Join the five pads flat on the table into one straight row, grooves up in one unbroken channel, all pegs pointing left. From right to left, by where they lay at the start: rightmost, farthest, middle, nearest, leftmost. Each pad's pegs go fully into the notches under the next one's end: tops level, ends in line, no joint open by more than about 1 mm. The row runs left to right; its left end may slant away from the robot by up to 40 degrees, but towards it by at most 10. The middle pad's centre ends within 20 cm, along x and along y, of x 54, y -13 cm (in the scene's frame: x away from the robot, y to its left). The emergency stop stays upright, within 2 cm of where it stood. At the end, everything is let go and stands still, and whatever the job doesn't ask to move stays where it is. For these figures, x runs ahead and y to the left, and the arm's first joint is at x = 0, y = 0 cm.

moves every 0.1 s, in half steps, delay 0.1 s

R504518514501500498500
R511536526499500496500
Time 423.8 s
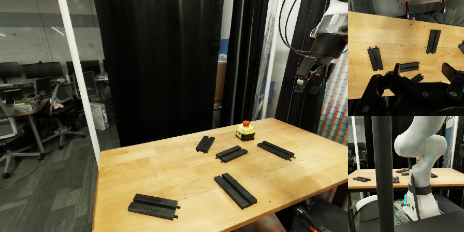C521 R604535380478597502413481454084e638474260

R524578555500498492500
R535612581499498487500
R546642601499496483500
R550656610497496480500
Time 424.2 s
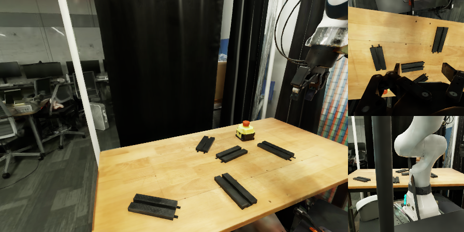C521 R607544387480598504412484455084e636471266

R550660616496494478500
R548660618496492478500
R548654616496492478500
R548646616496492478500
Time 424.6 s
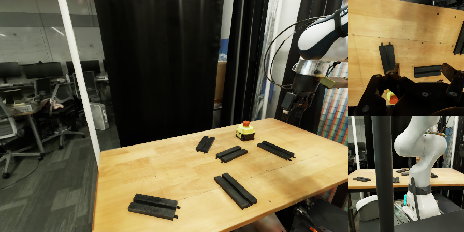C521 R613567401488599504412491454084e629465285

R547634613497494480500
R541626612497494482500
R537618604496496486500
R533612597494496490500
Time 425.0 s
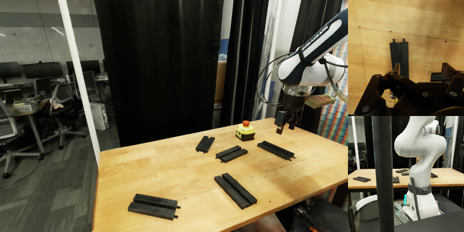C521 R619587414496600503412498452084e619464308

R528606583496496493500
R525602572495496495500
R520594554
R515586542
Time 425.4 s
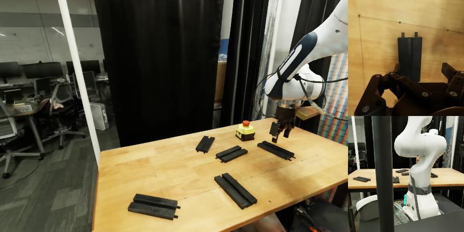C521 R622602424500600500413500451084e609469327

R512574532
R507564525
R507550521
R505540518
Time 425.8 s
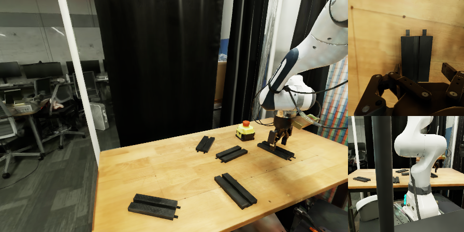C521 R623613426501600499413501451084e605474336

R503524518
R501512517
R501506517
R502502515
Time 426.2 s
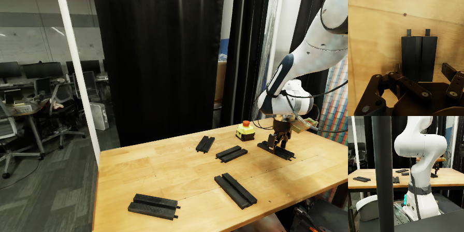C521 R623617426502600499413501450084e604476339

R502502513
R502502513
R502502513
R501502513
R501502513
R501502513
R501502513
R502502513
R503502511
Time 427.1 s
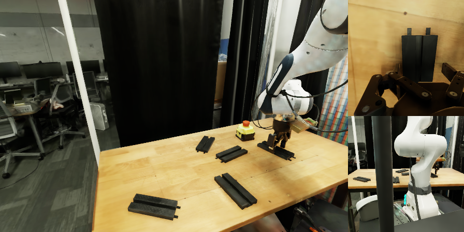C521 R623617427501600499413500450084e604476339

R502504507
R501504504
R499502504
R501502504
R501502504
R501502504
R501502504
R501502504
R501502504
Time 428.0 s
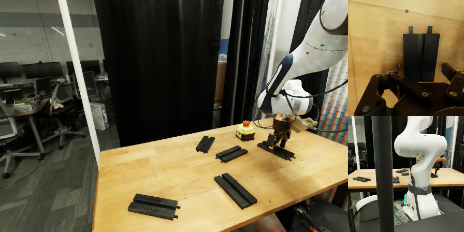C521 R623617428500600500413500450084e604477340

hold
hold
hold
hold
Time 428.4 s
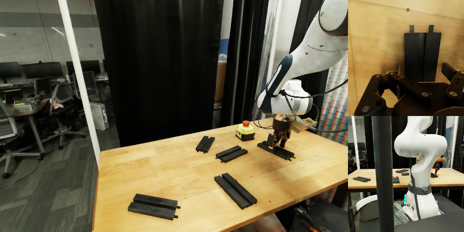C521 R624618428500600500413500450084e604477340

hold
hold
R501498498500500500460
R501498498500500500460
R501498498500500500460
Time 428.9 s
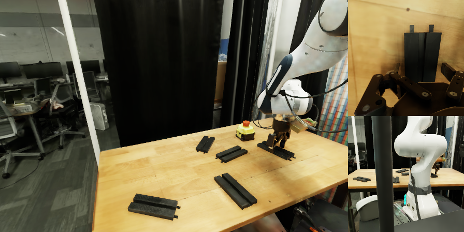C521 R624618428500600500413500450077e604477340

R501498498500500500460
R501500498500500500460
R501500498500500500460
R501500498500500500460
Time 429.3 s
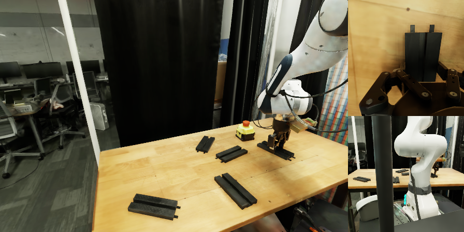C521 R624617429500600500413500450064e604477340

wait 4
R501476496
R501454496500504500490
R520434487500534500490
R538420476500562500490
R554432463498588499490
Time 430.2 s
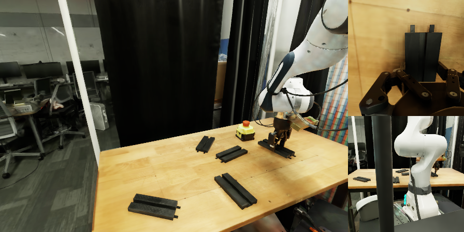C521 R625614429500600501410500457064e605476339

R559452452496602501490
R559472446496608501490
R558486444496610501490
R553492446496608499490
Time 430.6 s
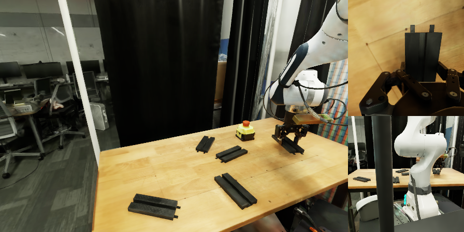C521 R636608426500600502400500505064e608473334

R549494452496606501490
R544492456498600501490
R541492460498596501490
R535492464499590502490
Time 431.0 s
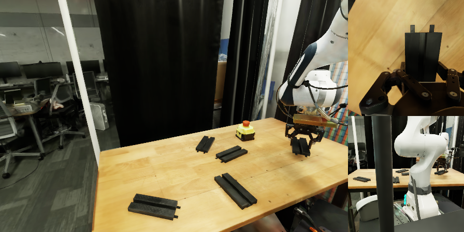C521 R646608421501600500416501554064e609472333

R531494465499584502490
R523500469499576502490
R521504471499570502490
R518514474499562502490
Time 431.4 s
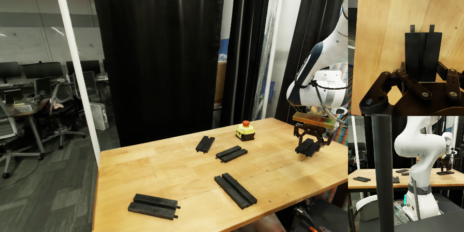C521 R653608417501600500444500583064e610472333

R517524478499556502490
R513538483500542500490
R510550488499530498490
R507550491499518498490
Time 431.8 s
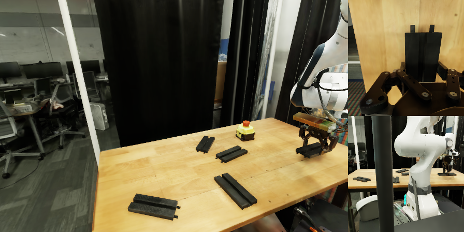C521 R656610414499600501465499594064e609472334

R504546493497512497490
R503530497499508498490
R502516499
R501504502
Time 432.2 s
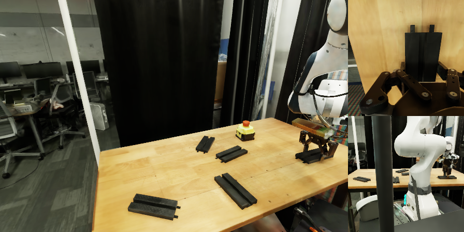C521 R656617413500600500470500596064e607475338

hold
hold
hold
R498498501500502500521
R498500501500502500521
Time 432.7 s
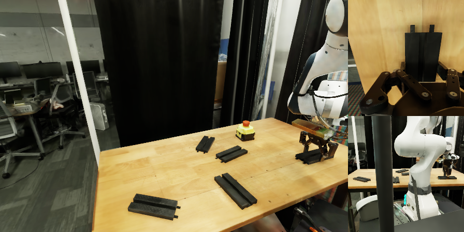C521 R657617413500600500471500596064e607475339

R498500501500502500521
R498500501500502500514
R498472501500502500505
R498444501
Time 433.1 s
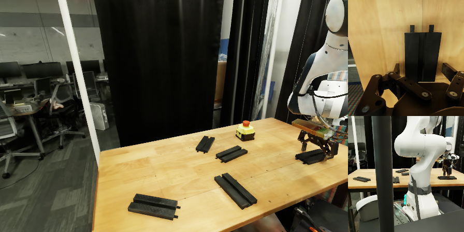C521 R656617413500600500471500596085e607475338

R498388499
R493338494
R457324496498474506500
R425330499497450510500
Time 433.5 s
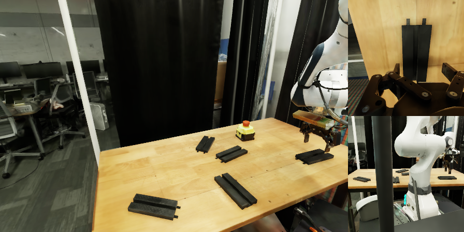C521 R659604416504600500470501595085e610471331

R393384505497420510500
R378432511496402507500
R375474514495388503500
R379498517492382498500
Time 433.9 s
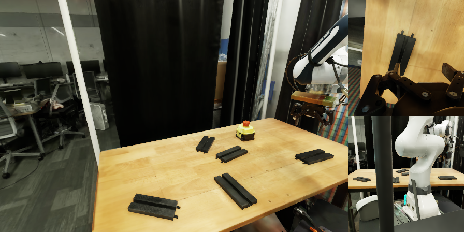C521 R645585420499600503437497578085e618465316

R381508522493380494500
R384508527493378494500
R387508530493380494500
R390508535493380494500
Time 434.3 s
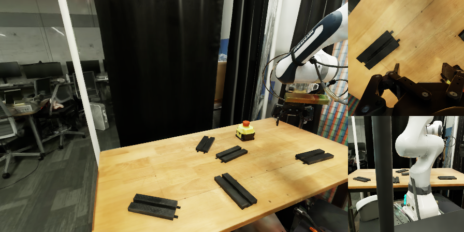C521 R626585425499600503404498529085e614465317

R390508535493380494500
R390508537493380494500
R390508537495380495500
R391508540495380495500
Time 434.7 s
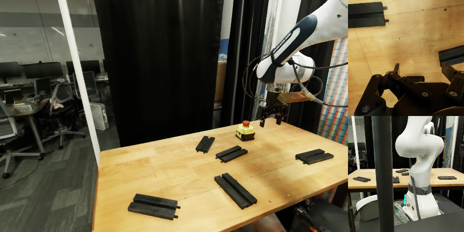C521 R608585430499600503405500469085e608467321

R391508540495380495500
R392506542495380495500
R392506544495380495500
R394506545495380495500
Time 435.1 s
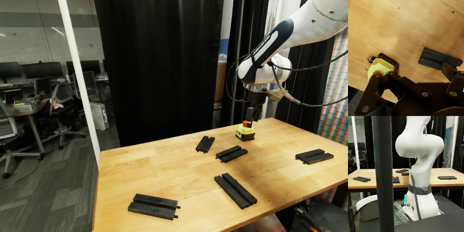C521 R593585435499600503434501425085e601469325

R395508547495380495500
R395508547495380496500
R395508549495380496500
R392508550495380496500
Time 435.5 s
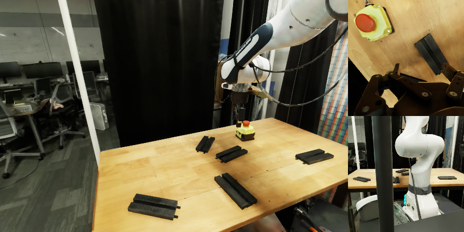C521 R573585441499600502496502400085e594473331

R392508550495382495500
R392508550497382495500
R398514550497388495500
R407518548497394495500
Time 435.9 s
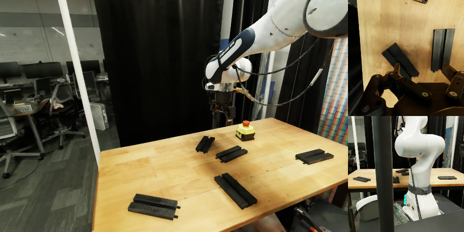C521 R556586447498600502553503415085e589479338

R425548545498408493500
R438576541498420493500
R464602531498446491500
R485616525498468491500
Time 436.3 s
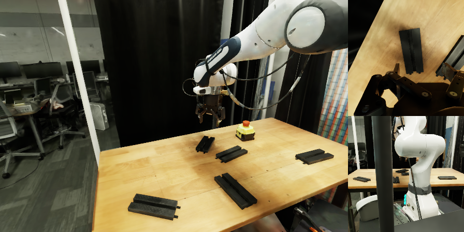C521 R543592451497600500584503446085e585486345

R498610522502482492500
R503600520502490492500
R503582518504492495500
R502568515504494495500
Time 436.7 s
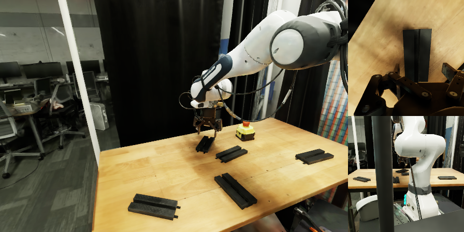C521 R542608452498600499588501453085e582494351

R500550515503494497500
R499540512503494497500
R499524512503494497500
R499512510503496497500
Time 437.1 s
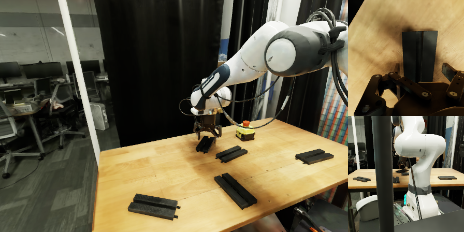C521 R542616453499600499589501454085e580497353

R499506510501496496500
R497502510
R498502508
R500504506
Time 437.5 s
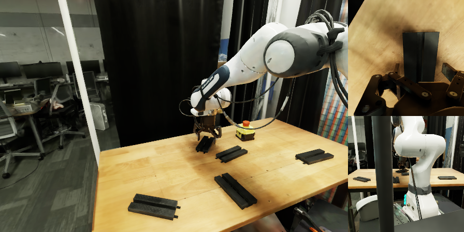C521 R542617453499600500589501454085e580498353

R500504506
R500504506
R501504504
R501504504
R501506504
R501506504
R501504504
R501504504
R501504504
R501504504501496496460
R501504504501496496460
R501504504501496496460
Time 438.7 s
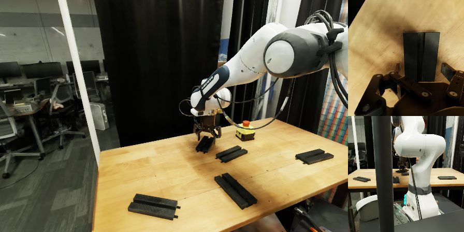C521 R542617453499600500589501454077e580498354

R501502504501496496460
R501504504501496496460
R501504504501496496460
R501504504501496496460
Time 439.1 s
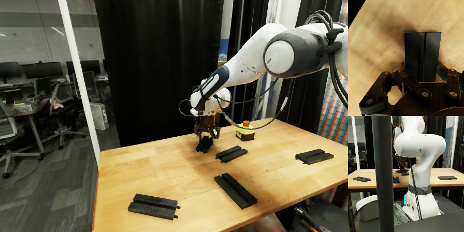C521 R541617454499600500589501454064e580498354

R503504505
R503504503
R503504503
R503504503
R503480503
R503456503
R501402502
R503354497
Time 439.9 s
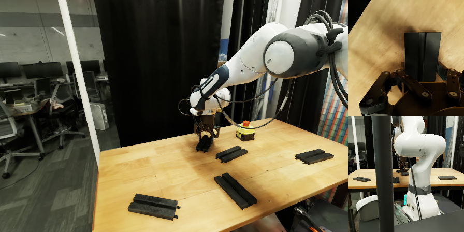C521 R541616454499600501590501456064e580498354

R530326473498510499490
R558318450498518499490
R606364414496532499490
R640412382497542497490
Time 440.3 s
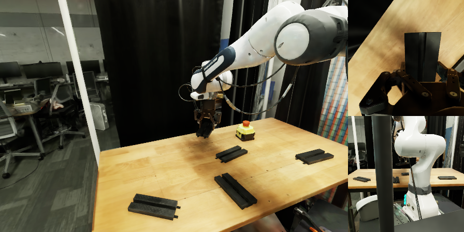C521 R542597456499600501589502455064e583491349

R661462357494550498490
R667488344496552499490
R666498341498554499490
R663498338500554500490
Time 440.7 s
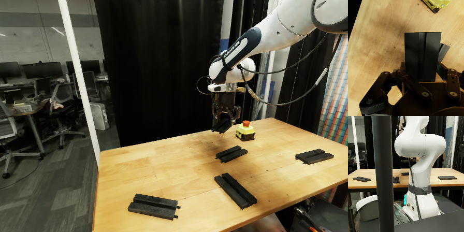C521 R562586444500600499578499437064e593477337

R658496339501554502490
R654494340503554505490
R651496343503552505490
R646498346505552505490
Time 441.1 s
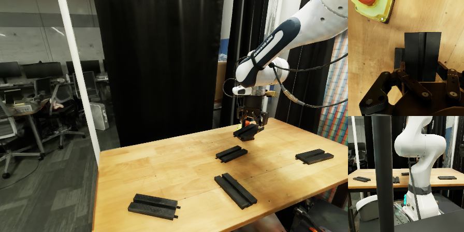C521 R590587424502600498556497417064e606467321

R631518361505546505490
R619534374505542505490
R588564404505530505490
R563588433503522503490
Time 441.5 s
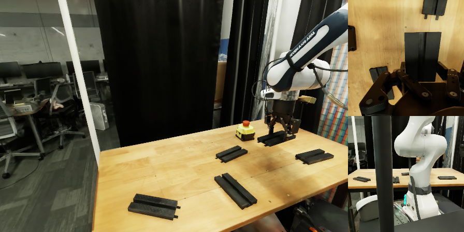C521 R610589410501600498538498408064e617463308

R537598458501512502490
R523602477501506502490
R515594490
R514586496
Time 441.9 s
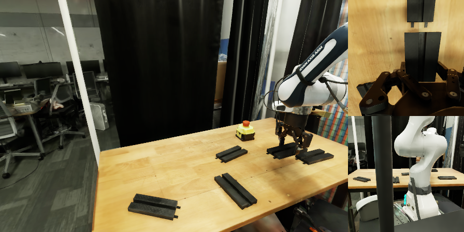C521 R620602403500600500530500405064e617464310

R512568495
R510554494
R504532495
R502516494
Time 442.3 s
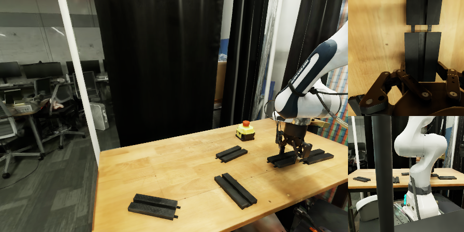C521 R622612403500600500530499405064e614466319

R497506495
R497502495
R495502495
R495502495
R495502495
R496502493
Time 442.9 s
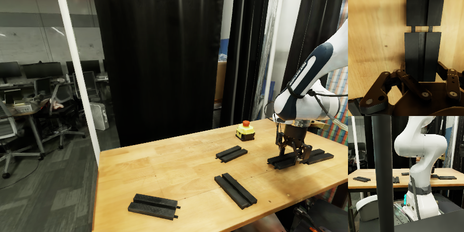C521 R622613403500600500530499405064e613466321

R498502493
R498502493
R496502493
R496502493
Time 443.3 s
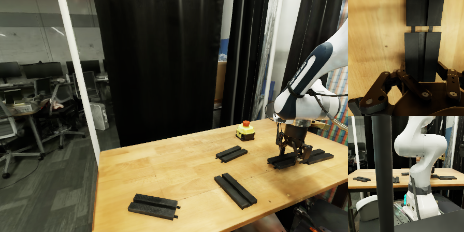C521 R622613404500600500530500404064e613466321

R496502493
R500508494
R502516494
R505518495
R508520494
R509516496
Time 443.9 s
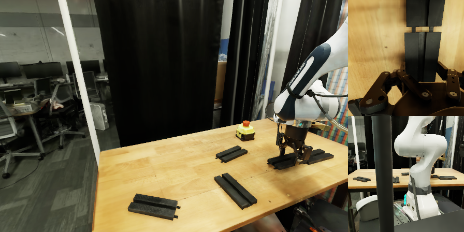C521 R623614404499600500529500404064e613467322

R509512496
R507508498
R505504497
R502502499
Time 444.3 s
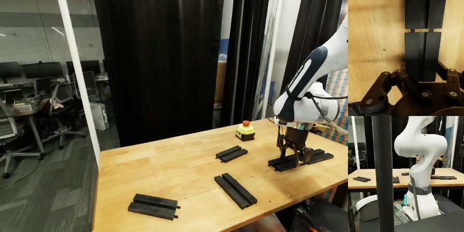C521 R623616403499600500530500404064e612467323

hold
hold
hold
hold
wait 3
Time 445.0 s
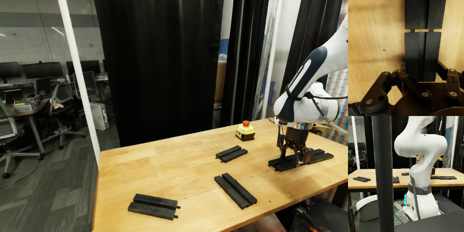C521 R624616403499600500530500404064e612467323

hold
R502502499500502500490
R502504501
R502504501
R502504501
R502504501
R504504501
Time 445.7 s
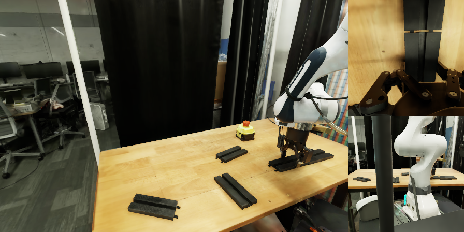C521 R624617403499600500529500404064e612468324

R504504501
R506502502
R508500502
R508500502
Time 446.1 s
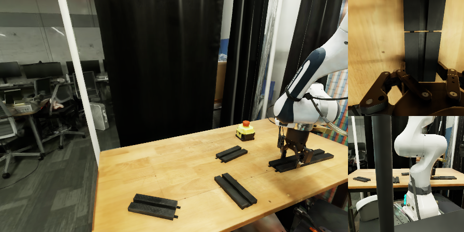C521 R624617403499600500529500404064e612468324

R508500502
R505500504
R503500503
R503500503
R503500503
R503500503
R503500503
hold
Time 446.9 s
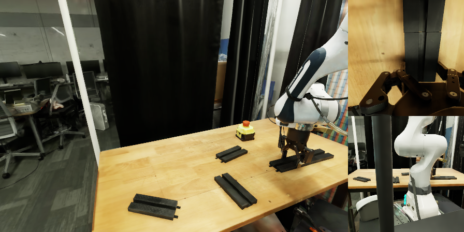C521 R625617403499600500529501404064e612468324

hold
hold
hold
hold
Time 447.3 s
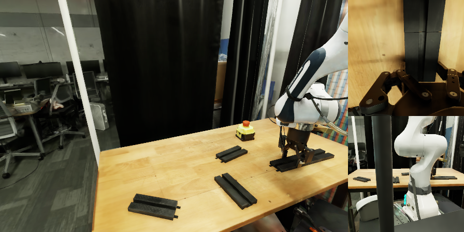C521 R626617404499600500529501404064e612468325

hold
R496502499498500499521
R496502499498502499521
R499502498498502499521
R499500498498502499514
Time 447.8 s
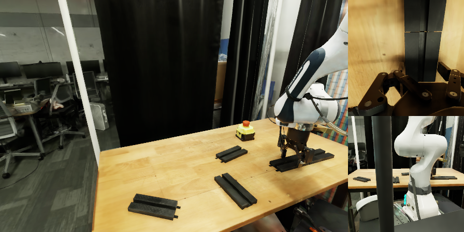C521 R625617404499600500529501404075e612468325

R499474498498502499505
R499446498
R499390496
R498338493
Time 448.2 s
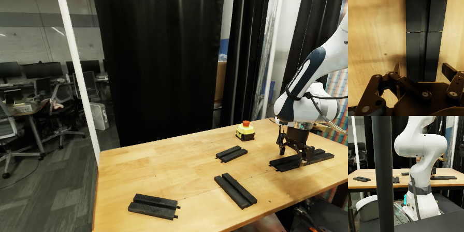C521 R625615405500600499529499404085e612467323

R459318505501498502500
R419320514503494503500
R370374532502488501500
R335428545501484498500
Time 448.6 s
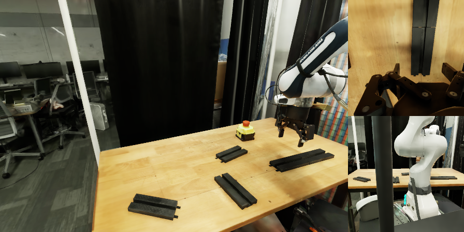C521 R620592409498600500532501405085e618464309

R321476557498482493500
R317506564496482493500
R330526570495484495500
R342536572495486495500
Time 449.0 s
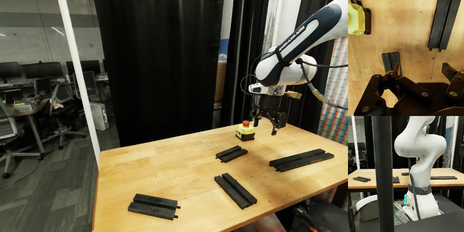C521 R593584416498600502542503409085e613464310

R371560565495488495500
R394580557497492495500
R436600542497496495500
R467612530
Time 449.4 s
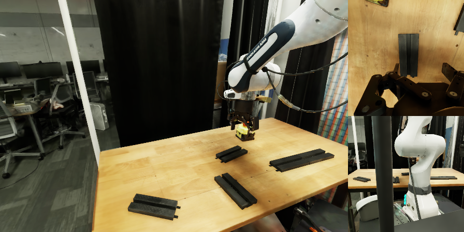C521 R573592423499600500549500413085e602468323

R490608522
R498598516
R499580512
R499566512
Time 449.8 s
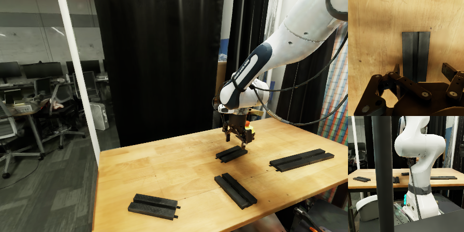C521 R570609425500600498550498413085e595474333

R499548512
R499538512
R499520512
R497510510
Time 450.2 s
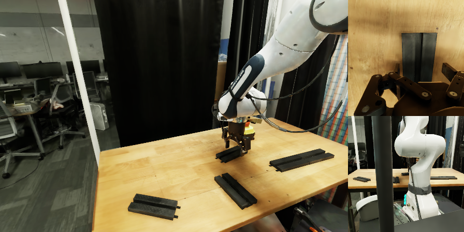C521 R571617425501600498550498413085e592477337

R497500510
R497498510
R498496508
R498498508
R498498506
R500498506
R500498506
R500498506
R498498506
R498498506
R498498506
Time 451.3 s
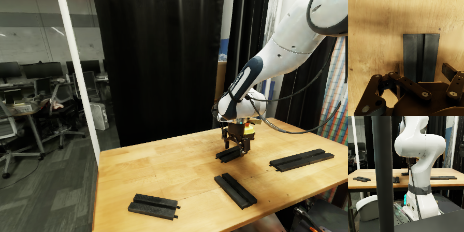C521 R570618426501600499549498413085e592478338

R499498504
R499498504
R499498504
R499498504
R499498504
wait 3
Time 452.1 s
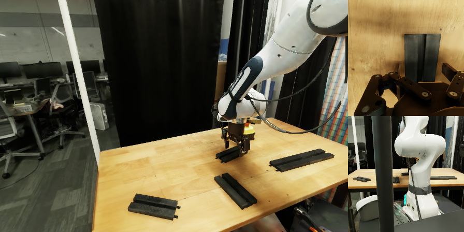C521 R570617426500600500549499413085e592478338

hold
hold
R501500498500500500460
R501500498500500500460
R501500498500500500460
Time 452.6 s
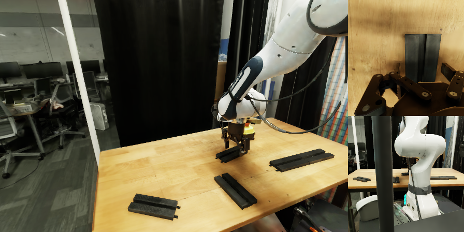C521 R570617427500600500549500413082e592478338

R501500498500500500460
R501500498500500500460
R501500498500500500460
R501500498500500500460
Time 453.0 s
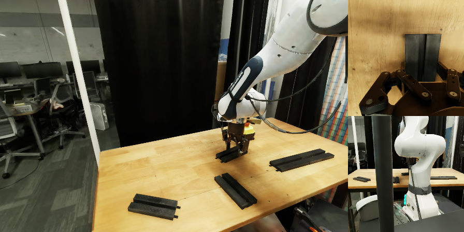C521 R570617427500600500549500413064e592478338

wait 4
R501478496
R502456494
R511436453500508500490
R523420411500516500490
R536430367498522499490
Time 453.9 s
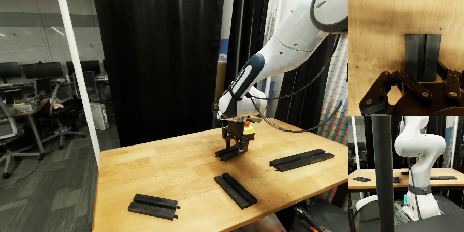C521 R570614426499600501548501412064e593476335

R544444340496524499490
R547466337499524498490
R548480347501522498490
R549496372502520499490
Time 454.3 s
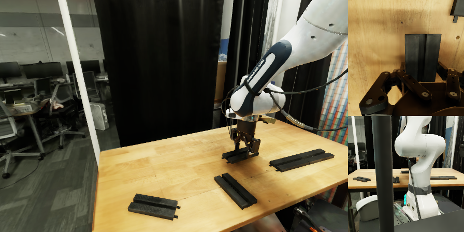C521 R575608408499600499538499408064e601468322

R549506393502518499490
R547516428502512499490
R548522455502508499490
R541522480502506499490
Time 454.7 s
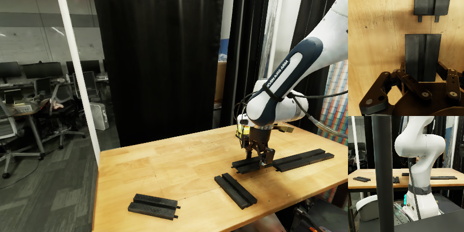C521 R582611394499600499531499405064e608465314

R535518493
R525512501
R516506502
R510504503
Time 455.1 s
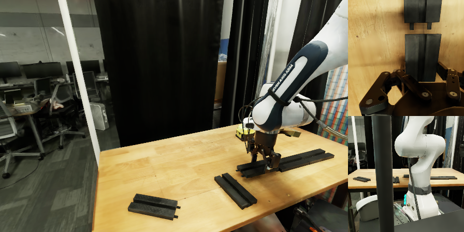C521 R585613392499600500528500404064e608465314

R508502502
R508502502
R508502502
R508502502
R506502502
R504502501
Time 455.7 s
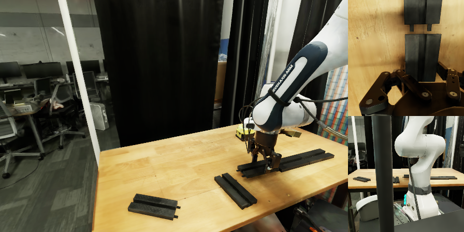C521 R586613392499600500528500404064e608465314

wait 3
R506506500
R510512501501496498490
R512514501
R512516501
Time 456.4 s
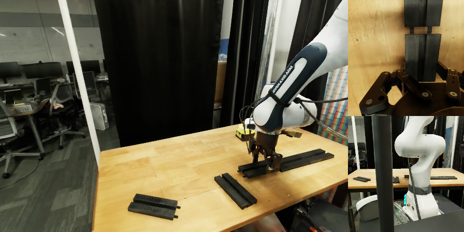C521 R587614392499600500529500404064e608465315

R510512503
R508510502
R504506501
hold
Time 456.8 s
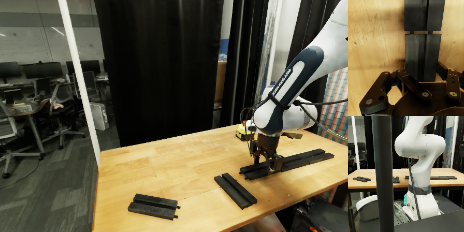C521 R589616393500600500530500405064e607465317

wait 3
R499500502500504500490
R499502502
R501502502
R501504502
R501504502
R501506502
R503504503
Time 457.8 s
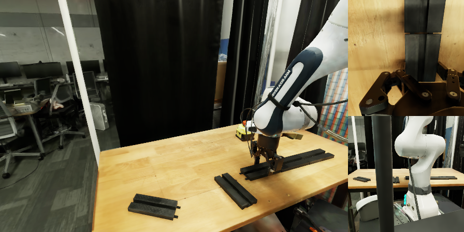C521 R590617393500600500530500405064e607466317

R503502503
R505502505
R505500505
R505500505
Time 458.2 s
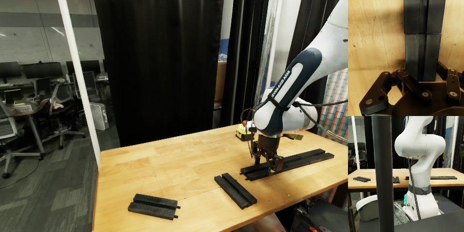C521 R590617393500600500530500404064e607466318

R503500505
R503500505
R501500504
R501500504
R501500504
R501500504
R501500504
R501500504
hold
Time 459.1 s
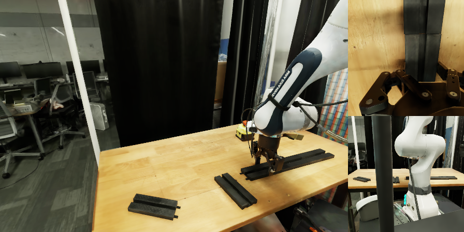C521 R590617393500600500529500404064e607466318

hold
hold
R500500500500502500521
R498500499500502500521
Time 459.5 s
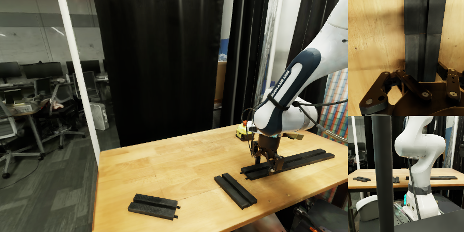C521 R591617394500600500529500404064e607466318

R499500498499502502521
R499500498500500500514
R497478497500502500500
R495456495
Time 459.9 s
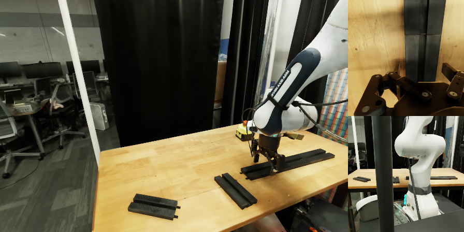C521 R591617394500600500528500404085e607466318

R470436475498530499500
R445422451498560499500
R420434429498584499500
R406452413500598500500
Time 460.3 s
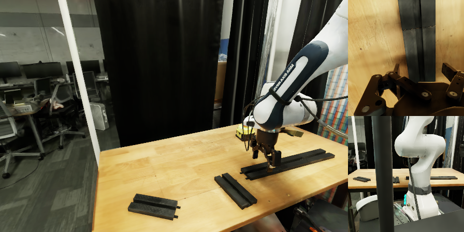C521 R586611393500600500512500401085e609465313

R407474405498600499500
R413488403499600498500
R424494410499596498500
R428496417499592496500
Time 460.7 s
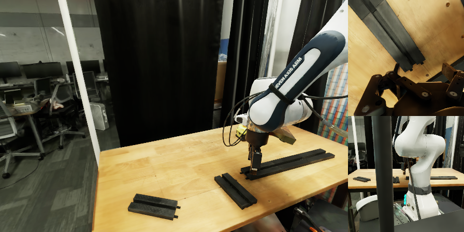C521 R571608383499600500463499407085e610463306

R436496426499586498500
R439496431501580498500
R445500437501572498500
R449504440501568498500
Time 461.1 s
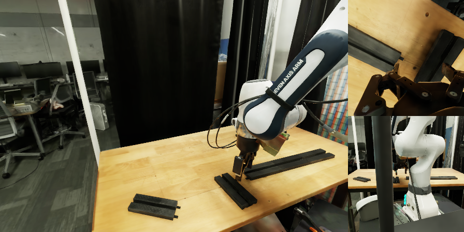C521 R561608374500600500429500430085e609463304

R455516446500560500500
R460526449500554500500
R474540461500540500500
R483550470500528500500
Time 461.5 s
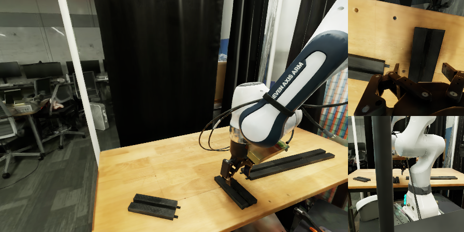C521 R554609368500600500412500453085e606463303

R493550479500516500500
R497546482501510498500
R498532485499506498500
R498518485
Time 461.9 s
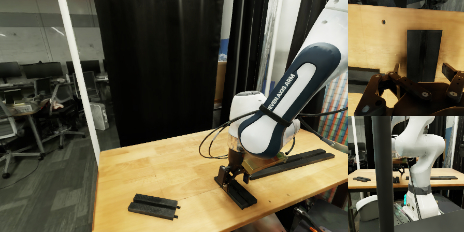C521 R552615367499600500408499460085e603464308

R498508487
R496502491
R496500491
R496500491
R496500491
R496500491
R496500491
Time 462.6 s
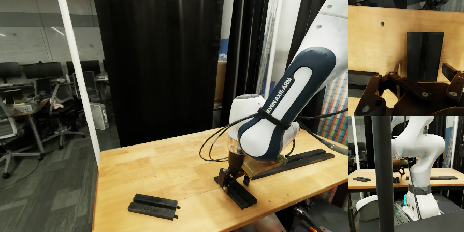C521 R553617366500600499408500460085e601464309

R496500491
R498500493
R501500496
R505500497
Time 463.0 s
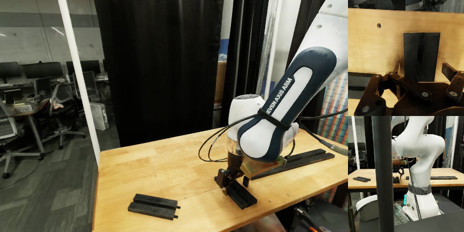C521 R551617365500600499408500462085e601464309

R506500500
R506500500
R506500500
R506500500
R506500500
R506500500
R506500500
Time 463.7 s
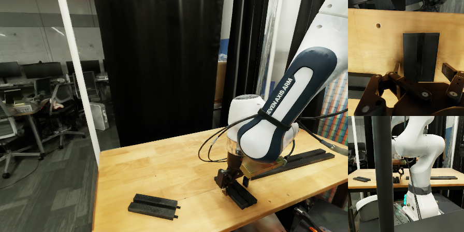C521 R551617365500600499408500461085e601464309

R506500500500500500460
R506500500500500500460
R504500501502500501460
R502498501502500501460
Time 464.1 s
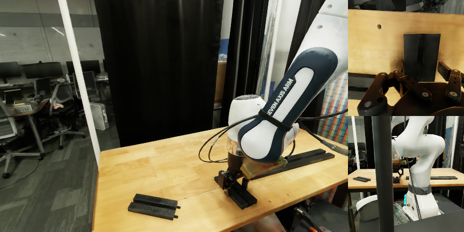C521 R552617365501600499408500461068e601464309

R502498501502500501460
R502498501502500501460
R502498501499500502460
hold
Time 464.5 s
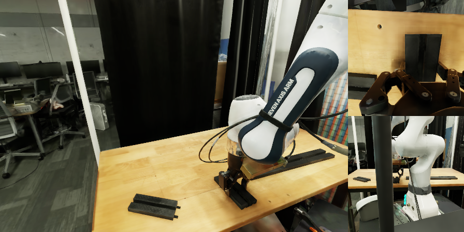C521 R552617365501600500408501461064e601464309

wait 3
R501474502499498502490
R499450502
R493432510500464500490
R487420517500434500490
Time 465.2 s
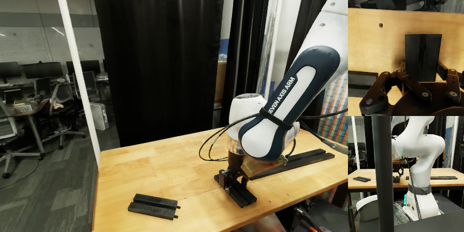C521 R552615366500600500409500460064e603464308

R478434527500408500490
R474454532500396500490
R472476534498392499490
R472490534497390497490
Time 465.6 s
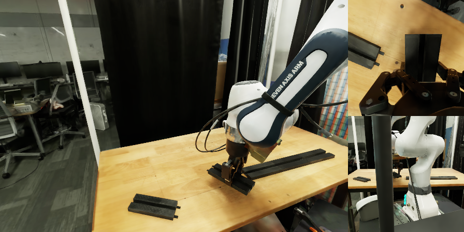C521 R550607370499600502434501425064e607463303

R472498534497394497490
R471502535495400496490
R474508534495408496490
R476510533495416496490
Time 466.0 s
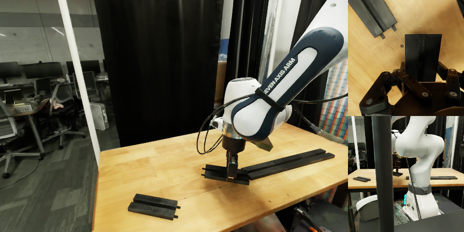C521 R548606373499600502475502403064e606463305

R483516531497426497490
R489522530496434499490
R502530528496450499490
R513538529496464499490
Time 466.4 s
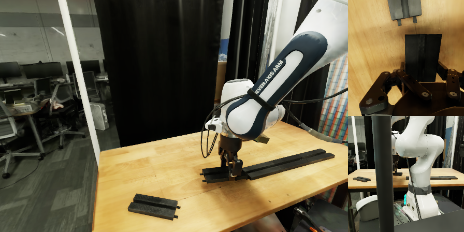C521 R547608377499600501517501401064e603464309

R513538527498480499490
R512536522498490499490
R505524520
R498514516
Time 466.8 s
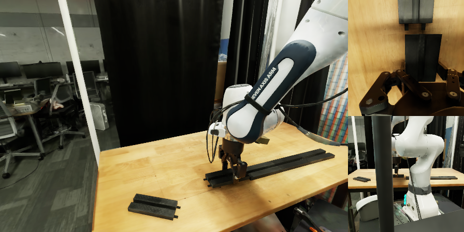C521 R551612379500600500528500404064e600465312

R494506515
R490502514
R490500514
R490500514
R490500514
R490500514
R490502514
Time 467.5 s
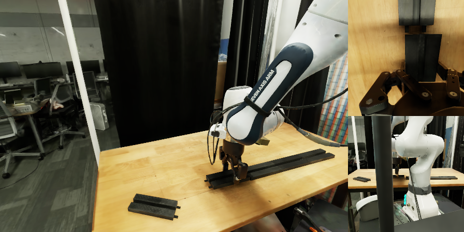C521 R551613379501600500528500404064e599466313

R492502512
R495504509
R496504505
R495504503
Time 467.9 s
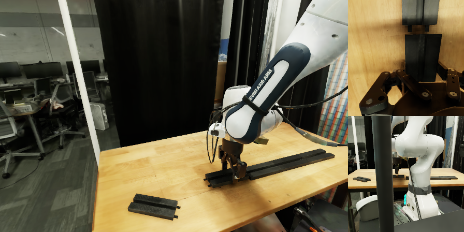C521 R551613381500600500528500404064e599466314

R495502503
R495502503
R496502501
R496502501
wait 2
R496500501
R496500501
hold
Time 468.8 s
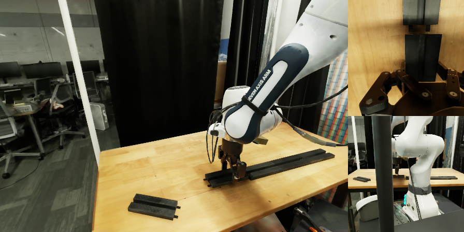C521 R551614381500600500529500404064e599466314

hold
hold
R505508504
R513514506500498500490
R514516508
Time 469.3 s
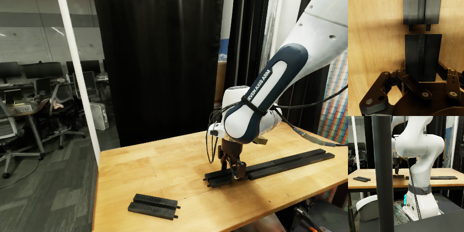C521 R551614381500600500529500404064e599466315

R515516506
R511514505
R510510503
R506506502
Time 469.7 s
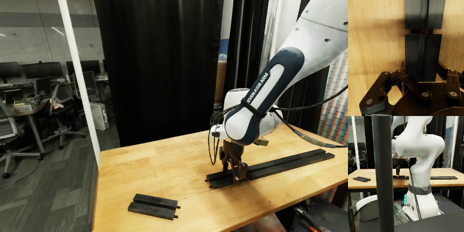C521 R552616382500600500529500404064e598467316

R504502499
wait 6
R504500499
R504500499
R502500499
hold
hold
R503500497
R505500497
R505500497
R503500497
R503498497
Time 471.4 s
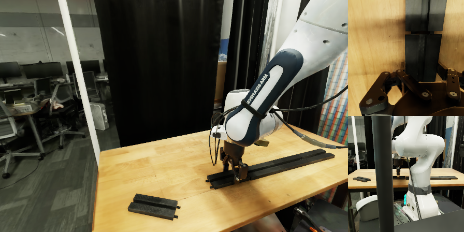C521 R553617383500600500529500404064e598467317

hold
hold
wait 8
R496496501
R496498501
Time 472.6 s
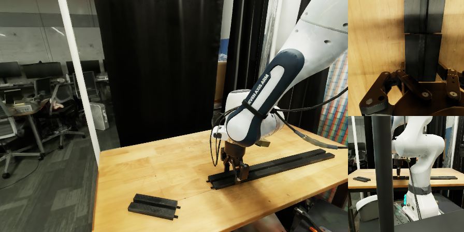C521 R554617382500600500529500404064e598467317

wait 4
R498502499
R500504500
R501504502
R503506503
R503506503
R505506504
R505504504
R507504504
R505504504
R505504504
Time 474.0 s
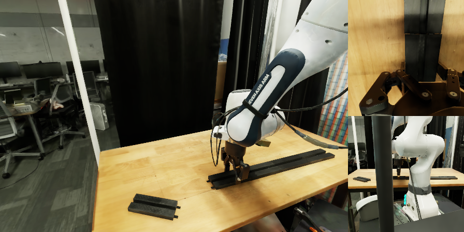C521 R554617382500600500530500404064e598467317

R503504503
R503504503
R503504503
R503504503
R503504503
R501504502
R501504502
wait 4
R498496501
R494490500
R482478497
R473468494
R465464492
R464462488
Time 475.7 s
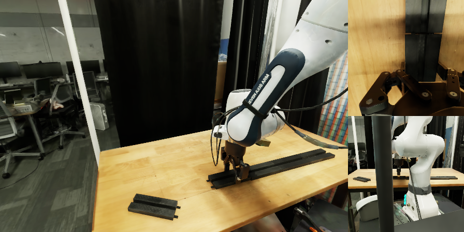C521 R554617383499600500530500405064e598467317

R475474487
R488486490
R498496491
R502500492
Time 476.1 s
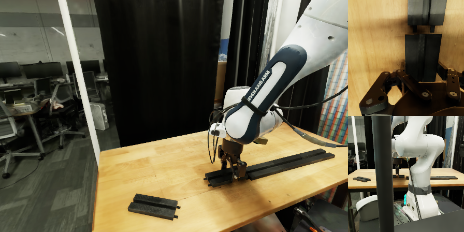C521 R551614382499600501531501405064e599466315

R502500492
R502500494
R502500494
R501500496
R501498496
R501498496
R499498496
R499498496
R499498496
R499498496
R499498496
R499498496
R499498496
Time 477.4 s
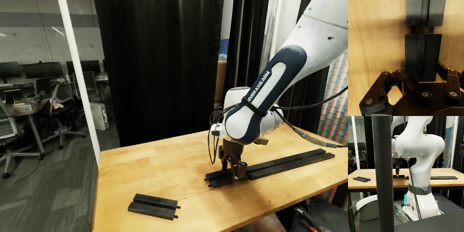C521 R551615382499600500530501405064e599466315

R499496498
R498496499
R496496501
R496496501
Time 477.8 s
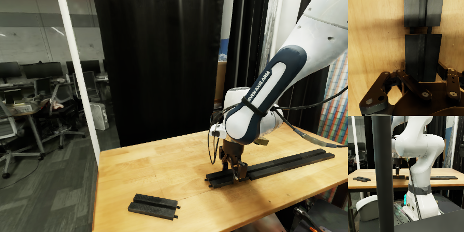C521 R552615382500600500529500404064e598466315

R499500502
R506504502
R508508502
R512510503
R513510506
R513510506
R509508507
R507504506
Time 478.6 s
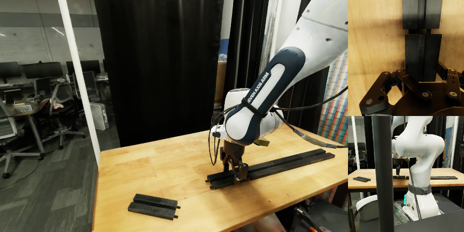C521 R553616381500600499528499404064e598467316

R504504507
R504502507
R504502507
R504502507
R504502507
R504502507
R504502507
R503502505
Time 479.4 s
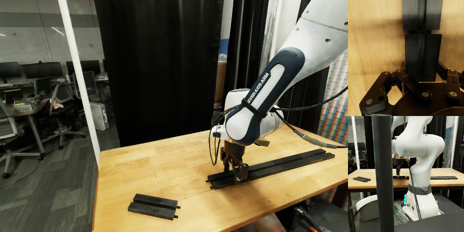C521 R553616382500600499528499404064e598467316

hold
hold
hold
hold
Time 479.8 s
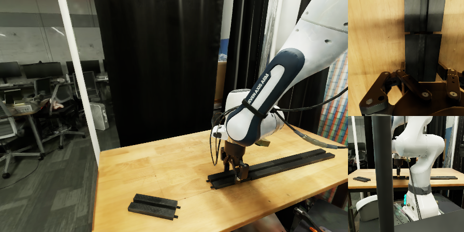C521 R554617382500600500529500404064e598467317

hold
R500500500
R500502500
R502504501
R502504501
R504506501
R504506501
R506504502
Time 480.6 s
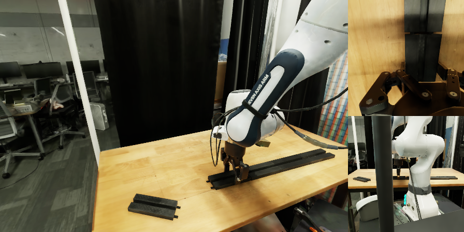C521 R554617382500600500529500404064e598467317

R506502502
R506502502
R508500502
R506500502
R506500502
R504500501
R504500501
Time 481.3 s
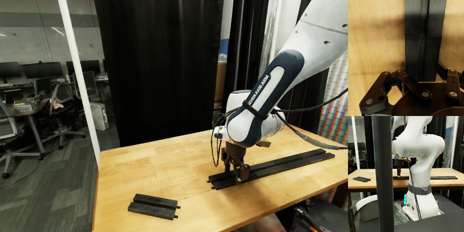C521 R555617383500600500530500404064e598467317

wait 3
R502500501500500500521
R502500501500500500521
R502500501500500500521
R500498500500500500514
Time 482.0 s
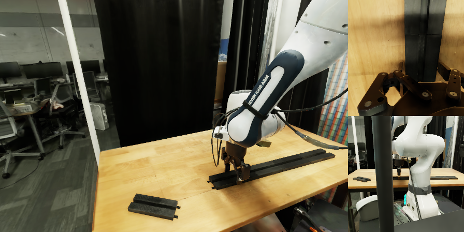C521 R555617383500600500529500404075e598467317

R497474497500500500505
R495450496500502500500
R470430487500534500500
R449416475498568499500
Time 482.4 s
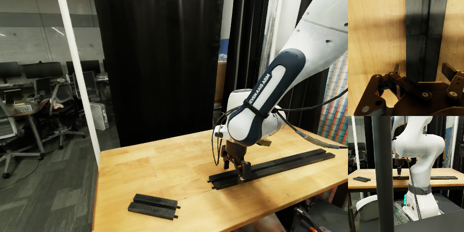C521 R555616383500600500528501404085e599466316

R427428465498594499500
R410448458498606499500
R407470455497612497500
R407484455497616497500
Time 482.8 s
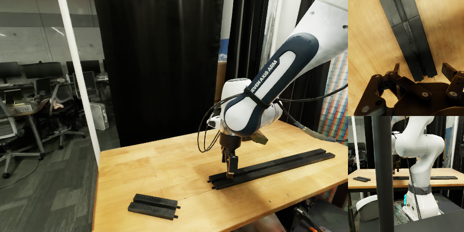C521 R546607380498600501485501401085e602465310

R408490459495618496500
R407494461495618496500
R407498463495618496500
R404500464495620496500
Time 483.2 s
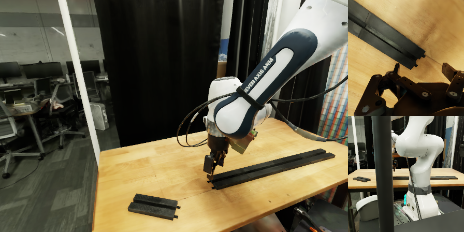C521 R534605375498600502433500425085e599465309

R405500462495620496500
R405500462495618495500
R405500462495618495500
R403500462495618495500
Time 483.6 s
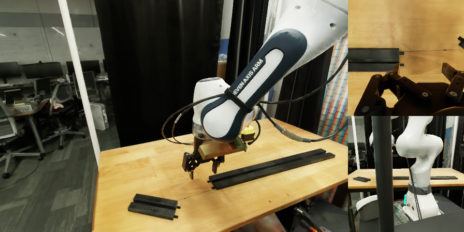C521 R522604370497600502403498476085e594466310

R403500462495618495500
R403502462495620495500
R403502460495620495500
R405502460495620495500
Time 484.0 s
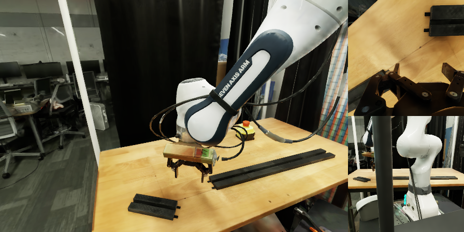C521 R509604365498600501406497534085e589468312

R407502463495616495500
R408500464495614495500
R412500465495610495500
R416502466495604495500
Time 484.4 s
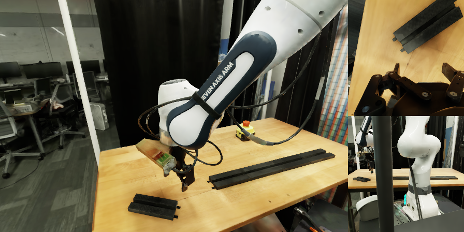C521 R496603361498600502439497579085e583470312

R423502465495596495500
R426504467495590496500
R431506466495582496500
R435510467493578496500
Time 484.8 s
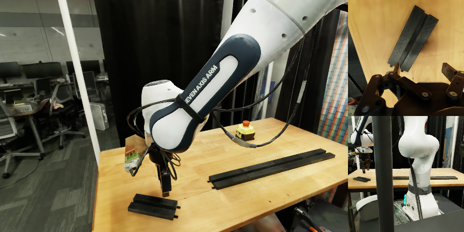C521 R487603358498600503481497598085e577473312

R441518467493568496500
R443526467493562496500
R454540470493548496500e437534472
R463550471495534496500
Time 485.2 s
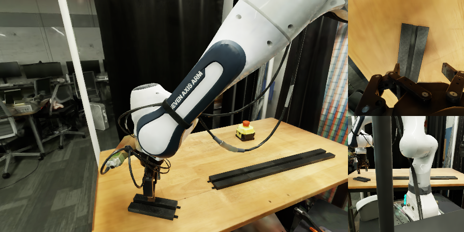C521 R481605356499600502513498599085e571476311

R470548475495522496500
R475542478496514499500
R475526485496510501500e467522478
R479514486496508501500e475516478
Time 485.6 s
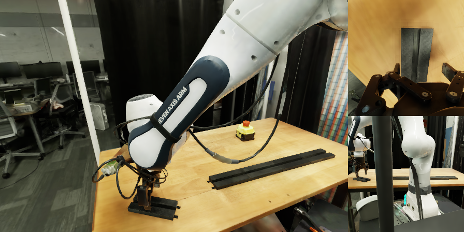C521 R479612355501600501522498598085e566479309

R478504483498506501500
R476500481
R477500479
R478500481
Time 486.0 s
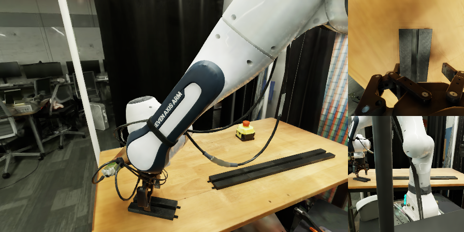C521 R479613355501600502524498597085e564480307

R480500482
R480502482
R482502482
R485502485
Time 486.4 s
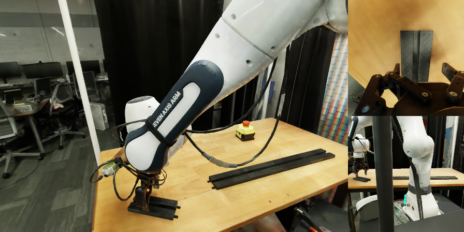C521 R478613355500600502524498597085e564480307

R487502486
R489502487
R489502487
R489502487
R489502487
R489502487
R491502489
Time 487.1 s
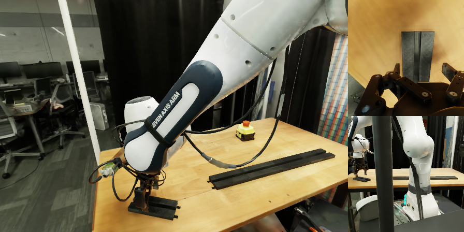C521 R477613354500600501525499597085e563481306

R494500492
hold
hold
R504498501
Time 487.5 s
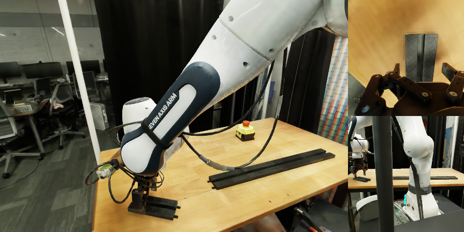C521 R476613353499600501525499597085e563481306

R504498499
R504498499
R502498499
R502498499
R502498499
R504500499
R504500499
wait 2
R502504499
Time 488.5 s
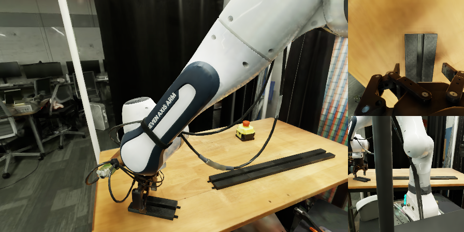C521 R476613353500600501525499597085e562481306

R502510499
R501516498
R501522498e481514480
R498520499e479514473
R496516501
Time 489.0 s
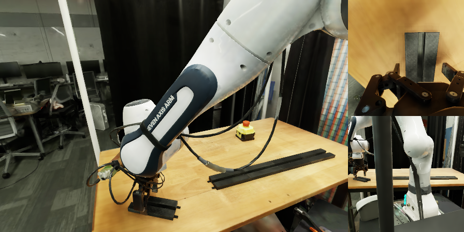C521 R477615353500600500526500597085e561482305

R496510501
R497506503
R498502506
R498500506
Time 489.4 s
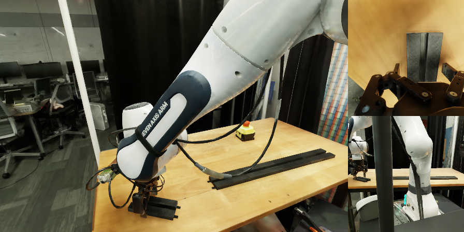C521 R476617352501600500525500597085e559483302

R499500504
hold
hold
hold
R499502502499500502460
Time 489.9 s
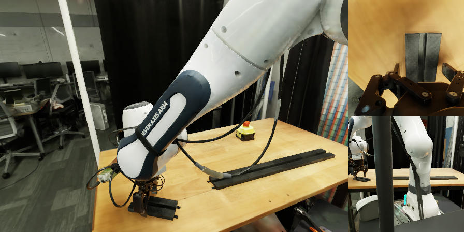C521 R476617353501600500525500597085e559483302

R499502502499500502460
R499502502500500500460
R499502502500500500460
R499502502500500500460
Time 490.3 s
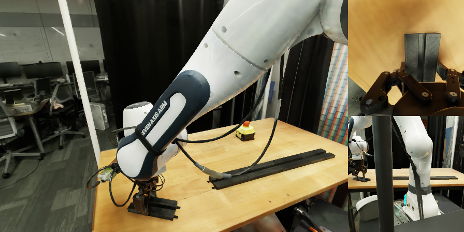C521 R476617353500600500525500597064e559483302

R500502500500500500460
R500502500500500500460
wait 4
R501476502500496500490
R501448502500492500490
R512434508500460500490
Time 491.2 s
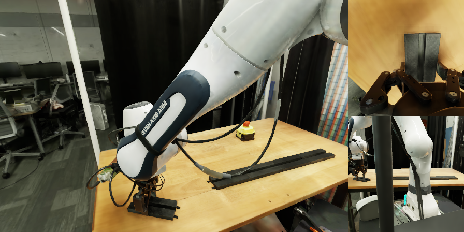C521 R476616353500600500525500597064e560483303

R526422510500430500490e552458500
R542436512501404498490e557456506
R552452513501392498490
R561472511501386496490
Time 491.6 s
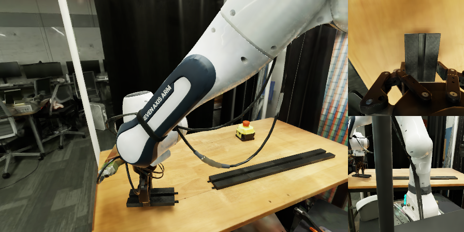C521 R476609355499600500491500600064e563481303

R564482510501382496490
R560486509501380496490
R555486510501380498490
R554484509500380500490
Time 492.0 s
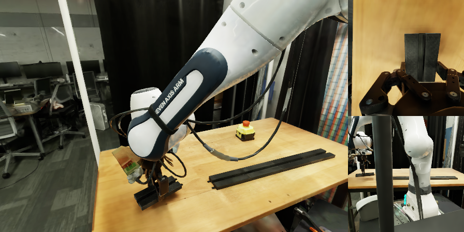C521 R482608358501600500437501578064e567478305

R551484510501380502490
R551482510501380502490
R551482510501380502490
R551482510502380501490
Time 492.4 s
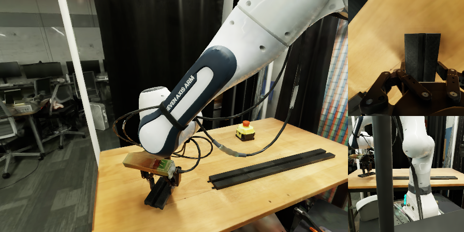C521 R487608360501600499404501529064e570476308

R551482510504380501490
R551484512503380503490
R551484510503380503490
R553484511503378503490
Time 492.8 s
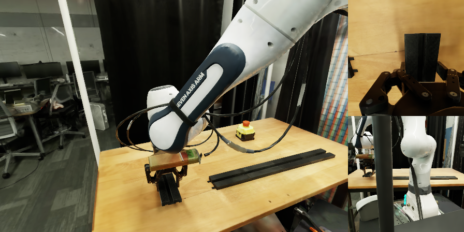C521 R492608363501600499405500470064e574474311

R552484513504378501490
R551484512504380501490
R549484512506380502490
R547484511505386504490
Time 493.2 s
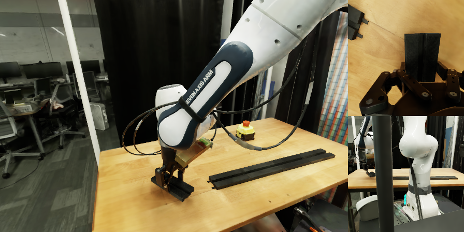C521 R498608365501600498438499421064e577473313

R547484511505390504490
R547486509503400503490
R545486509506408502490
R547494509506418502490
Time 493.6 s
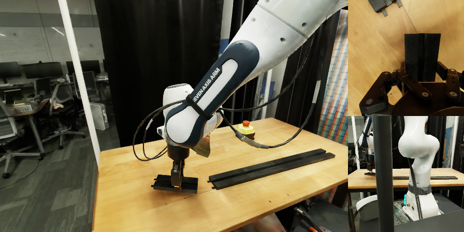C521 R502608367500600498487498401064e580472314

R549500510506426502490
R555512512506444502490
R559520513506458502490
R554520509506474502490
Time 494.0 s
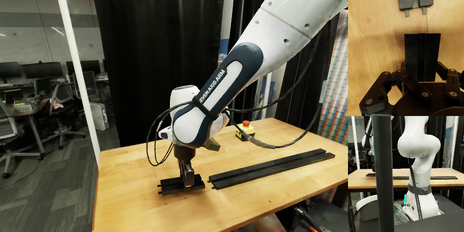C521 R507610369500600497518497402064e582472315

R544518506506484502490
R529508502506490502490
R517500499504494501490
R511496499504496501490
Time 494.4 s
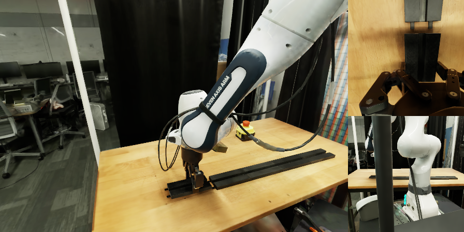C521 R514614371500600498527498404064e582472316

R507492498504496501490
R507492498504496501490
R506492500504496501490
R506492500504496501490
R508492500
R508492500
R508492500
R506492500
R506492500
R508492500
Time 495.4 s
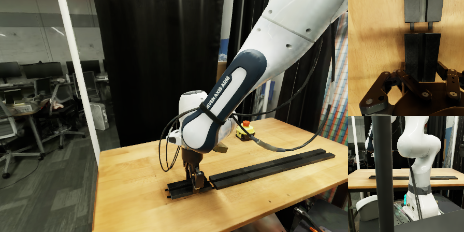C521 R514614371500600498527498404064e582472316

R515496500
R520500502
R522504502
R522504502
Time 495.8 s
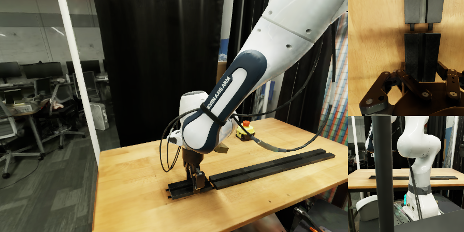C521 R514615371500600498528498404064e583472317

R518502501
R516502502
R512498501
R510496501
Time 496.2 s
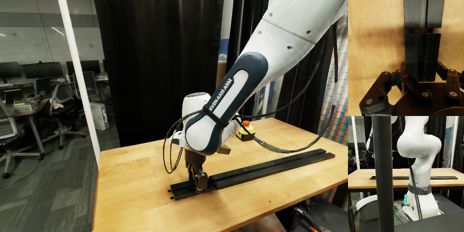C521 R516616371500600498528498404064e583472317

R508496500
R506496500
R506494500
R506494500
R506494500
R506494500
R506494500
R506494500
R504494499
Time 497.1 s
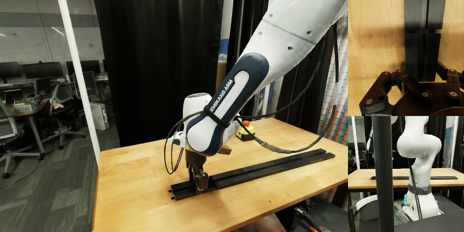C521 R517616371500600499529499404064e583472317

R504494499
R502494499
R501496498
R501496498
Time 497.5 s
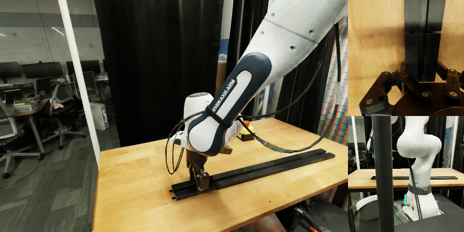C521 R517616372500600499529500404064e584471317

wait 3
R500500500
R499500502501504498490
R501502502
R501504502
R502504501
R504506501
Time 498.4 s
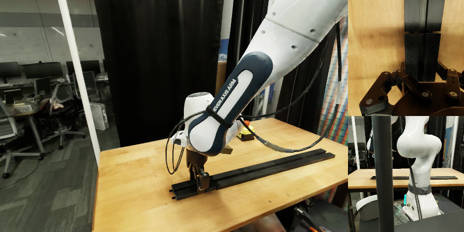C521 R518616371500600500529500404064e584471317

R506506502
R505506504
R505504504
R505504505
R503502505
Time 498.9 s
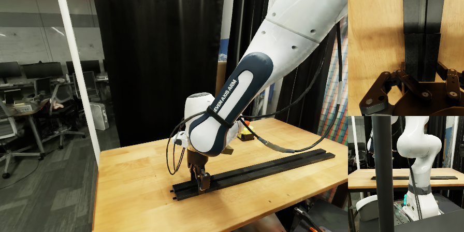C521 R518616371500600500529500404064e584471317

R503502503
R503502503
R503502503
R503502503
R503502503
R503502503
R501502502
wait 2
R498496499
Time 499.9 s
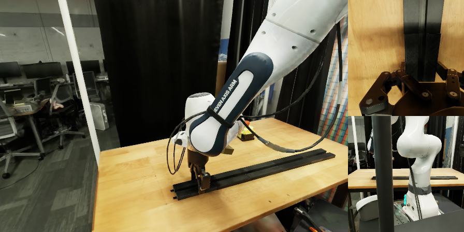C521 R519616372500600500528500404064e584471317

R494488498
R485478496
R473470492
R468468489
R465468486
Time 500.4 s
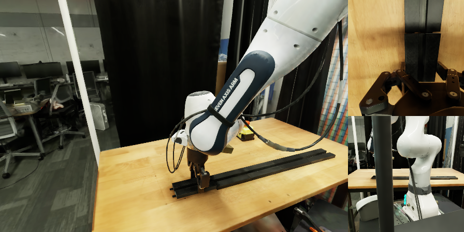C521 R518614372499600501527501404064e585471316

R477482487
R488496490
R498506493
R502510494
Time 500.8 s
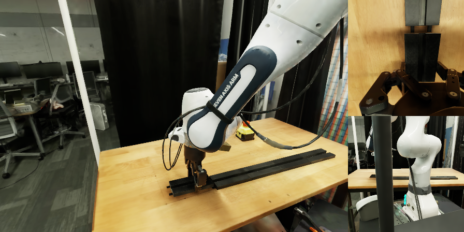C521 R515612372499600501527501404064e585470315

R501510496
R501508496
R499508498
R497506497
R497506497
R496506499
R496506499
R496506499
R496506499
R496506499
R496506499
R496504499
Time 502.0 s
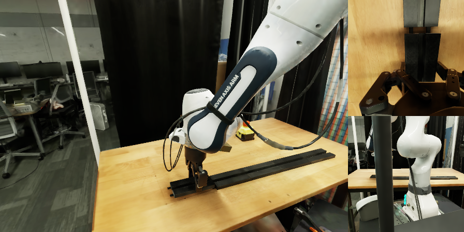C521 R516613371500600501527501404064e585470315

R494502500
R494500500
R494500500
R494498500
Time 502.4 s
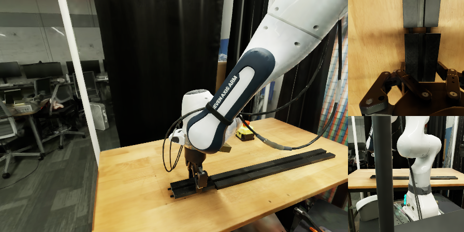C521 R516613371500600500527500404064e585471316

R498502501
R499508502
R503510503
R505512505
R505510505
R505508505
R501504504
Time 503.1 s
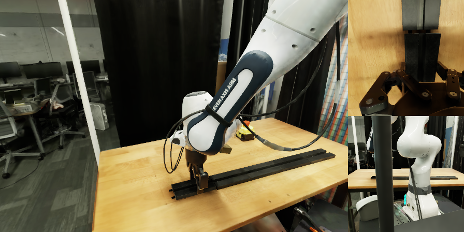C521 R518615371502600499527499404064e584471316

R499502504
R497502503501496504490
R497500503501496504490
R497500503
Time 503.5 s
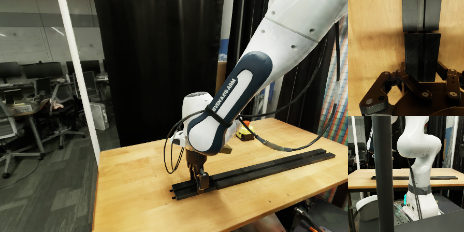C521 R518615371502600499527499404064e584471317

hold
hold
hold
hold
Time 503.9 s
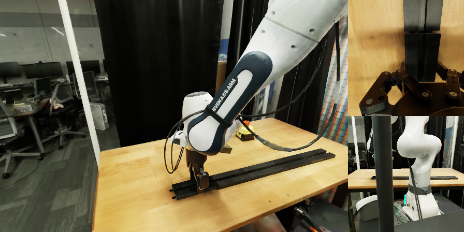C521 R518615372501600500528499404064e584471317

hold
R501502496
R501502496
hold
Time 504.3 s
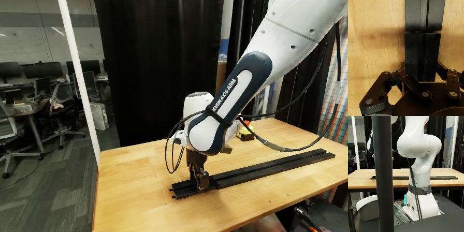C521 R518616372500600500529500404064e584471317

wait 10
R502502499
hold
R502504501
R502504501
R502504501
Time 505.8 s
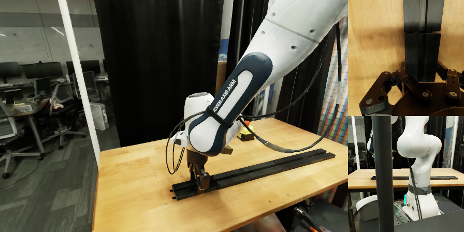C521 R518616372500600500528500404064e584471317

R504504501
R504504501
R505502504
R505502504
R503502503
hold
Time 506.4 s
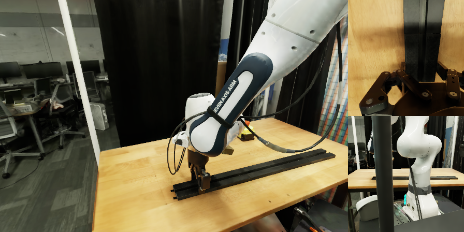C521 R519616372500600500528500404064e584471317

hold
hold
R502500501500500500521
R502500501500500500521
R502500501500500500521
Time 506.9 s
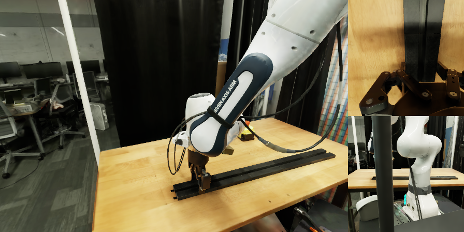C521 R519616372500600500528500404067e584471317

R500500500500500500514
R500500500500500500505
hold
hold
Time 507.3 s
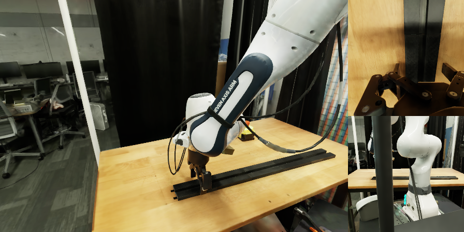C521 R519616372500600500528500404085e585471317

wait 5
R500498500
hold
R500474500
R500450500
R516398502500512500500
R535352502501524498500
R585340510499556498500
R627346515501582496500
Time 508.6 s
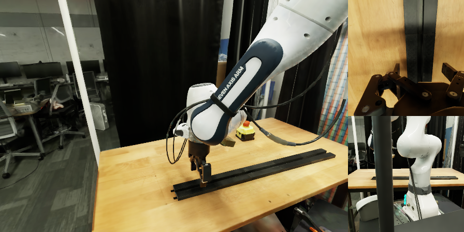C521 R520606373498600499522500402085e591468313

R663366517501602496500
R681384516502612494500
R684394513500616494500
R680396510500616494500
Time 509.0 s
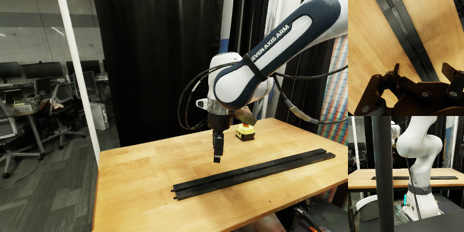C521 R539586378498600499474499404085e610463302

R676398511502616494500
R675398513502616494500
R659408510502606494500e564520393
R645418508502598494500e541520406
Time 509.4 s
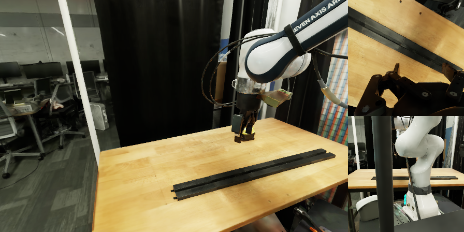C521 R563572382498600499426497433085e625463288

R613438503502576494500
R585454499500558492500
R554474494498536491500
R533488493499522489500
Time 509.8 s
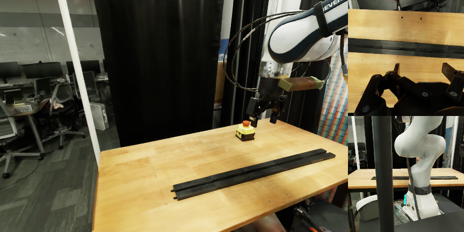C521 R578563384495600500407496464085e629465278

R523494494499512489500
R518498495499508489500
R520498495499506489500
R520498495499506489500
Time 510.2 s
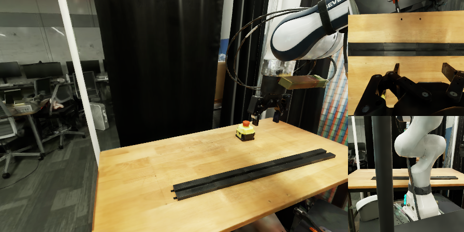C521 R579562384496600500405496469085e630466277

R522498496499506489500
R521498498499506489500
R521498498499506489500
R521496498499506489500
R521496498499506489500
R521496498499506489500
R521496498499504489500
R521496498499504489500
R517496499500504492500
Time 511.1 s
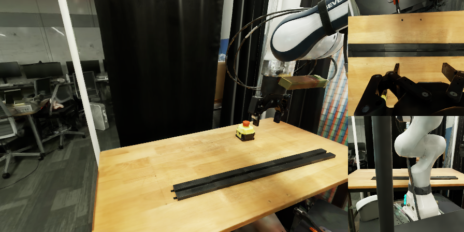C521 R580562383497600500405497470085e629466277

R515496500500504494500
R513496499500504494500
R513496499500504494500
R513496499500504494500
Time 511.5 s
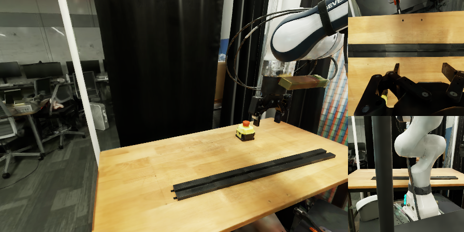C521 R580562383497600500405497470085e629466277

R513496499500502494500
R513496499500502494500
R513496499500502494500
R513496499500502494500
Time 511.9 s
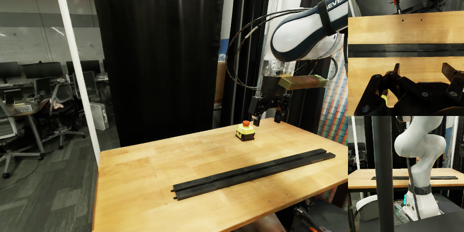C521 R580562383497600500405497470085e629466277

done
